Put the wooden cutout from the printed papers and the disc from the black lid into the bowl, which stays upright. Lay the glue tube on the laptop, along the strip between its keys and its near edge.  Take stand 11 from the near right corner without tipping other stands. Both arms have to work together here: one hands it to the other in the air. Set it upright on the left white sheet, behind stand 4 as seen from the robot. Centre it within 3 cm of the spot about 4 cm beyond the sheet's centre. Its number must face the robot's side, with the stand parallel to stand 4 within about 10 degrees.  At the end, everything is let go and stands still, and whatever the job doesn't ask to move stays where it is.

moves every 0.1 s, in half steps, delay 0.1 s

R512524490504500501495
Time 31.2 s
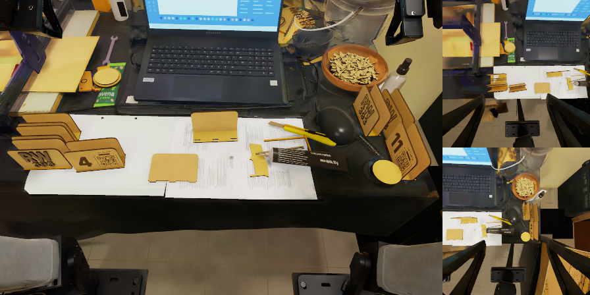C555 R565562338500589546600499500098 L430560341503587550600498498098

R524546482510500500495
R530562471514500501489
R527558466516496499491
R522554468516494501495
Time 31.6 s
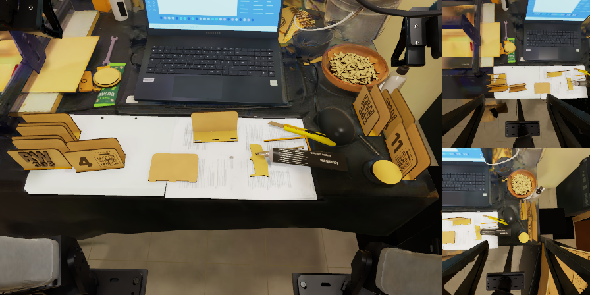C555 R571572335503586550600499497086 L430560341503587550600498498098

R522558472516492501491
R521562474518492501491
R519560473518492501500
R519560473518490501492
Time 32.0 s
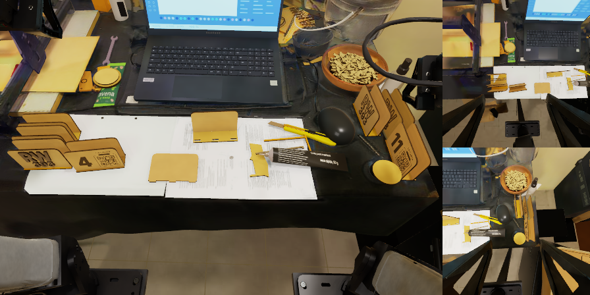C555 R576583330503583556600499495077 L430560341503587550600498498098

R519560475520490502492
R516552479518490501500
R514552480520488500493
R518554481523488498494
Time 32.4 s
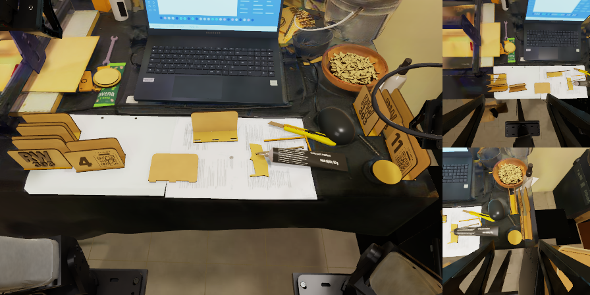C555 R582596324504578562600500494067 L430560341503587550600498498098

R509538487518488499500
R506534491516488499495
R509528494519488497495
R506528491515492499500
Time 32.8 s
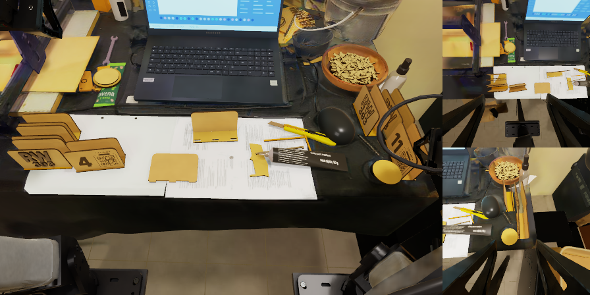C555 R586604321504574567600501494060 L430560341503587550600498498098

R503524494514490501495
R505520497512492500495
R507520497512492500500
R502516498510494500500
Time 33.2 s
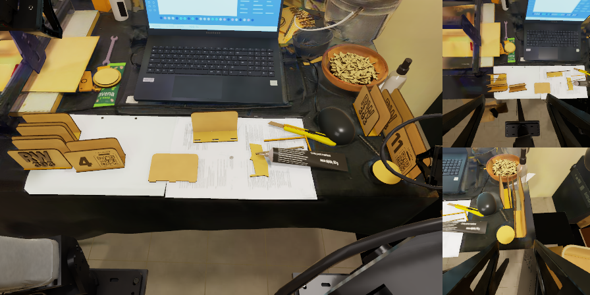C555 R588609319502571570600501495056 L430560341503587550600498498098

R502512498511494498500
R502508500510494500500
R502508498510496500500
R502510500510496500500
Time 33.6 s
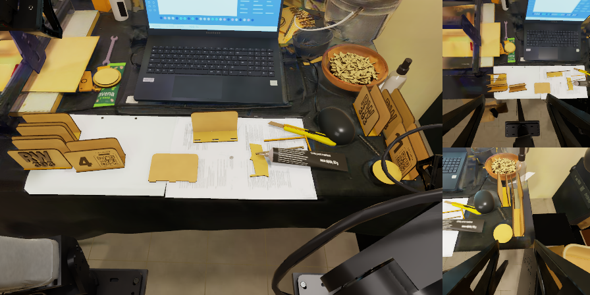C555 R589612318502569572600501496056 L430560341503587550600498498098

R502510498508496500500
R500506500508496502500
R500500502508496500500
R497496504506496499500
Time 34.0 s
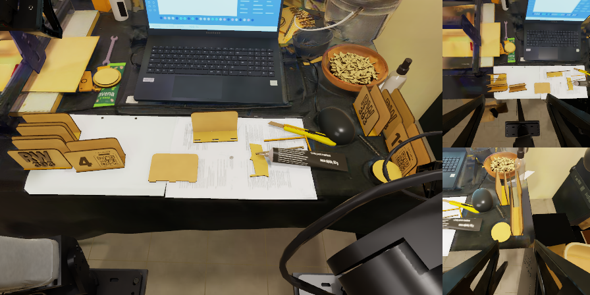C555 R590614317502568573600501496056 L430560341503587550600498498098

R497496506506496499500
R497496504506496499500
R497496504506498501500
R497498504
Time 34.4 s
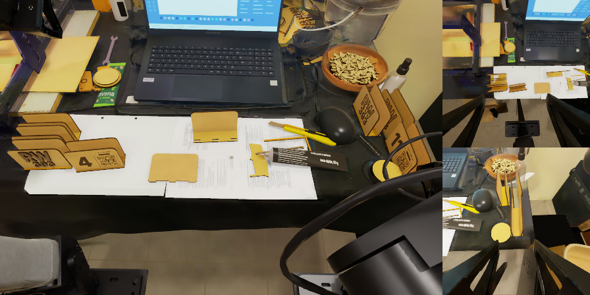C555 R590613317502567574600501497056 L430560341503587550600498498098

hold
hold
hold
hold
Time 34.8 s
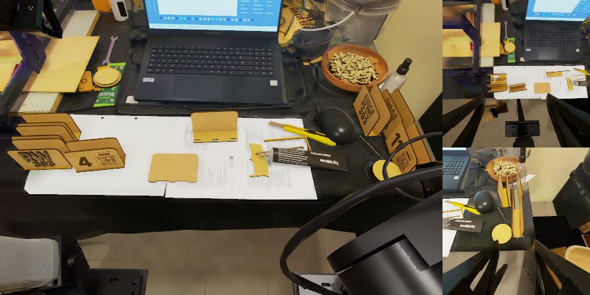C555 R590613318501566575600501498056 L430560341503587550600498498098

hold
R506514513
R509530526
R504540533497504504500
R496542534495504507500
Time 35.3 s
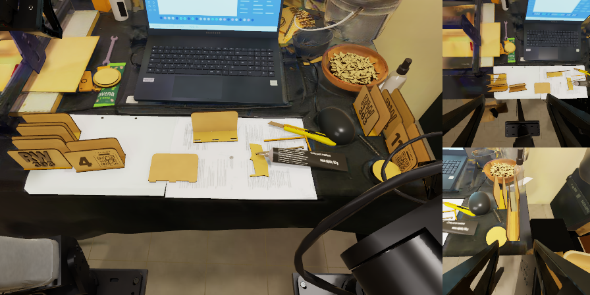C555 R592616322503564577600497499056 L430560341503587550600498498098

R496530520492506509500
R497528516492506509500
R499524518495506505500
R498526520495504503500
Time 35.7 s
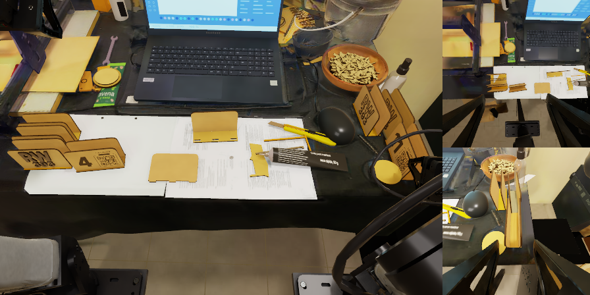C555 R592620325502564576600499498056 L430560341503587550600498498098

R497522514493504505500
R498518510493504505500
R500516510496504501500
R500516512
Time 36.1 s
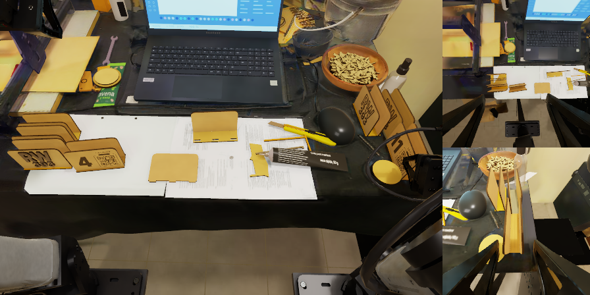C555 R592622328502565576600500498056 L430560341503587550600498498098

R496518511495504503500
R498518512493504503500
R498514510493502503500
R499510504496502501495
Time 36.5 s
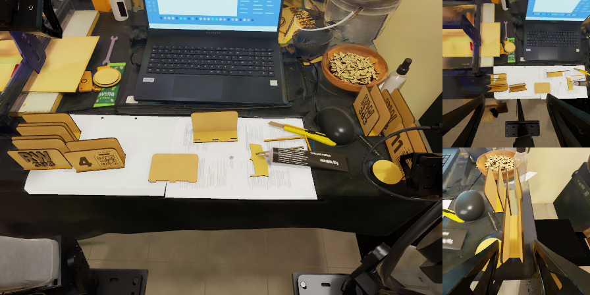C555 R592624330502565576600501497056 L430560341503587550600498498098

R500504502496502499495
R500502502496502499490
R500502502496502499490
R500502502496502499490
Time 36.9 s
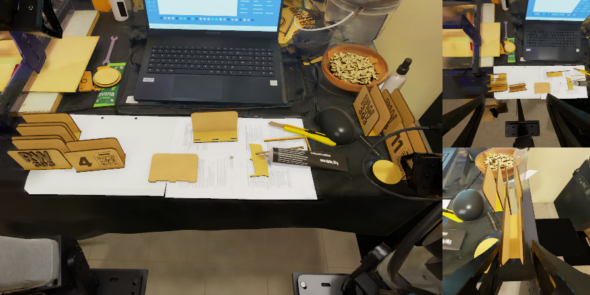C555 R592625330502566575600501497043 L430560341503587550600498498098

R500502502498502500490
R502500502498502500490
R502500500500502500490
R502498500500500500490
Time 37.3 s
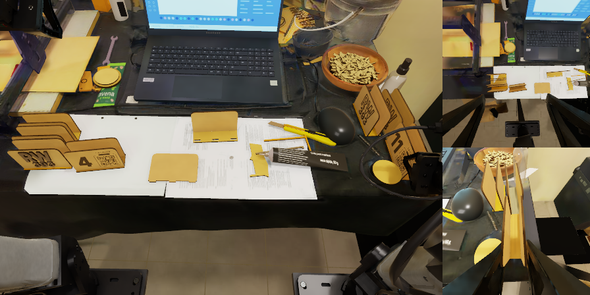C555 R592626330502567574600501496030 L430560341503587550600498498098

R502498500500500500490
R502498500500500498490
R502498500500500498495
R502498500500500500495
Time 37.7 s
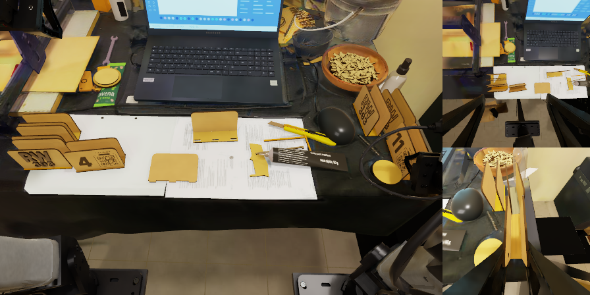C555 R592626330502567574600501496027 L430560341503587550600498498098

R502498500500500500495
R502498500500500498505
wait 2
R505488495
R508480491
R512470488
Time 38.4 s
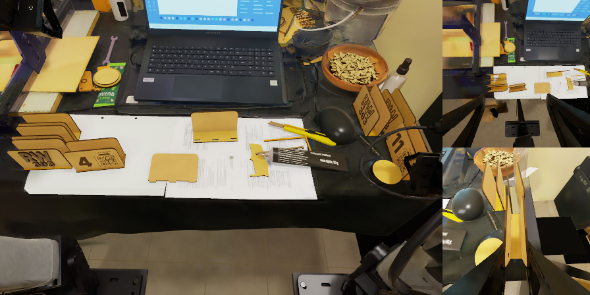C555 R590625329501568574600503496028 L430560341503587550600498498098

R520462490
R523454494505498493500
R522444502510496492500
R517432507510496492500
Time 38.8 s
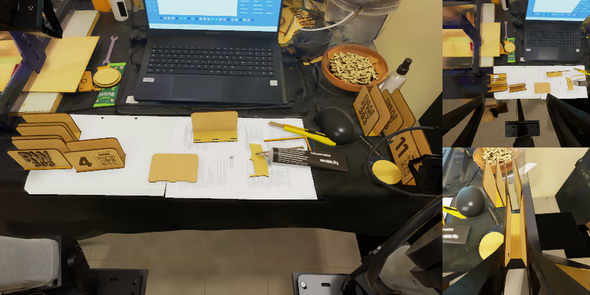C555 R592623326501570572600504495028 L430560341503587550600498498098

R515424509510496492500
R512406510510494492500
R510396510510494492500
R512408512512496492500
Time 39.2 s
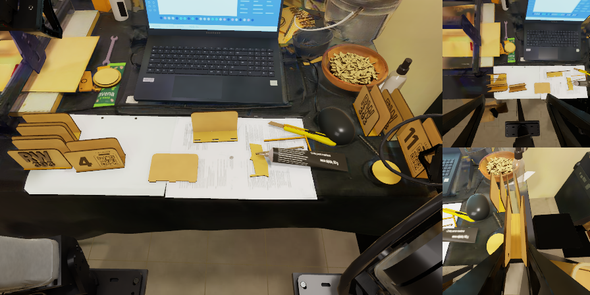C555 R592614326500570571600505495028 L430560341503587550600498498098

R489418516512488492500
R460428519509482496500
R445426522509476494500
R432436528512470492500 L506506501496492497500
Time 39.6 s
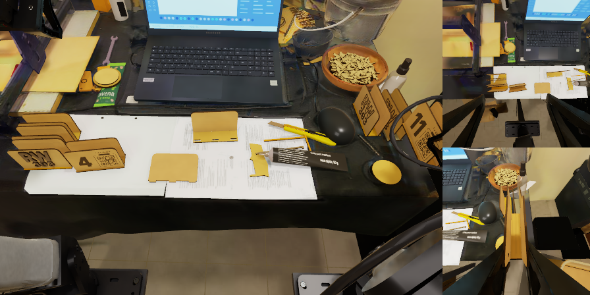C555 R587603327496570572600504501028 L430560341503587550600498498098

R423454528509468494500 L514514503493482495500
R416470527509468498500 L518520503489476492500
R439476521506476499500 L511520504489478494500
R438482517504480501500 L509522504487474493492
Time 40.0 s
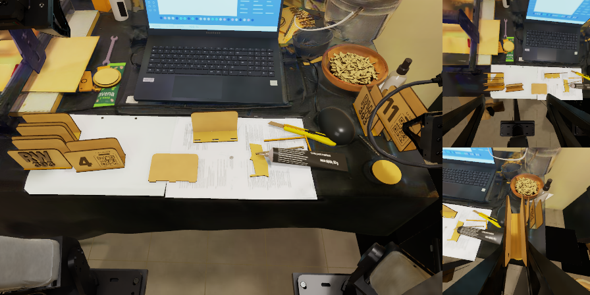C555 R576598331487568572598500517028 L433561341503588548600494504098

R428488517502476502500 L512524500487472493492
R415486518504474503500 L516524501487470491495
R439490513502482502500 L510520500489474494500
R441494511499484504500 L510522500489472494495
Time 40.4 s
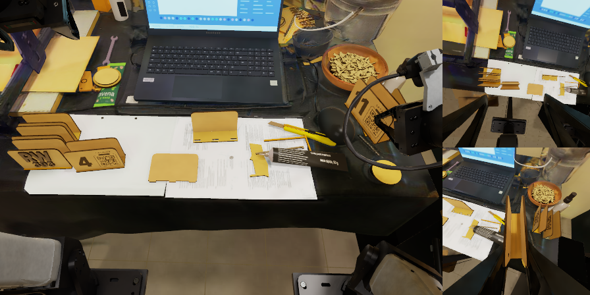C555 R564596333476567570595500532028 L435564342501590543598491516090

R432498514500480502500 L512524502487472493500
R419496517502476502500 L514526501485470493500
R441496511502484502500 L510520502489474496500
R441502509499484504500 L510516502491474496500
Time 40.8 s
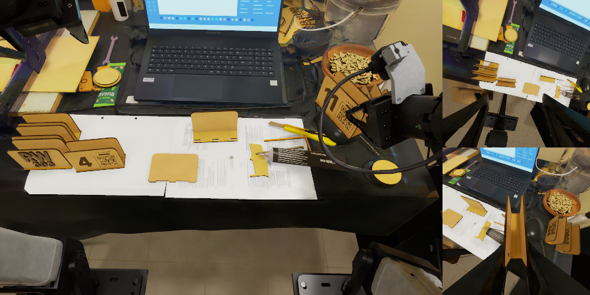C555 R552595336467567567589500545028 L438567342500593537595489529086

R433504512498480502500 L512516502489472494500
R416506512498474502500 L516520503487470493500
R439508509498484502500 L511514506493474495500
R441504509498484502500 L511508506495474495492
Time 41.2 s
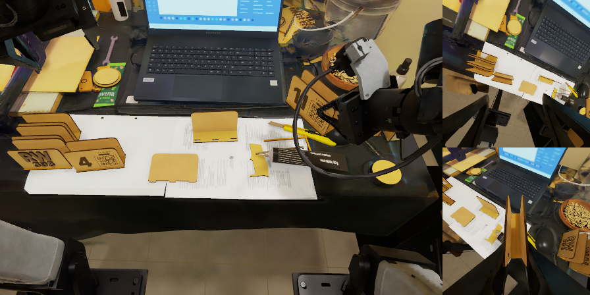C555 R538595337457566561581499559028 L441572343499595530590488542086

R435506512498482502500 L513508505493472495492
R420508513498476502500 L517514505489470494500
R441502511498482502500 L513508507493476497500
R439498511500482502500 L513504509497476495495
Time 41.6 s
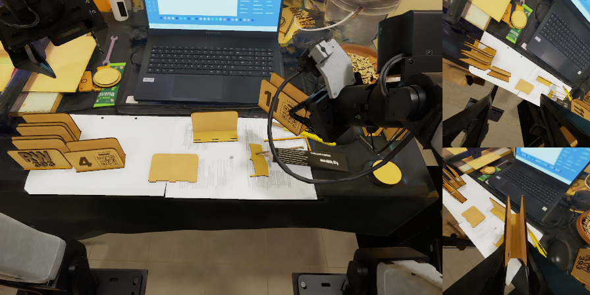C555 R528597338450567554574500568028 L443575343499597524584488553078

R430492517502480502500 L515502509497474495495
R415488520504474503500 L519506510493470495500
R437486519504482503500 L515504509495476495500
R438486517504480503500 L515504509495474495495
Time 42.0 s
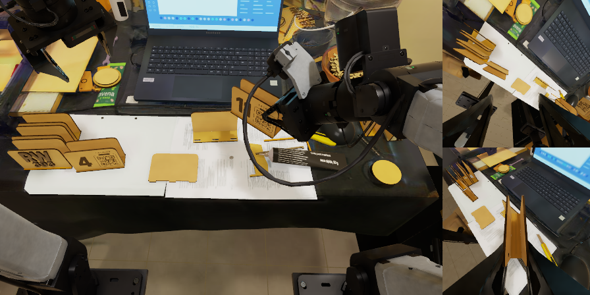C555 R515600339442568545563502578028 L446578344499598519576489564074

R427486519506478503500 L517504507495474493495
R413488520506472503500 L522508510493472493500
R436488514504480503500 L519504508495478493500
R434490514504480503500 L523506508494474491500
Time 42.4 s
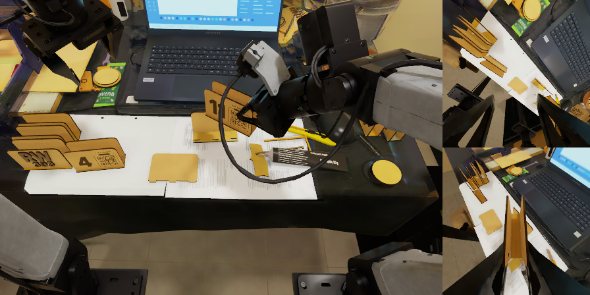C555 R505601340438569538554502584028 L447580344499599515568490573069

R424488516506476503500 L527508509492470488500
R422488516506474503500 L529510510492470488500
R420492513505472505500 L533514508488466488492
R422490512505472505500 L533514508488464488492
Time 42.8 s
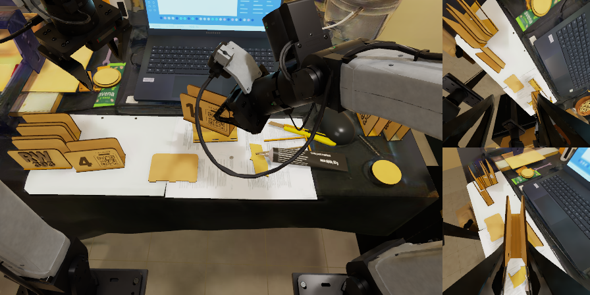C555 R495602341435569530544502590028 L450583345501600509557492582067

R433488510505476505500 L529510508492470488500
R442486507505478505500 L529510508492470488495
R446484508507478507500 L529508508492472488495
R448484508507480507500 L529510510492472490500
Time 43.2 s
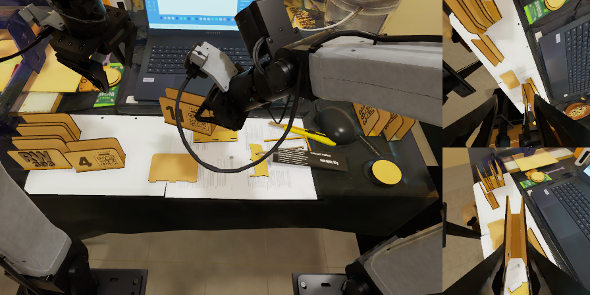C555 R485603342432569523534502594028 L454586346505600503541495591057

R456486506505482505500 L525508509494478491500
R460486505505484505500 L523504508496480491495
R464486505505486505500 L522502510496482491495
R467488504503486505500 L522504510495482493500
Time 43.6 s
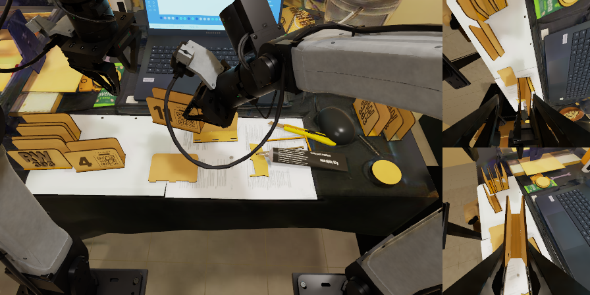C555 R480603343430569520529502596028 L456588346507600499531499595052

R467490504503486505500 L522506510495482493500
R467488504503486507500 L522504510495484493500
R469490500503486505500 L520502510497484493500
R475488501503488505500 L517500509499490494500
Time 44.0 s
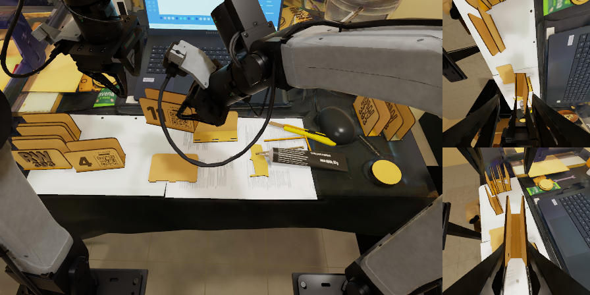C555 R477604343429569517525502597028 L457590346510599496523502597052

R480488500503490505500 L515496509501494494500
R484488501501492504500 L511496506
R484490501501492504500 L509496508
R484490501501492504500 L509496508
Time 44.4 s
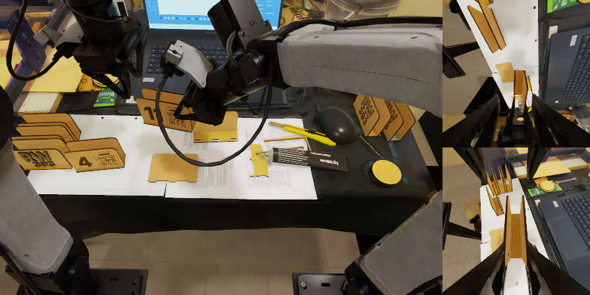C555 R477603343429568517524501597028 L458590346511599495520503598052

R486490499501494504500 L509496508
R490492498501494504500 L507496507
R492494498 L505496505
R496496501 L504496503
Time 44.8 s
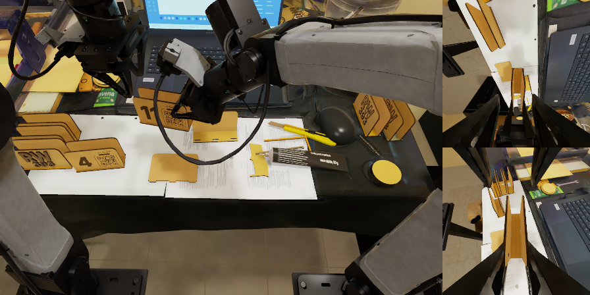C555 R475602343427567515521501598028 L459590347512599496520502598052

hold
hold
hold
hold
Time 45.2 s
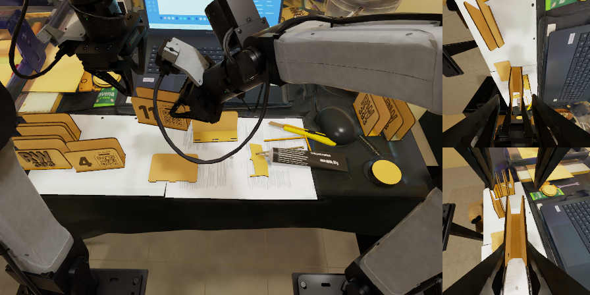C555 R475602343427567515521501598028 L459590347512599496520501598052

L506516499
L513530498
L509532494
L503536482493500503500
L501536486
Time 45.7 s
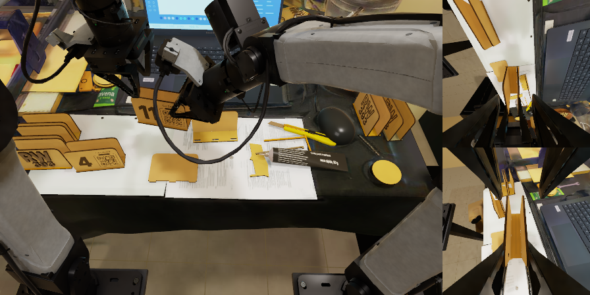C555 R475602343427567515521501598028 L461593348513599498521499598052

L499536484
L497526483
L497520483
L497518485
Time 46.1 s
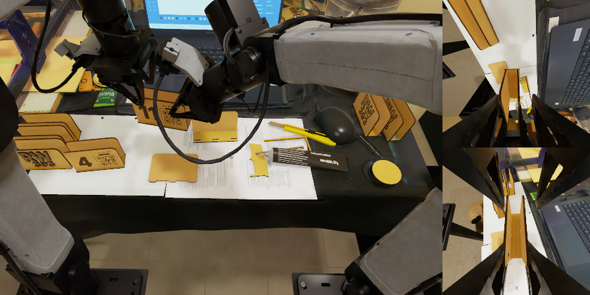C555 R475602343427567515521501598028 L462597348512599497521500598052

L497520483
L497520483
L497518483
L495512485498498502495
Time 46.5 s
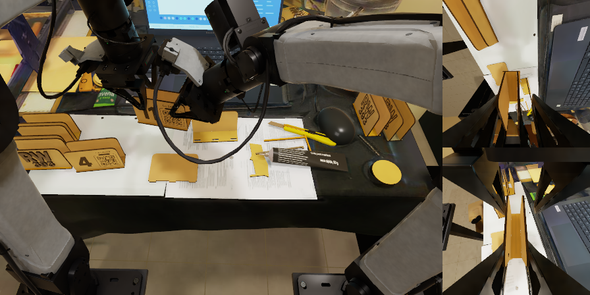C555 R475602343427567515521501598028 L463600348512599496521501598052

L495506485498498502495
L495502485498500502490
L495502485500500502490
L495502485500500502490
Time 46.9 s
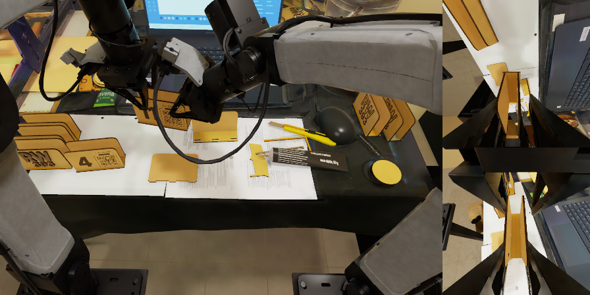C555 R475602343427567515521501598028 L463601348512599496520501598039

L495502485500500500490
L496500489500500500490
L497496493502500500490
L496498497500500500490
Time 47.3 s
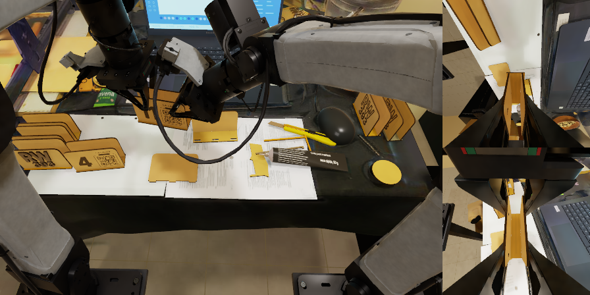C555 R475602343427567515521501598028 L462602346512599496520502598028

L498498498500500500495
L498498500500500500495
L498498500500500500495
L498498500500500500505
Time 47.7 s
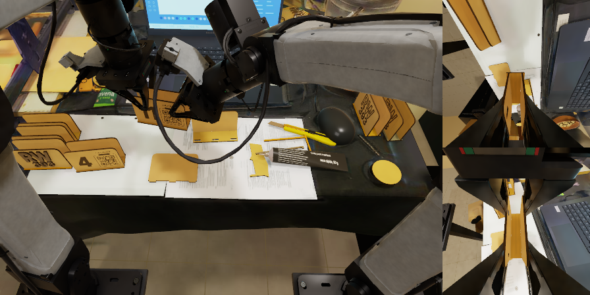C555 R475602343427567515521501598028 L462602346512599496520502598028

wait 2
R502500500500502500527
R502500498500502500527
R504498499500500500515
R506496499
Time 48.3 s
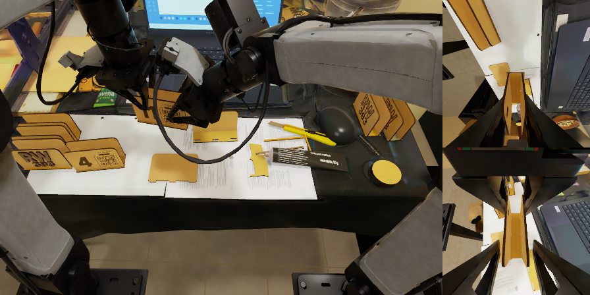C555 R475602343427567515521501598053 L462601346512599496520501598028

R528478493 L475502505500494500500
R547462487500500498500 L449502511500486500500
R567456488503496493500 L424504514500480500500
R577456492507492487500 L412504514500478500500
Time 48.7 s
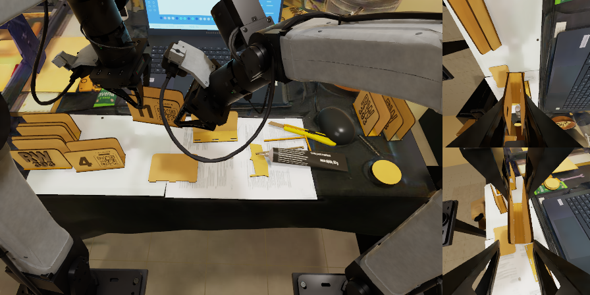C555 R481602340431571511522506597053 L456601348512599497514501599028

R570466497511488486500 L421504509498482500500
R569480499512486482500 L423504510498484500500
R573490500510484478500 L420504511500482500500
R571492503512484478500 L422504514500484500500
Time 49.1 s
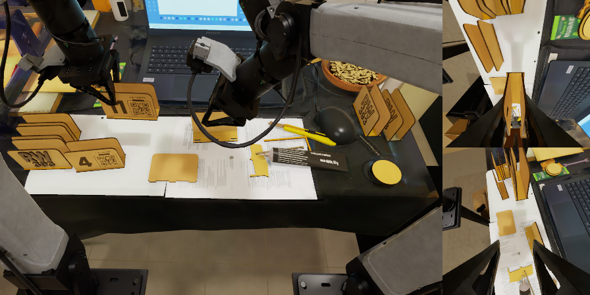C555 R494600338439579505518507598053 L443601350513599499501501600028

R577498504513484474500 L426510514500484500500
R583506502510482469500 L429514519498486500500
R577508502510484471500 L437516519498488500500
R578514507510484471500 L452532519498490500500
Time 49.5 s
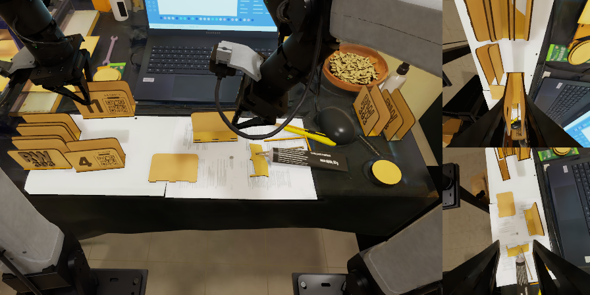C555 R506601338450586503513504599053 L431602350513599500491501600028

R583524502506484471500 L464546518500494500500
R577526501503486472500 L473552511
R575536500503486474500 L485568495490498498500
R578544499501488476500 L491574494490498498500
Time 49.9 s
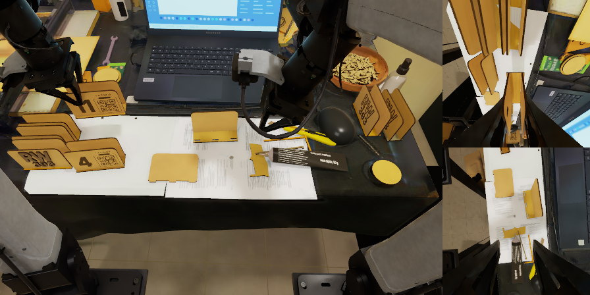C555 R516603338460591502508502600053 L427606353512599504488497599028

R562540494499490482500 L493560493490498498500
R556554482495492485500 L495558493488500498500
R549558479494492489500 L495556495492500498500
R542552482494496491500 L493552495492498498500
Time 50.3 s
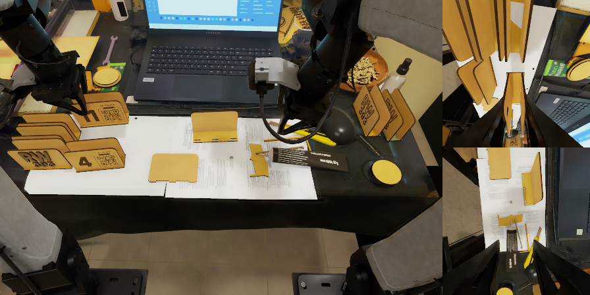C555 R525608339466594502505499600053 L427613353512599504488498599028

R536548482495496493500 L496548491490498498500
R532546484495496495500 L495544493492500498500
R530546481493496497500 L495544493492498498500
R524538482493498497500 L495540493490498498500
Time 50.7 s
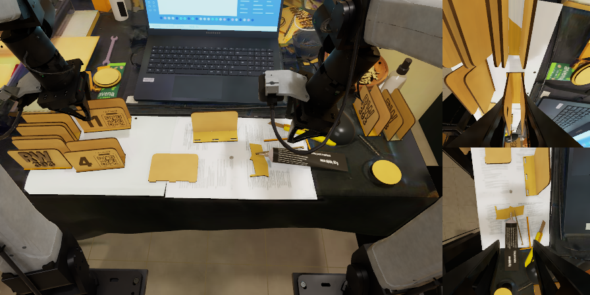C555 R530613338468595502504499600053 L427617353512599504488497599028

R520536481494498497500 L495536493490500498500
R519532483494498497500 L495536495492498498500
R520532481494498497500 L495536493492498498500
R519532483494498497500 L496536491492498498500
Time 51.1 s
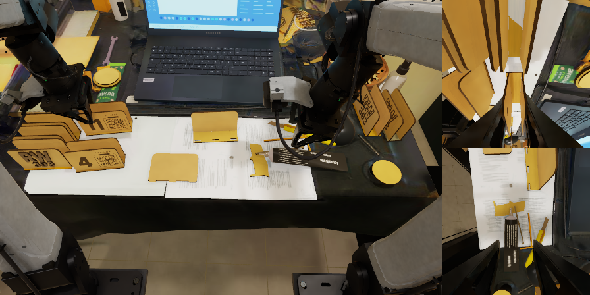C555 R532616338469595503504499600053 L427620353512599504488498599028

R520534481493498497500 L496536491490500498500
R518530481492498498500 L495532493490498498500
R514526480492500498500 L495528493492498498500
R510520481494500499500 L495524495492498498500
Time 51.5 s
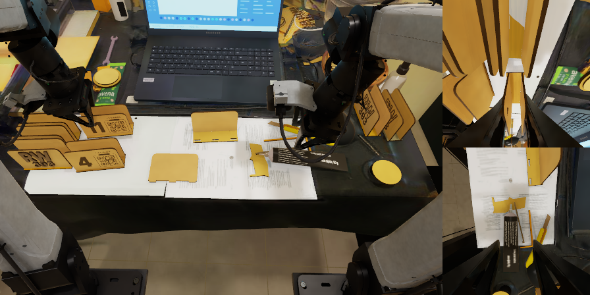C555 R534618338469595502503499600053 L427622353512599503488498599028

R505518483494500499500 L495524493492500498500
R505518483494500499500 L495522493492500498500
R505516483 L495522493492498498500
R507512487 L495518495494498499500
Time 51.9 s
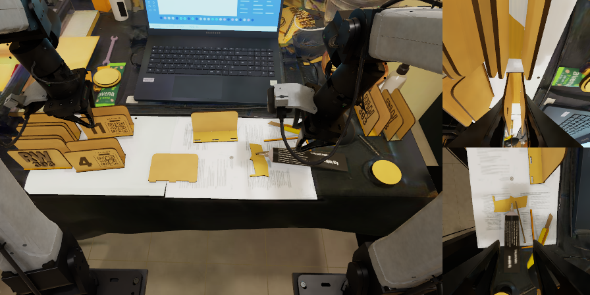C555 R534620337469595500503501600053 L427623353513599501488500599028

R505506493 L497510495
R503504496 L498506498
hold
hold
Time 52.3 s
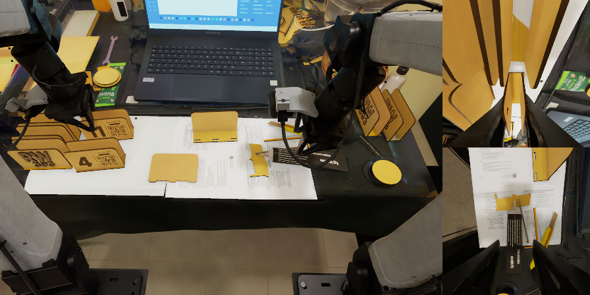C555 R535620336469595500503501600053 L427624352513599500488502599028

hold
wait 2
R500514498 L500498500500500500527
R498528498 L500498500500500500527
R499536496 L500496500500500500514
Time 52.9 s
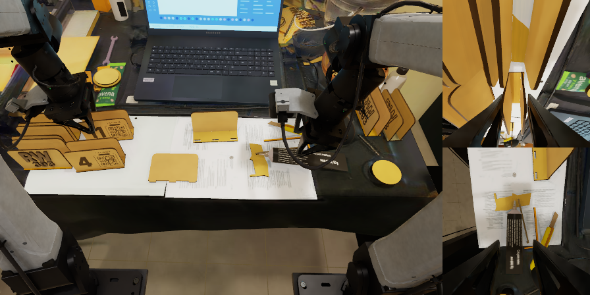C555 R535622336469595500503501600053 L427624352513599500487502599047

R499536496 L500494500
R499532496 L500482502
R496530497 L499468504
R496528497 L499456506
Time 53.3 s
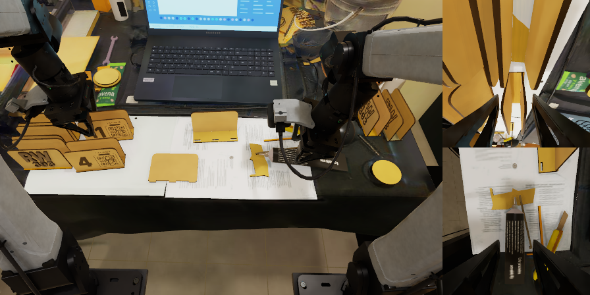C555 R535628336469595500503501600053 L427624351513599498487504599054

R496526497 L495444513506500501500
R496522497 L495434517508500502500
R496518497 L497428518510500502500
R496512497 L497424518512502502500
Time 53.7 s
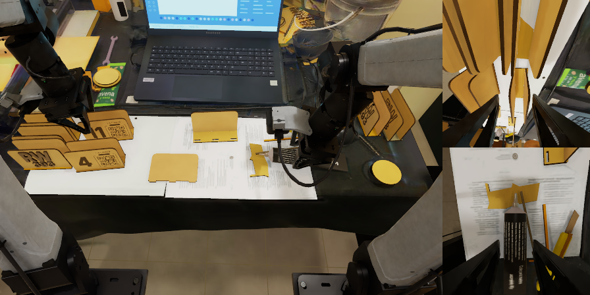C555 R535632335469595500503501600053 L427619351514599496487506599054

R496508499 L497428516512502502500
R496506499 L497432516512502502500
R496504499 L497438516514500503500
R496504499 L497442514514500503500
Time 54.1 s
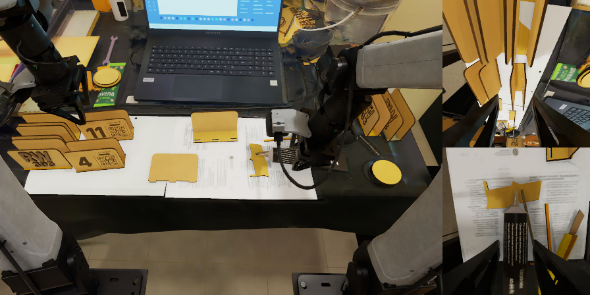C555 R535633335469595500503501600053 L427613351514599495488507599054

R496504499 L498446512512500502500
R496504499 L498444512512500502500
R496506497 L498446512512500502500
R496506497 L498448510512500502500
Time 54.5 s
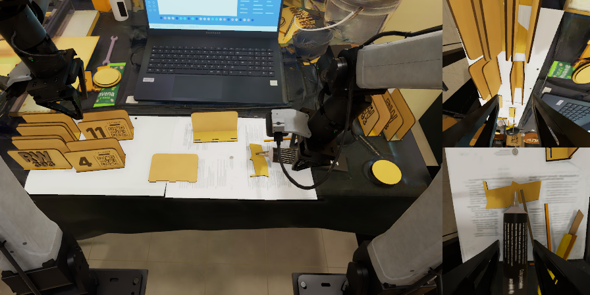C555 R535634335469595500503501600053 L427610351514599495488506599054

R496506497 L500450510512500502500
R498506498498502500495 L500456510512500502500
R498506498498502500495 L498460510512500502500
R501504496498502500492 L500464508512500502500
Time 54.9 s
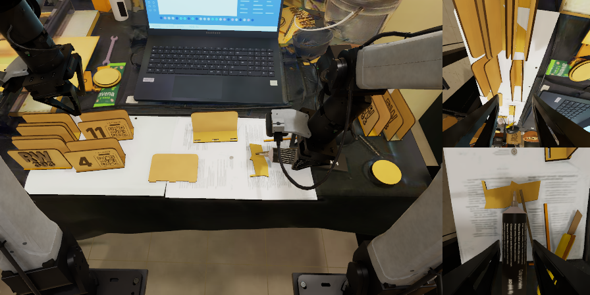C555 R535634336469595501503500600051 L427608352514599496488506599054

R499504494496502499492 L500464508512500502500
R499504494496502499492 L500464508512500502500
R499504494496502499492 L500464508512500502500
R500504492496502499492 L499468506510500502500
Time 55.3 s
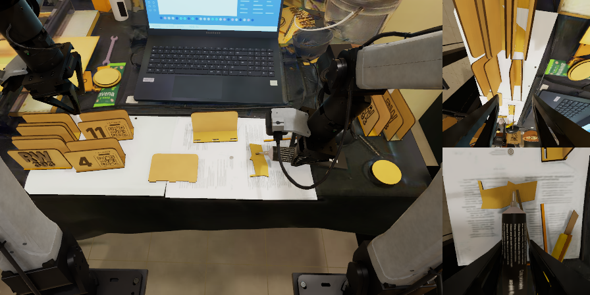C555 R535634337469595503504499600038 L426606352513599498488503599054

R500504490496502499492 L501480504
R500504490494502499492 L502494502
R500504490494502499495
R500504490494502499495
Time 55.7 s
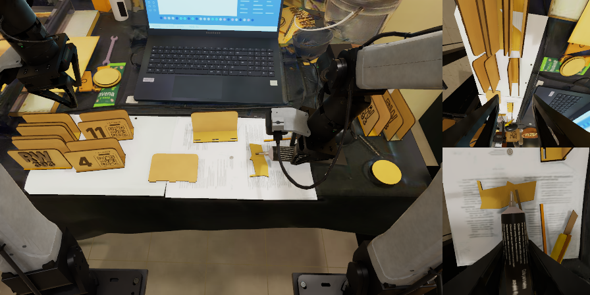C555 R535634337469595503504498600036 L426603353513599501488500599054

R500504490494502499506
R500504490
R500504490
R500504490
R500504490
R500504490
R500504490
R500504490
R500492490
R500480490
R500464492
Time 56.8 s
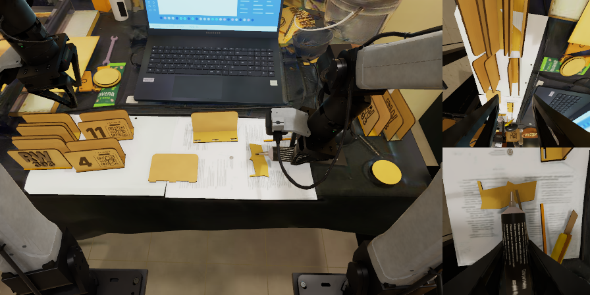C555 R535634335469595500504502600036 L426603353513599501488500599054

R499450504
R499424518508500500500
R496398534516500501500
R482372554522500502500
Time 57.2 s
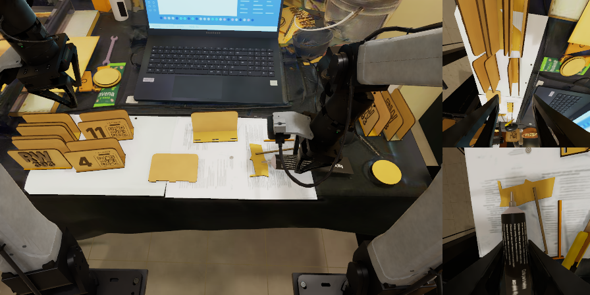C555 R535629331471595491504511599036 L426603353513599501488500599054

R467360565524500503500
R448390578524500503500
R436422581522502502500
R432452577514504503500
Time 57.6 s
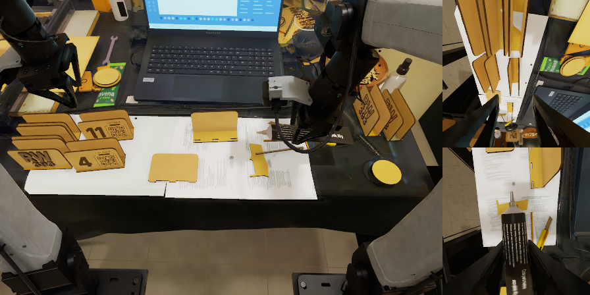C555 R529614341470595499503502600036 L426603353513599501488500599054

R451470554506504501500
R451472556508506502500
R443468564510504502500
R431468572512504502500
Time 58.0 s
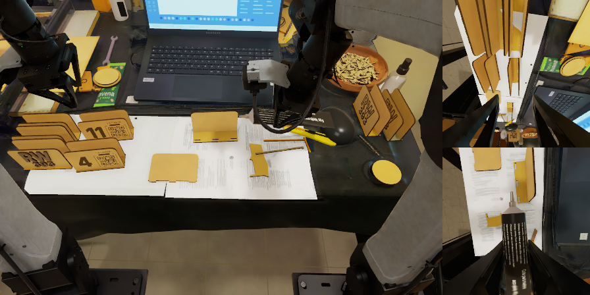C555 R522614347471596498504503600036 L426603353513599501488500599054

R446472557510502502500
R447472555510504502500
R441468564512504502500
R429468572512502502500
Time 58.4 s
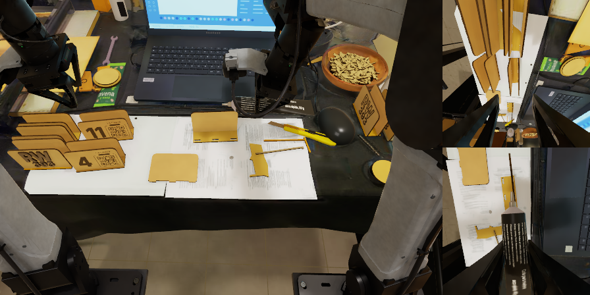C555 R513614357471596500505501600036 L426603353513599501488500599054

R445470555509502504500
R447472555509502504500
R442468560510504502500
R430468570512502502500
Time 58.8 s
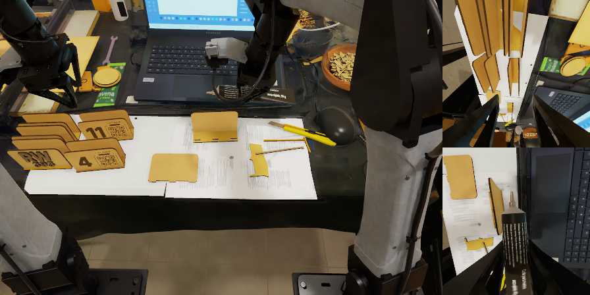C555 R506614364472596501505501600036 L426603353513599501488501599054

R426476567511502504500
R428480568511502504500
R447480553509502504500
R453494544509502504500
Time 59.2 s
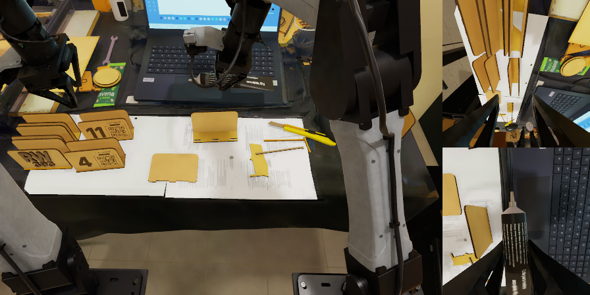C555 R496616374472596503506499600036 L426603353513599501488501599054

R456506540509502504500
R464500530507500503500
R469506525507500503500
R473504523511500504500
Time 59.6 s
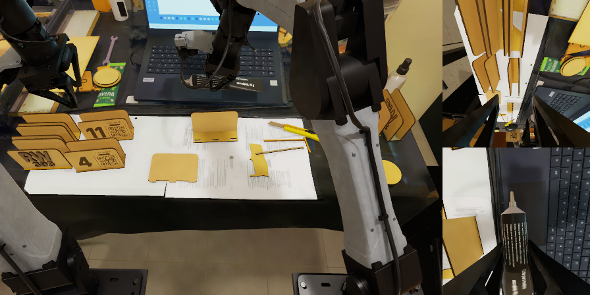C555 R492621378473596502506500600036 L426603353513599501488501599054

R475498524511500504500
R479504512507500503500
R482512507
R485512505
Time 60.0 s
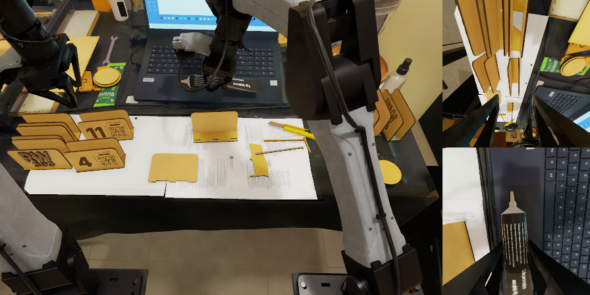C555 R490624381471596506507496600036 L426603353513599501488501599054

R485508503
R485508501
R485506501
R486506499
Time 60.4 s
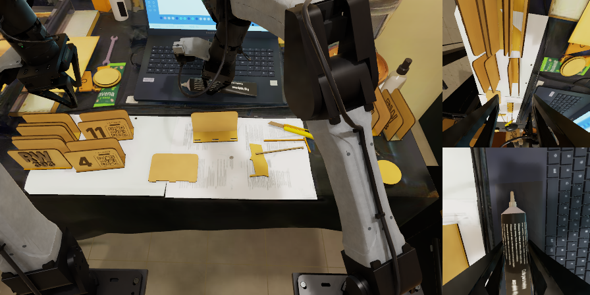C555 R489627382471596506507496600036 L426603353513599501488501599054

R488508500
R488504500
R488502500
R488502500
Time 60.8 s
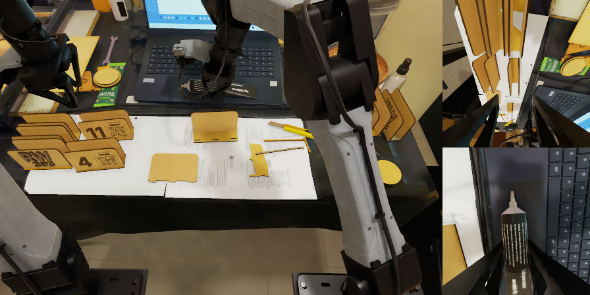C555 R489628382471596506507496600036 L426603353513599501488501599054

R488502500
R488502500
R488502500
R488502500
R488502500
R488502500502498500524
R488500500502498500524
R488496498502498500513
R489494504
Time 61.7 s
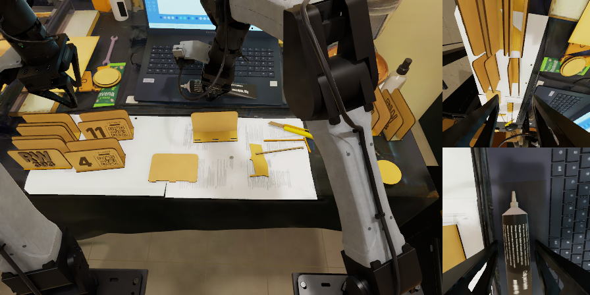C555 R489629381471596505507497600058 L426603353513599501488501599054

R489484504
R489472504
R489460504
R489448504
R491432506507498503500
R493420505507498503500
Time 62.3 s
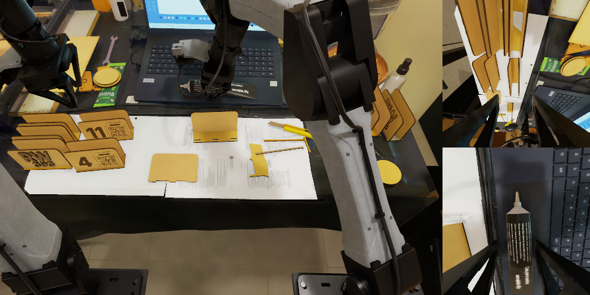C555 R490627380472596503507499600059 L426603353513599501488501599054

R500408492507508503500
R508398481509518504500
R518404461507532503500
R525406446508542502500
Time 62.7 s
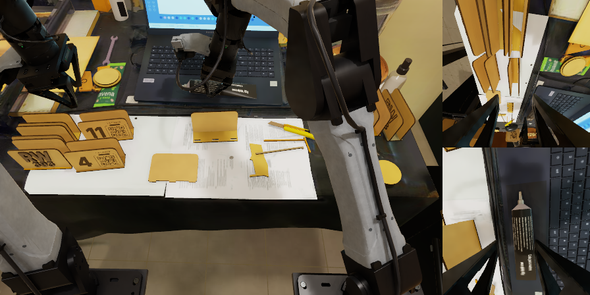C555 R491621377474597502512501599059 L426603353513599501488501599054

R527422444508550502500
R529442442506554501500
R531456443502556498495
R533458443502556498495
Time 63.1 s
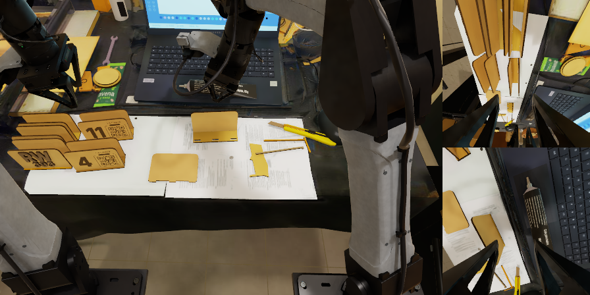C555 R497616365478597507537502593057 L426603353513599501488501599054

R531456447504558499495
R531454447506558501500
R532454449506558501500
R532456449506558501500
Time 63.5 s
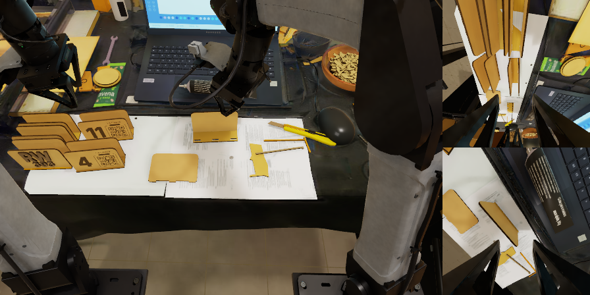C555 R503615354484598509561503579053 L426603353513599501488501599054

R532460449506558499500
R532462449506558499500
R532466449506558499495
R532468449506560499495
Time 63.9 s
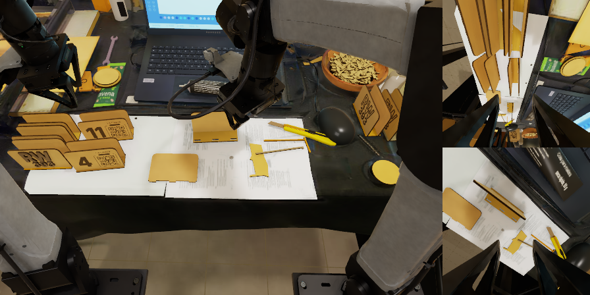C555 R508614345489599510578502562052 L426603353513599501488501599054

R532482451506560499495
R532496451504560499500
R528518463506554501500
R519528477510544502500
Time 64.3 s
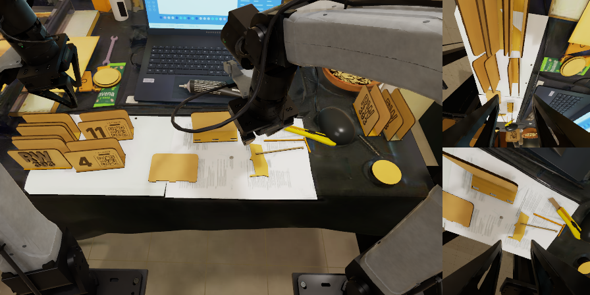C555 R513618334495599510594501535046 L426603353513599501488501599054

R512518488510532502500
R507512493508524502500
R502506502512518502500
R501506504512514502500
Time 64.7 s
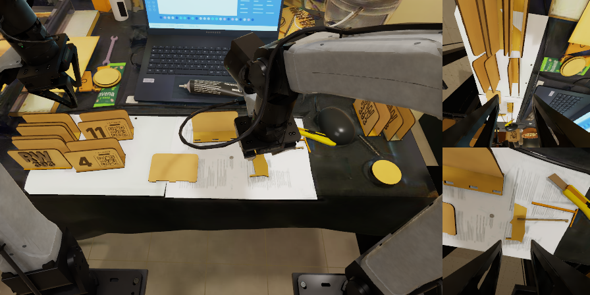C555 R515625331498599511598500521046 L426603353513599501488501599054

R501500504510510502500
R501496506508508502500
R499496506508508502500
R499498506508506502500
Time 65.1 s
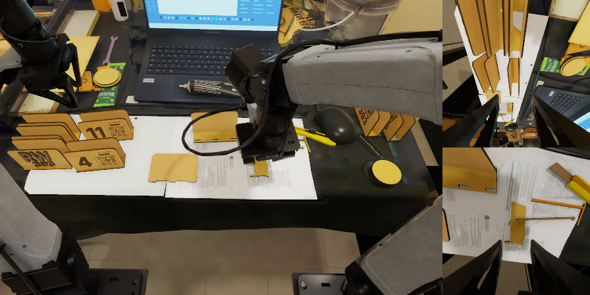C555 R516628331498599512599500517046 L426603353513599501488501599054

R499502506508506502500
R499502506508506500500
R499500504506506499500
R499496506506504499500
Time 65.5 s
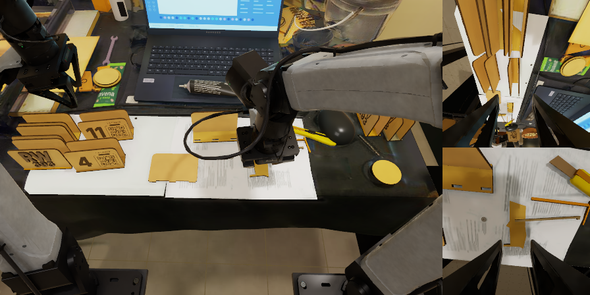C555 R516630330498599513599501514046 L426603353513599501488501599054

R498492508506502499500
R498490508506500499500
R498490508
R498490508
R498490510506500499500
R498490508
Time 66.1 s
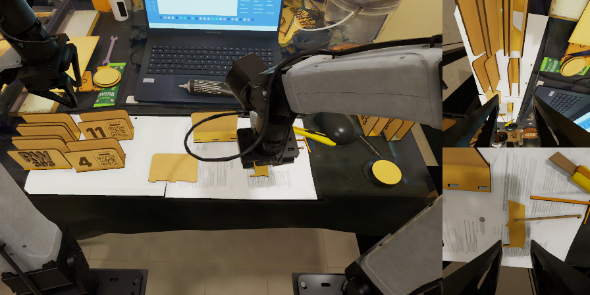C555 R516631330498599513599500513046 L426603353513599501488501599054

R498490508
R497490506
R497490506
R495490505
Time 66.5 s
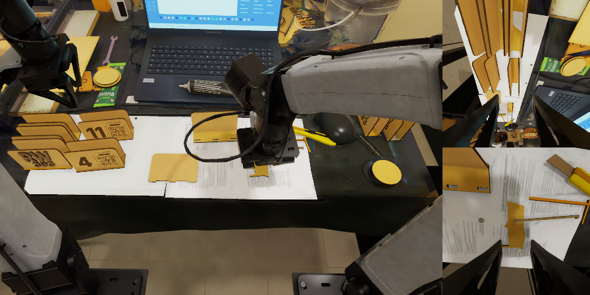C555 R516631330499599514599499513046 L426603353513599501488501599054

R497490506
R495492505
R497492506
R497494506
R497496504
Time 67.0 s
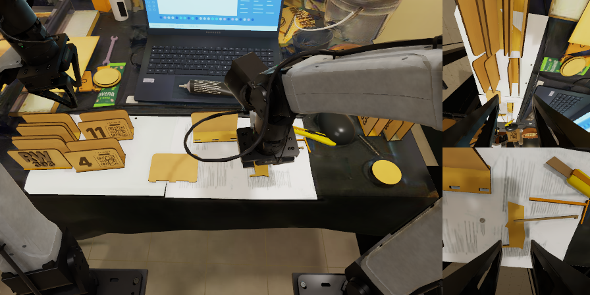C555 R516630331499599515599499513046 L426603353513599501488501599054

R497496504
R497496504
R497496504
R497498504
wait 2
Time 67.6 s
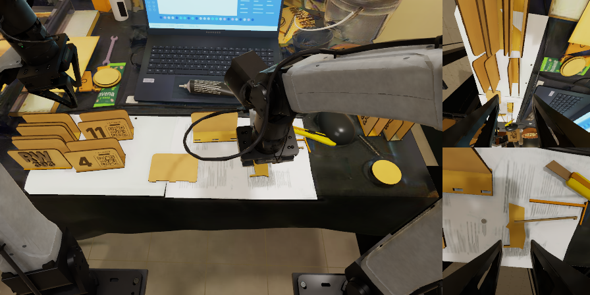C555 R516630331499599515599499513046 L426603353513599501488501599054

hold
R500506500
R502512498
R505516495
R510522490
R515528485494500497500
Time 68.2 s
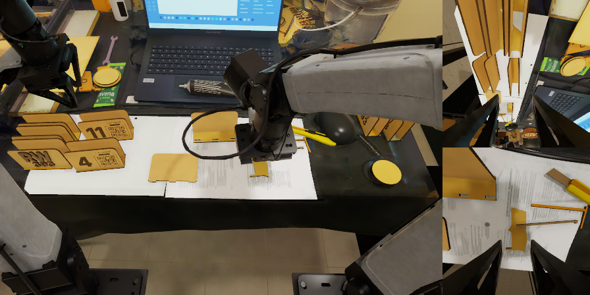C555 R515629333497598518599501513046 L426603353513599501488501599054

R518532481493498497500
R519538477491498494500
R519540477491498494500
R519540477489498494500
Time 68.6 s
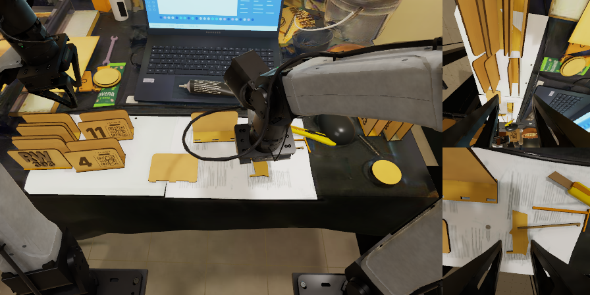C555 R514630334495598520599502513046 L426603353513599501488501599054

R521542476489500494500
R519544475489500494500
R521546474487498493500
R521546474485498491500
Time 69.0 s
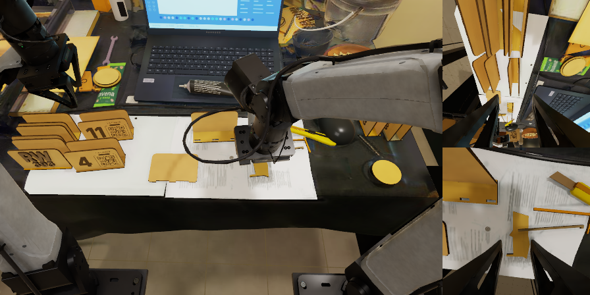C555 R514632334495598521599502513046 L426603353513599501488501599054

R521546474487498491500
R519546475487498493500
R521546474487500493500
R521548474487498491500
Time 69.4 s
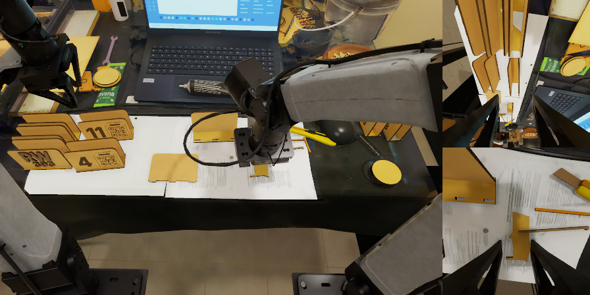C555 R514634334495598521599502513046 L426603353513599501488501599054

R522548472487498491500
R500500500500500500500
R500500500
hold
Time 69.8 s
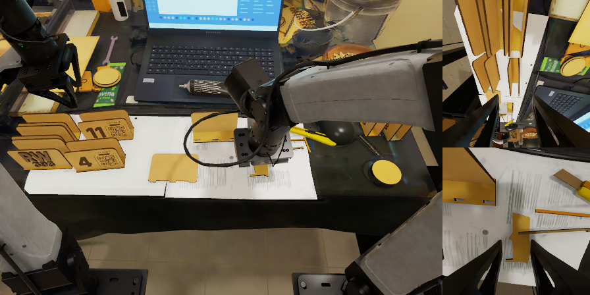C555 R514634334494597522599503513046 L426603353513599501488501599054

hold
R503504496498500500495
R503504496498500500495
R503502496498500500493
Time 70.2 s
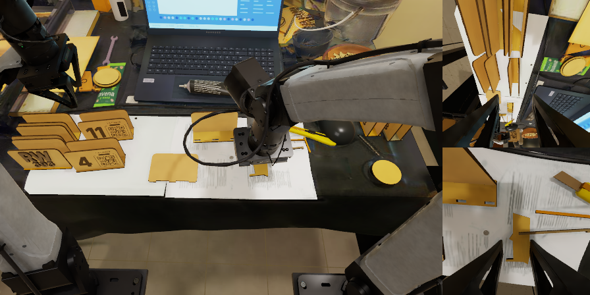C555 R514633335494597522599503513042 L426603353513599501488501599054

R503502496498500500493
R503502496498500500493
R503502496498500500493
R502502498498500500493
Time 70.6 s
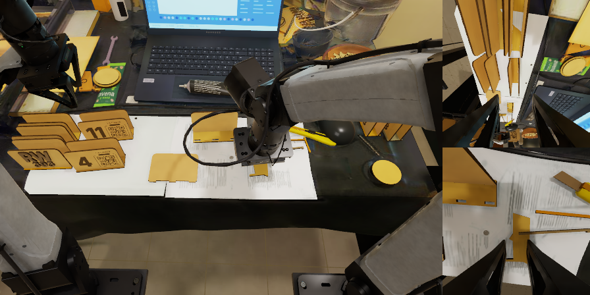C555 R514633335494597522599503513033 L426603353513599501488501599054

R502502498498500500493
R500502498500500500493
R500502498500500500493
R500502498500500500493
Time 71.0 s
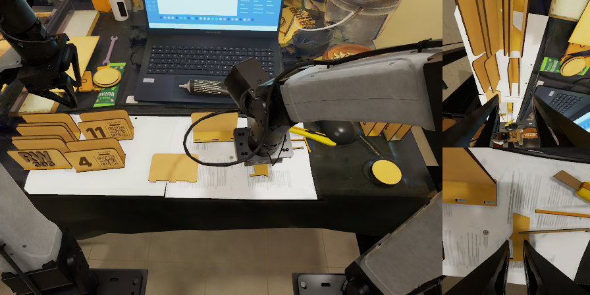C555 R514633335495597522599503513023 L426603353513599501488501599054

R500502498500500500493
R500502498500500500493
R500502498500500500493
R500502498500500500494
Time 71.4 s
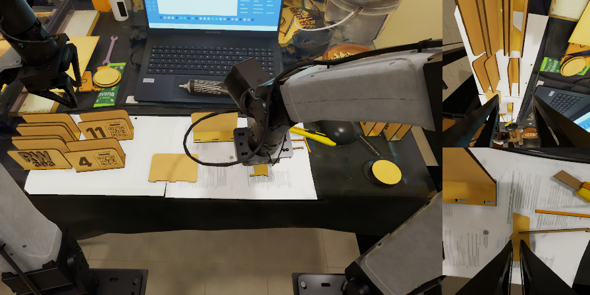C555 R514633335495597522599503513013 L426603353513599501488501599054

R500502498500500500495
R500502498500500500495
R500502498500500500495
hold
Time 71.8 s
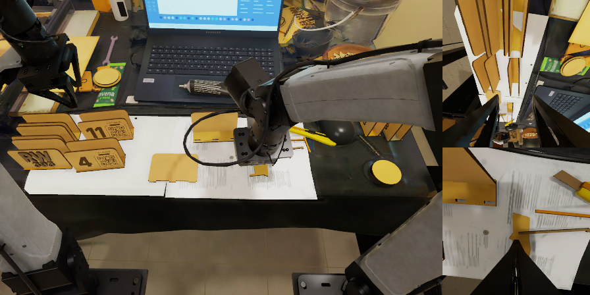C555 R514633335495597522599503513000 L426603353513599501488501599054

hold
hold
R502502498498500500506
R503502496
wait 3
R508500491493500497540
R513500486487498493540
R515498487483498493527
R512496490485498493507
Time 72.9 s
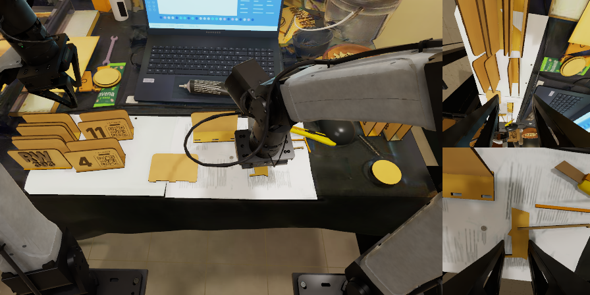C555 R516634331497599516599500513042 L426603353513599501488501599054

R506494503491498496500
R497496514496498499500
R497502516
R497506514
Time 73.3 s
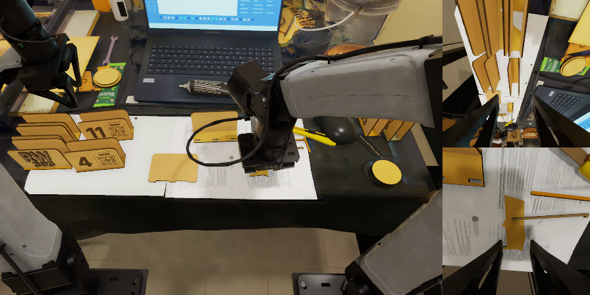C555 R517634329499599511599499514045 L426603353513599501488501599054

R497506514
R497508514
R497510514
R498508512
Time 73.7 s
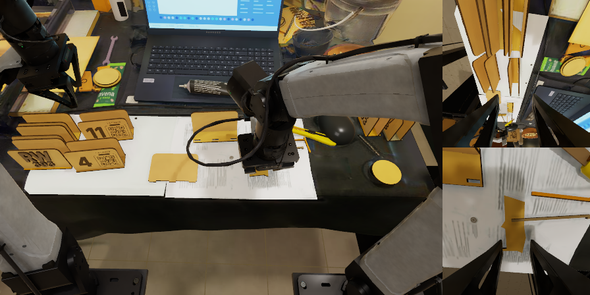C555 R517634330499599511599500514045 L426603353513599501488501599054

R500508508
R500506508
R500506508
R500506508
R498506508
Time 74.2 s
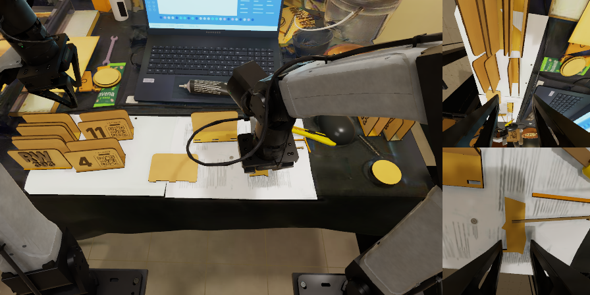C555 R517635330499599511599500514045 L426603353513599501488501599054

R498506508
R498506508
R498504508
R498504508498500500495
R498504508498500500495
R499504506498500498493
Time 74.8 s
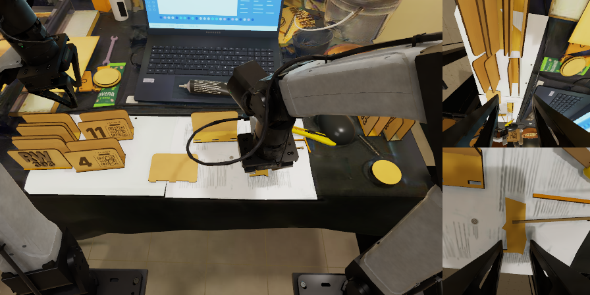C555 R517635330498599511599500514042 L426603353513599501488501599054

R501506504498500498493
R501506504498500498493
R502506502498500498493
R502506502498500498493
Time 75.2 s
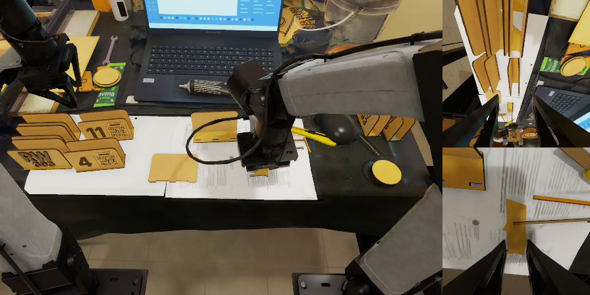C555 R516635330498599511599500514032 L426603353513599501488501599054

R502506502498500498493
R502506502498500498493
R502506502498500498495
R502506500498500498495
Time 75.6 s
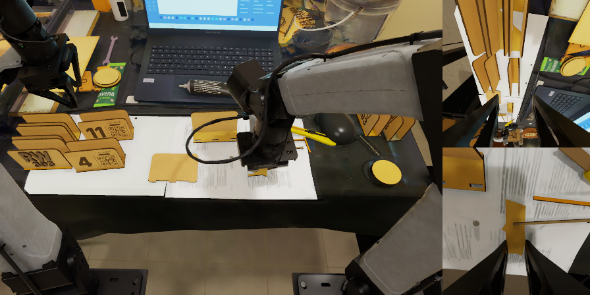C555 R516635330498599511599500514029 L426603353513599501488501599054

R502506500498500498506
R502506500
R502506500
R502506500
R502504500
R502504500
R502504502
R502504500
R500496502
R500486502
R488478500
R475472501
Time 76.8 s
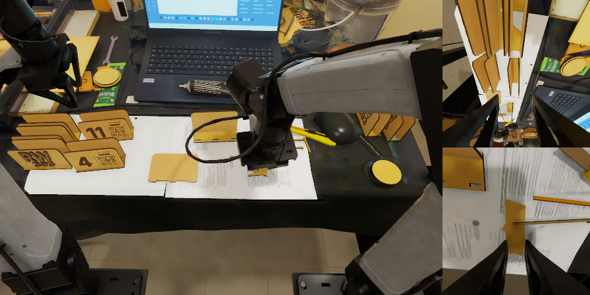C555 R517634330499600509599499514029 L426603353513599501488501599054

R464462505
R456456504
R469440504
R482426507
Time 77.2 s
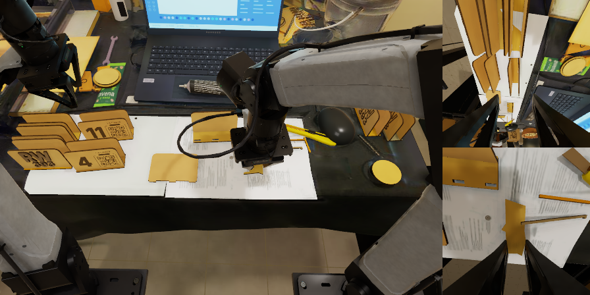C555 R513630329499600508599499515029 L426603353513599501488501599054

R507408526508504502500
R524392543511502504500
R539410564515502507500
R551436573517500507500
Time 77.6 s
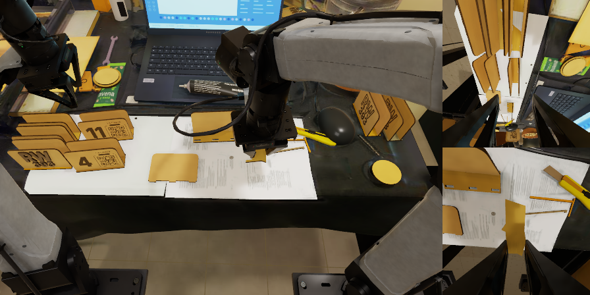C555 R515619332501600506599498513029 L426603353513599501488501599054

R556462568513496505500
R538472546510492502500
R535476550508492502500
R540482557508492502500
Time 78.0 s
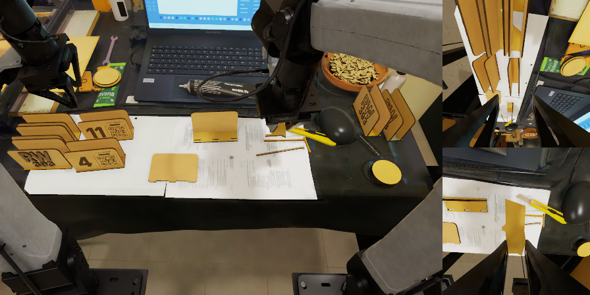C555 R525614342499599511599499511029 L426603353513599501488501599054

R552484567508496502500
R537486552506494501500
R535484553508492502500
R539484560508494502500
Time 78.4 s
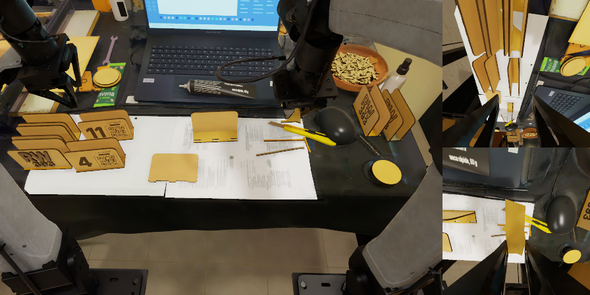C555 R533614350500599512599499511029 L426603353513599501488501599054

R552482571510496502500
R537484554508496502500
R537484554508494502500
R539484560507494503500
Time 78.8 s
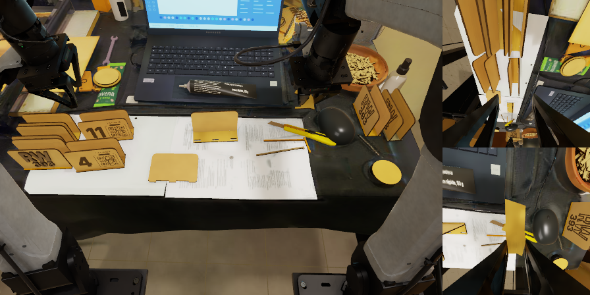C555 R541613359500599514599499510029 L426603353513599501488501599054

R554484569508496502500
R539486550506496501500
R538486548506494501500
R541484553506494503500
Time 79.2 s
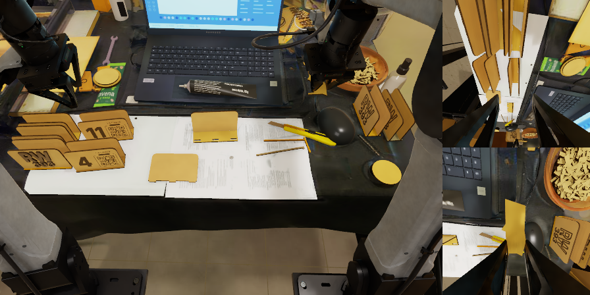C555 R549613368499599517599499510029 L426603353513599501488501599054

R553484565507496503500
R540488546506496501500
R536488546506496501500
R539486552506496501500
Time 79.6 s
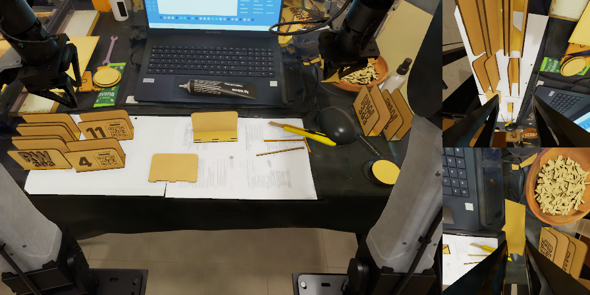C555 R557612377499598519600499510029 L426603353513599501488501599054

R553484565506496503500
R540488546
R538496546506496501500
R539500552506496501500
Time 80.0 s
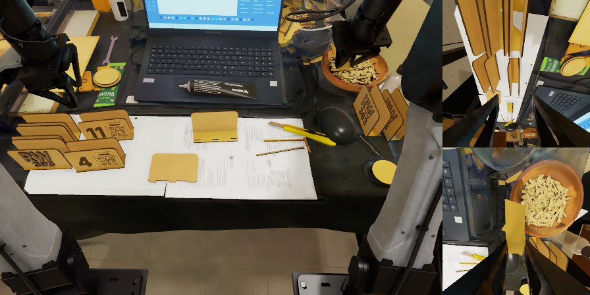C555 R566612385499598521600499510029 L426603353513599501488501599054

R539502550506496501500
R541520542
R532532533
R521526526
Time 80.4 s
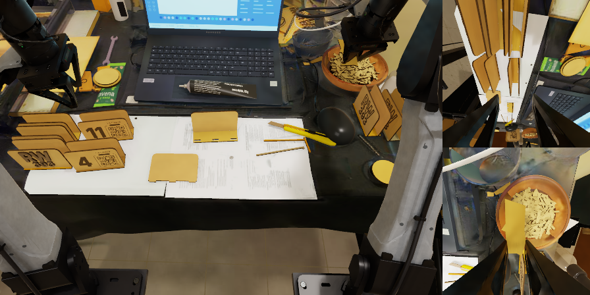C555 R573616392499598522600499510029 L426603353513599501488501599054

R516526523
R512522523506498503500
R510520522506498501500
R507518516
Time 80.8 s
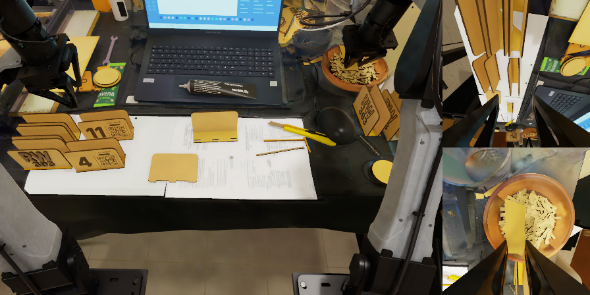C555 R575622395498597523599499510029 L426603353513599501488501599054

R504518509
R504516509
R505518505
R504522503
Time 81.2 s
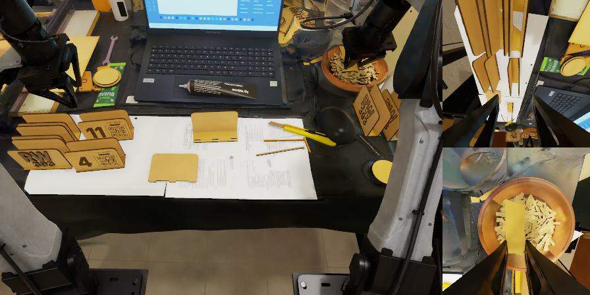C555 R576623396499597524599499511029 L426603353513599501488501599054

R504524503
R502524500
R500520498
R499516496
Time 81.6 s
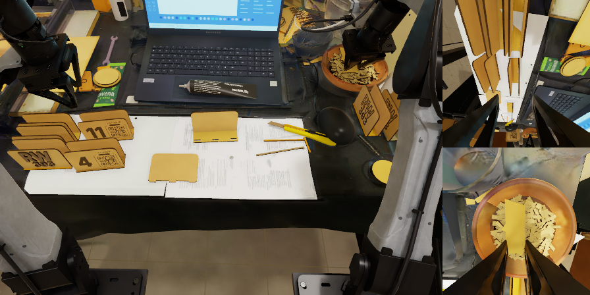C555 R577626398499597525599499511029 L426603353513599501488501599054

R499514496
R499514496
R497514495
R497512495
R498508498
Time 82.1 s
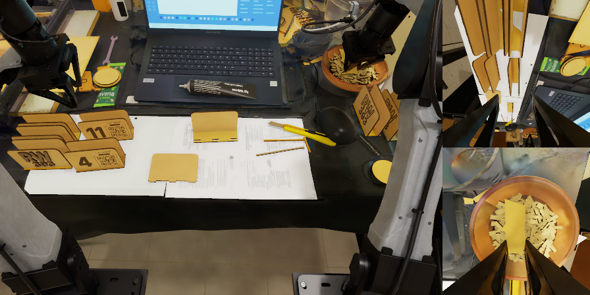C555 R577627397498597524599499511029 L426603353513599501488501599054

hold
hold
hold
hold
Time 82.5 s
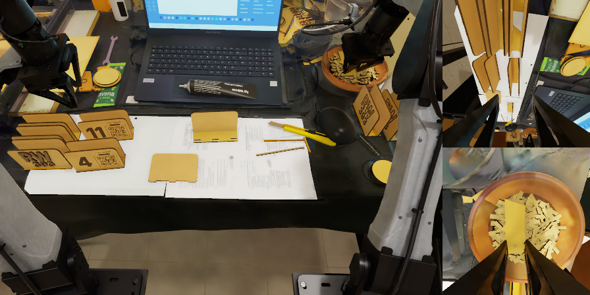C555 R577628397497597523599500511029 L426603353513599501488501599054

R500496500500500500515
R500496500500500500515
R500494500500500500509
R500494500
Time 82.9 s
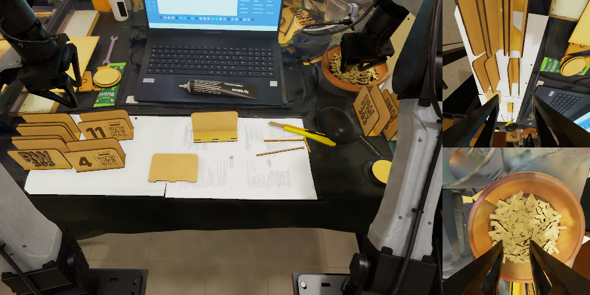C555 R577628397497597523599500511042 L426603353513599501488501599054

R500480500
R500468498
R502448500
R504430503506500499500
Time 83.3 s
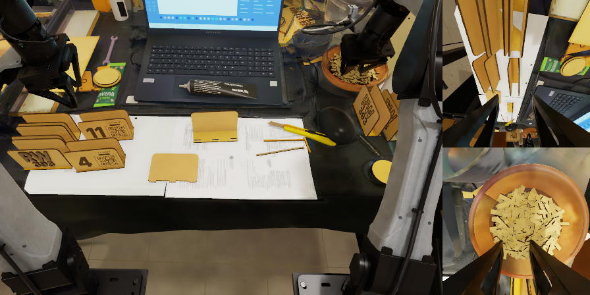C555 R576626395497598520599501511042 L426603353513599501488501599054

R503412493508502500500
R503396482511502498500
R506396460513502498507
R506392446515502497507
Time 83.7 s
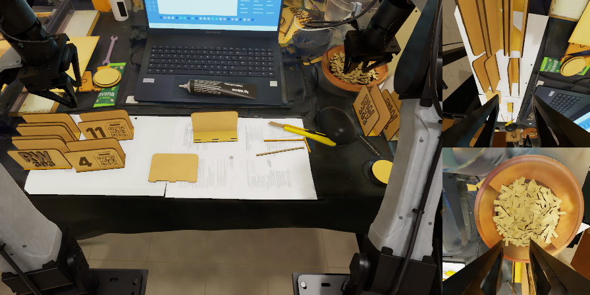C555 R577621391496599516599503510046 L426603353513599501488501599054

R505408430513502496500
R504438425511502496506
R504458417507502497506
R502466415505502497500
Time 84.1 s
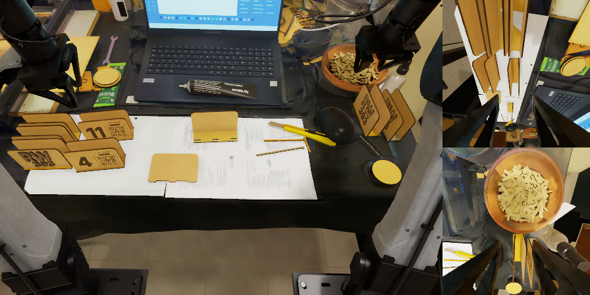C555 R578614378496598518600502508054 L426603353513599501488501599054

R504464415507504497506
R504462417509502498506
R504462417507502497500
R504466417507502497507
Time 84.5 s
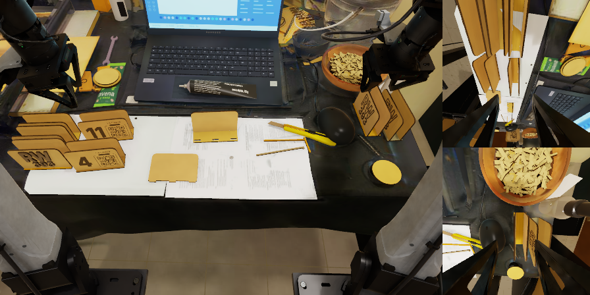C555 R579613363497598517600502506059 L426603353513599501488501599054

R501470419507502495507
R501472419507502495500
R503472419507502495506
R506474418507502495505
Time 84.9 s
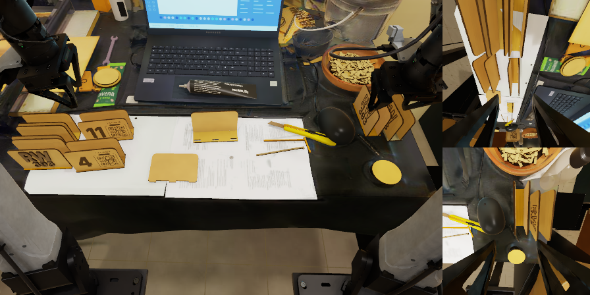C555 R579612350497599517600502504067 L426603353513599501488501599054

R504476423507502497500
R502490425507500497505
R501502423505500497505
R499502443
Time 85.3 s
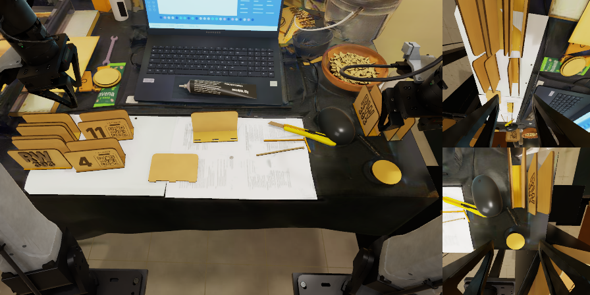C555 R580611336498599517600502501073 L426603353513599501488501599054

R499516461505498497500
R501528474507498497500
R499526475
R497522483
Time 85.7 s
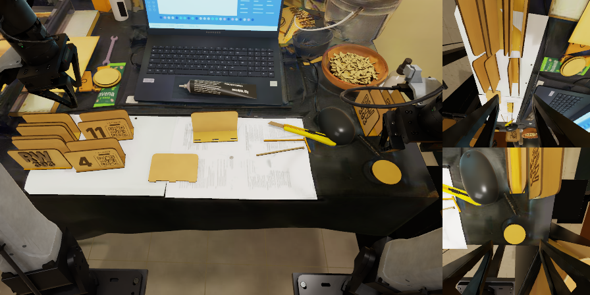C555 R580618328498599516600502501075 L426603353513599501488501599054

R498516491507498497500
R498516491505498497500
R499510494
R499506496505498497500
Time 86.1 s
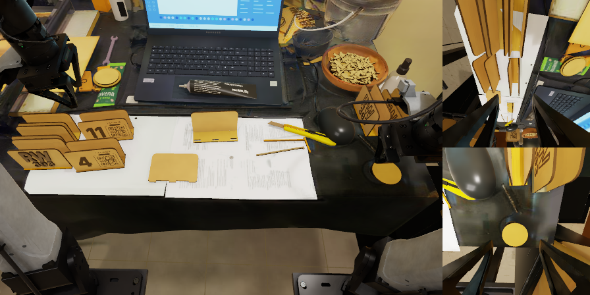C555 R580622327498599517600502502075 L426603353513599501488501599054

R500506498
R501506496
R501508496
R499510496
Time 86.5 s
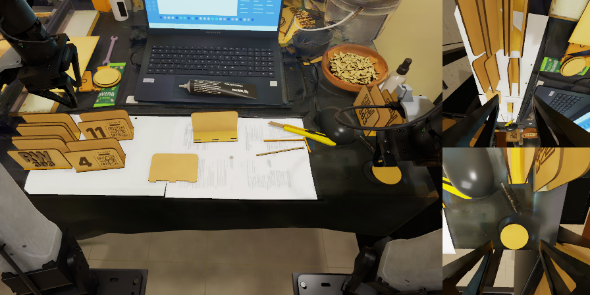C555 R580625327499598518600501502075 L426603353513599501488501599054

R499506496
hold
hold
hold
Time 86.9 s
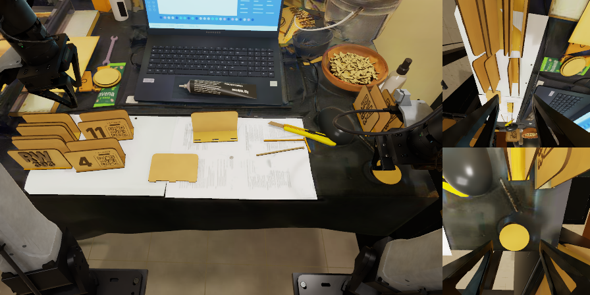C555 R580626326499598518600501502075 L426603353513599501488501599054

hold
R500496500
R500494502
R500494502
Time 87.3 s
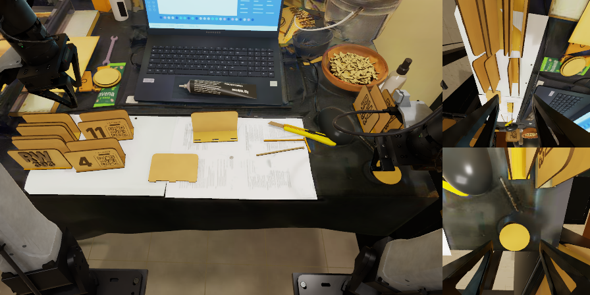C555 R580626326499598518600501502075 L426603353513599501488501599054

R500494502
hold
hold
hold
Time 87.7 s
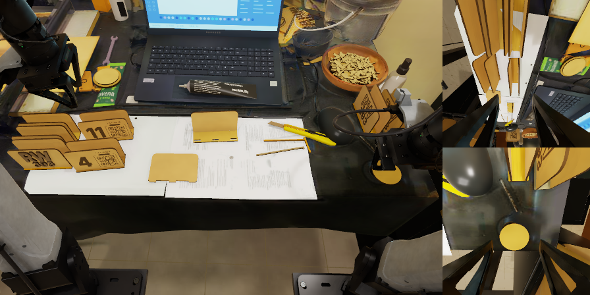C555 R580626326499598519600500502075 L426603353513599501488501599054

hold
R498514502
R498524502
R496526497
R495526495
R494526497
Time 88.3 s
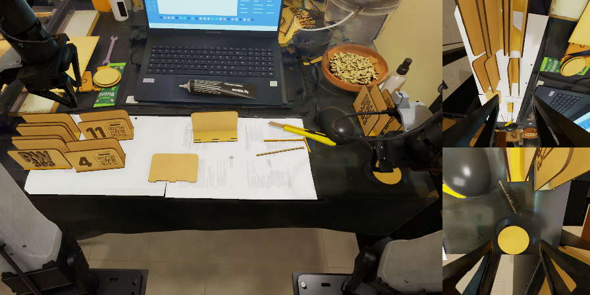C555 R581628327500598521600499502075 L426603353513599501488501599054

R494528497
R494526497495502503500
R495524495495502503500
R494524497495502503500
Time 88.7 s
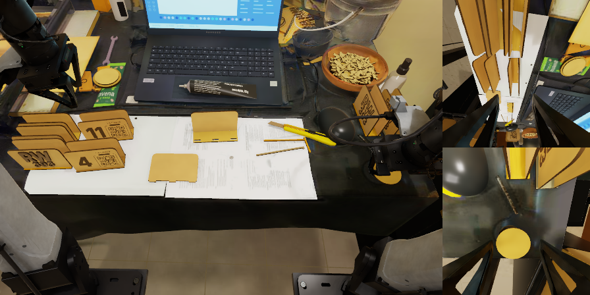C555 R581631327501598521600499502075 L426603353513599501488501599054

R495524495495502503500
R495522495493502505500
R495518495493502505495
R496514497495502503495
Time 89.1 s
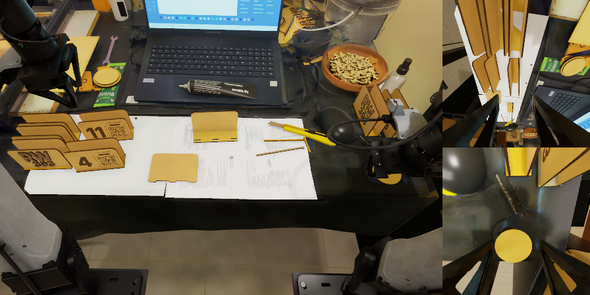C555 R580633327500598521600499502073 L426603353513599501488501599054

R496510499495502503493
R496510497495502503493
R496510497495502503493
R498508500498502502493
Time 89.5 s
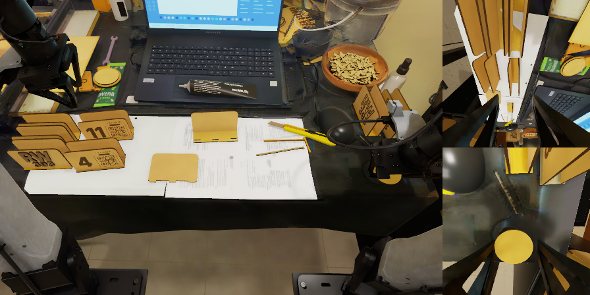C555 R580633326500598520600500502065 L426603353513599501488501599054

R498504500498502502493
R498502500500500500493
R498500502500500500493
R500500502500500500493
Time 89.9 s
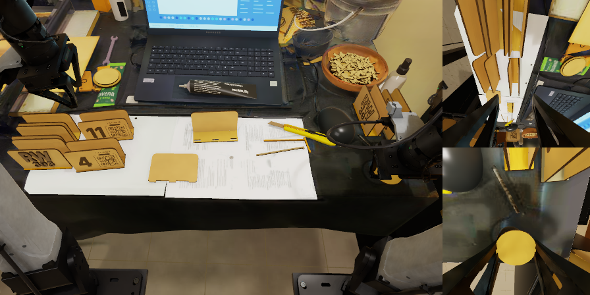C555 R580634326499598519600501501055 L426603353513599501488501599054

R500500502500500500493
R500500502500498500495
R500500502500498500495
R500500502500498500506
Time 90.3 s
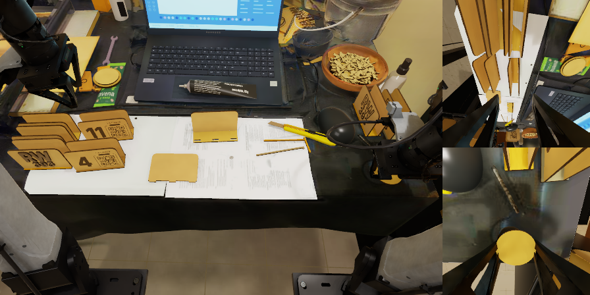C555 R580634326499598519600501501054 L426603353513599501488501599054

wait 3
R500488500
R500476502
R500462502
R504448509
R509426516509500494500
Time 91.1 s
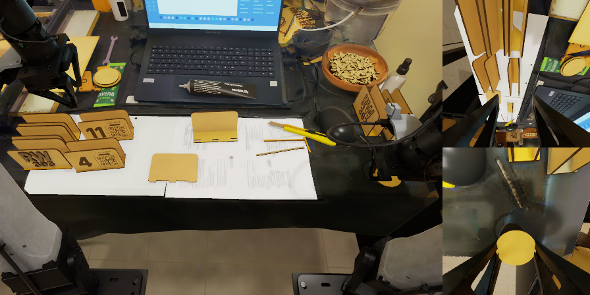C555 R579632324496599514600503501054 L426603353513599501488501599054

R511410518511500494500
R513388529512500492500
R511374537511500494500
R513396561514500492500
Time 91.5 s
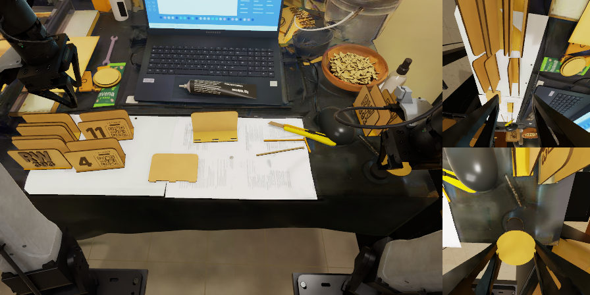C555 R579618326496599514600504503054 L426603353513599501488501599054

R513428582516500493500
R506456585509500496500
R505478582
R506482585
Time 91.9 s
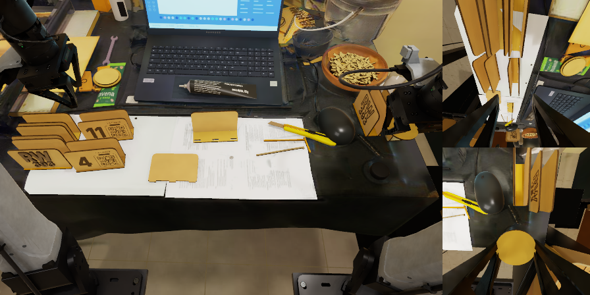C555 R579611338498598519600501506054 L426603353513599501488501599054

R508486587504504499500
R509486559505504497500
R511486561505504497500
R510482573507504495500
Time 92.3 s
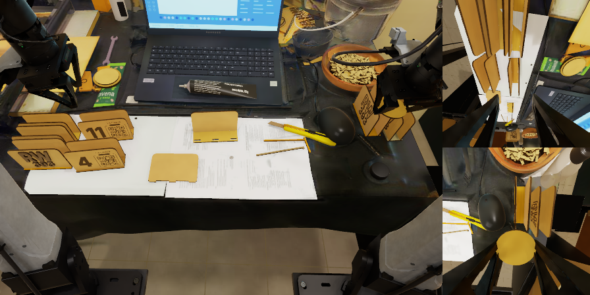C555 R579611350497598519600502507054 L426603353513599501488501599054

R511484590507502495500
R509488561505504497500
R511486561505504497500
R511484571505504497500
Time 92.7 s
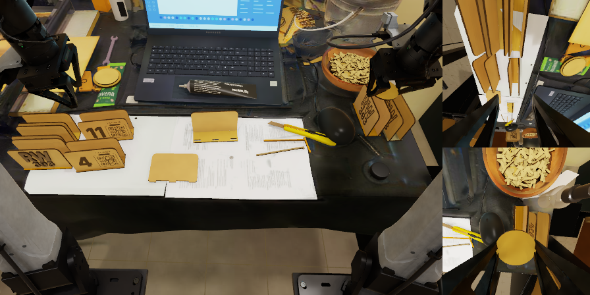C555 R579611363496598521600502508054 L426603353513599501488501599054

R510484587505502497500
R509490559
R509490559503502496500
R509486569505502497500
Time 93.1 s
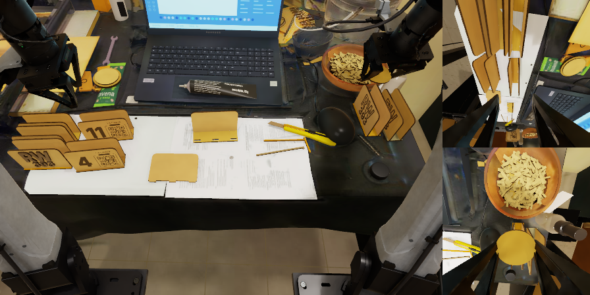C555 R579611374496598522600502509054 L426603353513599501488501599054

R510486585507502495500
R508498585
R511506583503502496500
R512506563
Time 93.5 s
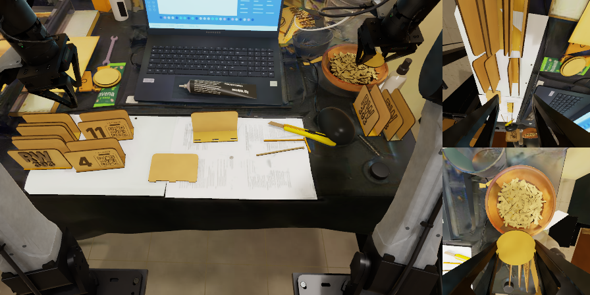C555 R579612389496597524599502511054 L426603353513599501488501599054

R515522550
R515530539
R514526531
R514528525
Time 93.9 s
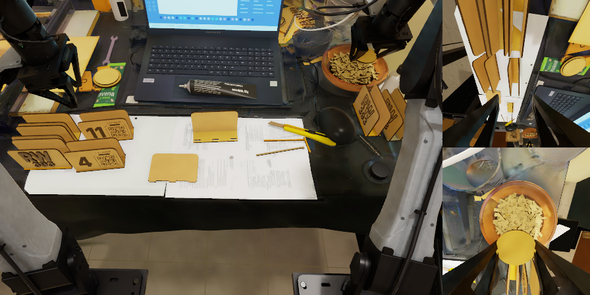C555 R580619396495597523599502511054 L426603353513599501488501599054

R514522521
R515518519503504496500
R512518510
R512518510
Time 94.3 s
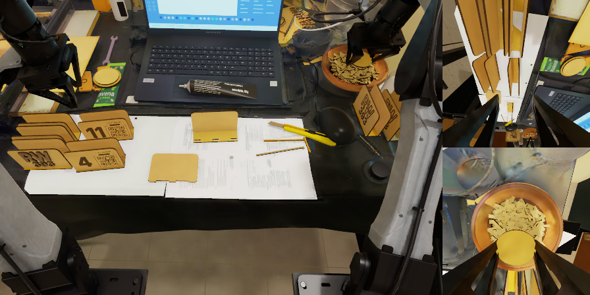C555 R580623398495597523599502511054 L426603353513599501488501599054

R512512510
R513510509
R513512509
R513518505
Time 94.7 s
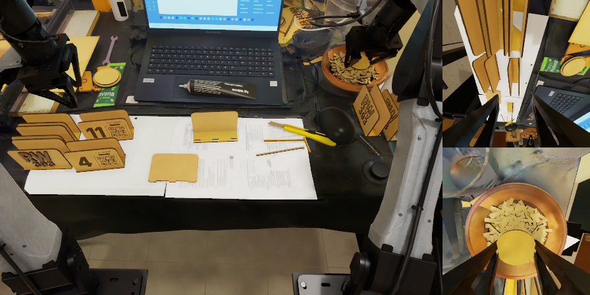C555 R580625400496597524599502512054 L426603353513599501488501599054

R512520502
R510514500
R511510498
R511510496
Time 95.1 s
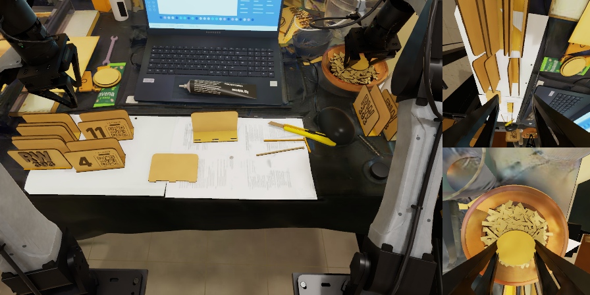C555 R581627400496597525599501511054 L426603353513599501488501599054

R511510496
R511508496
R511508496
R509508496
R509508496
R509502498
R507502497
R504502499
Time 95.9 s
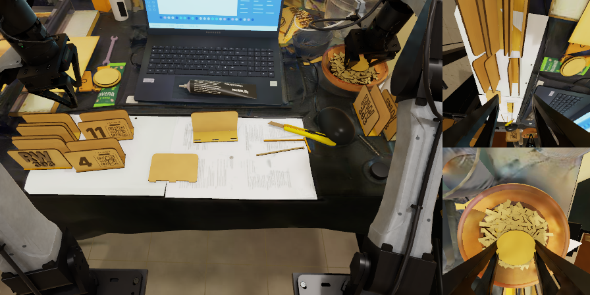C555 R581627400497597524599501511054 L426603353513599501488501599054

hold
hold
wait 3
R500498500500500500516
R500496500500500500516
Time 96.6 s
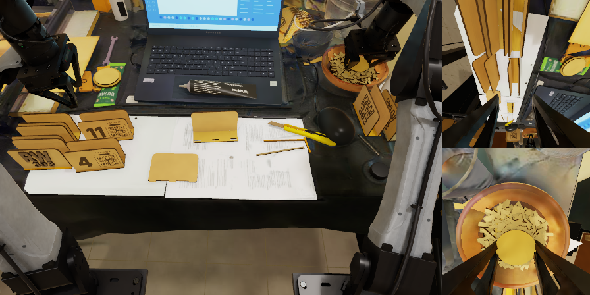C555 R581628400497597524599501510060 L426603353513599501488501599054

R500496500500500500509
R500494500
R500492500
R500492500
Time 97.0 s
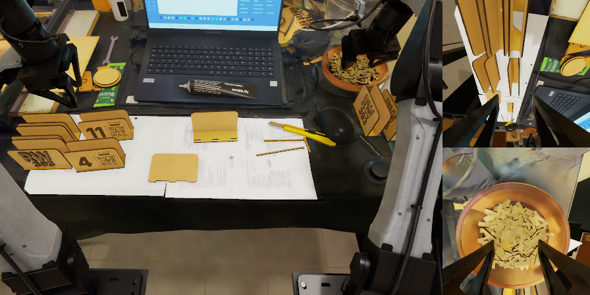C555 R581628400497597523599501510069 L426603353513599501488501599054

R500478500
R500464502
R500442508506498499500
R503426515513500498500
R501410506516500499500
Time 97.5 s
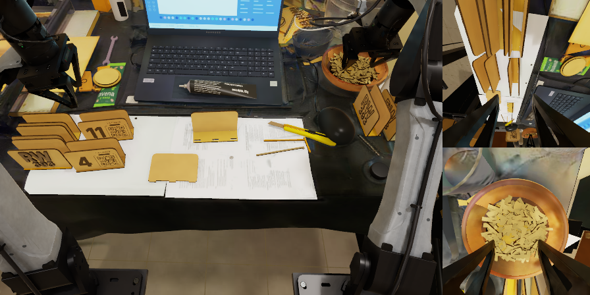C555 R581624399496598521599502510069 L426603353513599501488501599054

R501394496518500499500
R497378481520498500500
R495360471525498499500
R495366464524498501500
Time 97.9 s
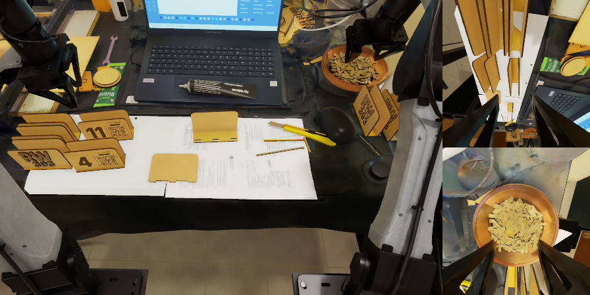C555 R580615396497597524599501510069 L426603353513599501488501599054

R497382465522498500500
R496404467518498501500
R496416467516498501500
R496432479514498501500
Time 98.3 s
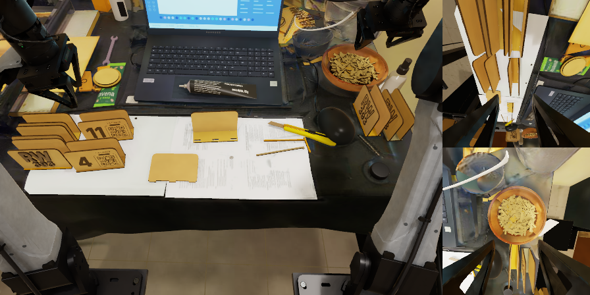C555 R580605391497596529600500510069 L426603353513599501488501599054

R498442489514498501500
R499452496512496500500
R499456496512496502500
R499456496512496500500
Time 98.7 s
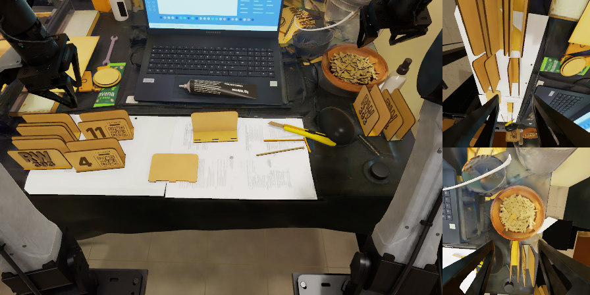C555 R580603390497595530600501509069 L426603353513599501488501599054

R499456496510496500500
R498460498510498500500
R498470500508498500500
R500484500
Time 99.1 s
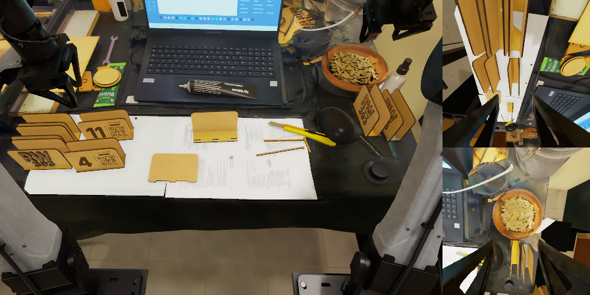C555 R580598390496594534599500510069 L426603353513599501488501599054

hold
hold
R502504500
R500504502
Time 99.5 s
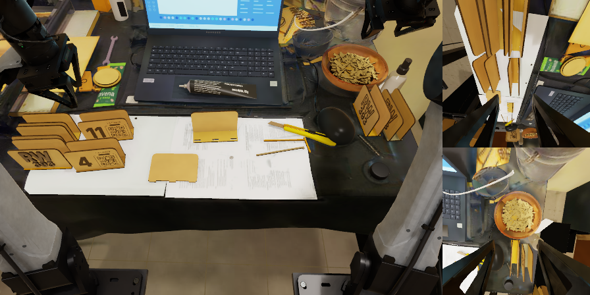C555 R580597390496593535599500511069 L426603353513599501488501599054

R500504500
R500504500
R500504500
R500504500
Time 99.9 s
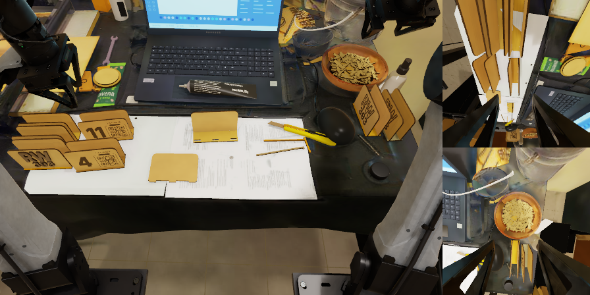C555 R580596390496593536599500511069 L426603353513599501488501599054

R500504500
R500504500
R500504500
R500504500
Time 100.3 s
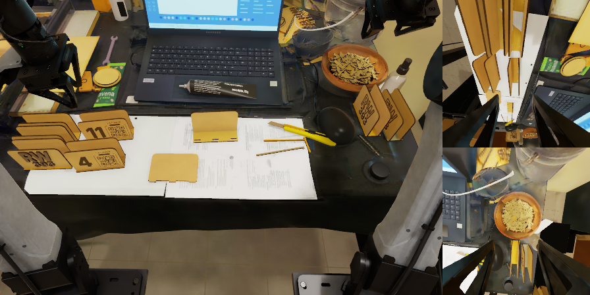C555 R580596390496593536599500511069 L426603353513599501488501599054

R500504500
R500504500
R500504500
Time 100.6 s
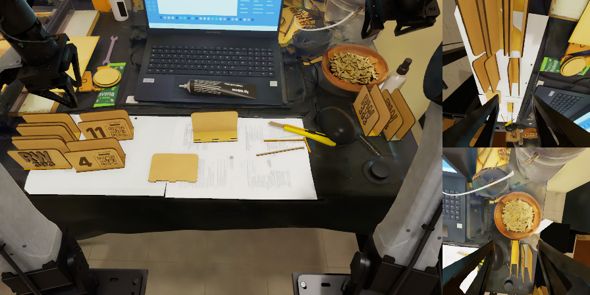C555 R580596390496593536599500511069 L426603353513599501488501599054

hold
R500504500
done
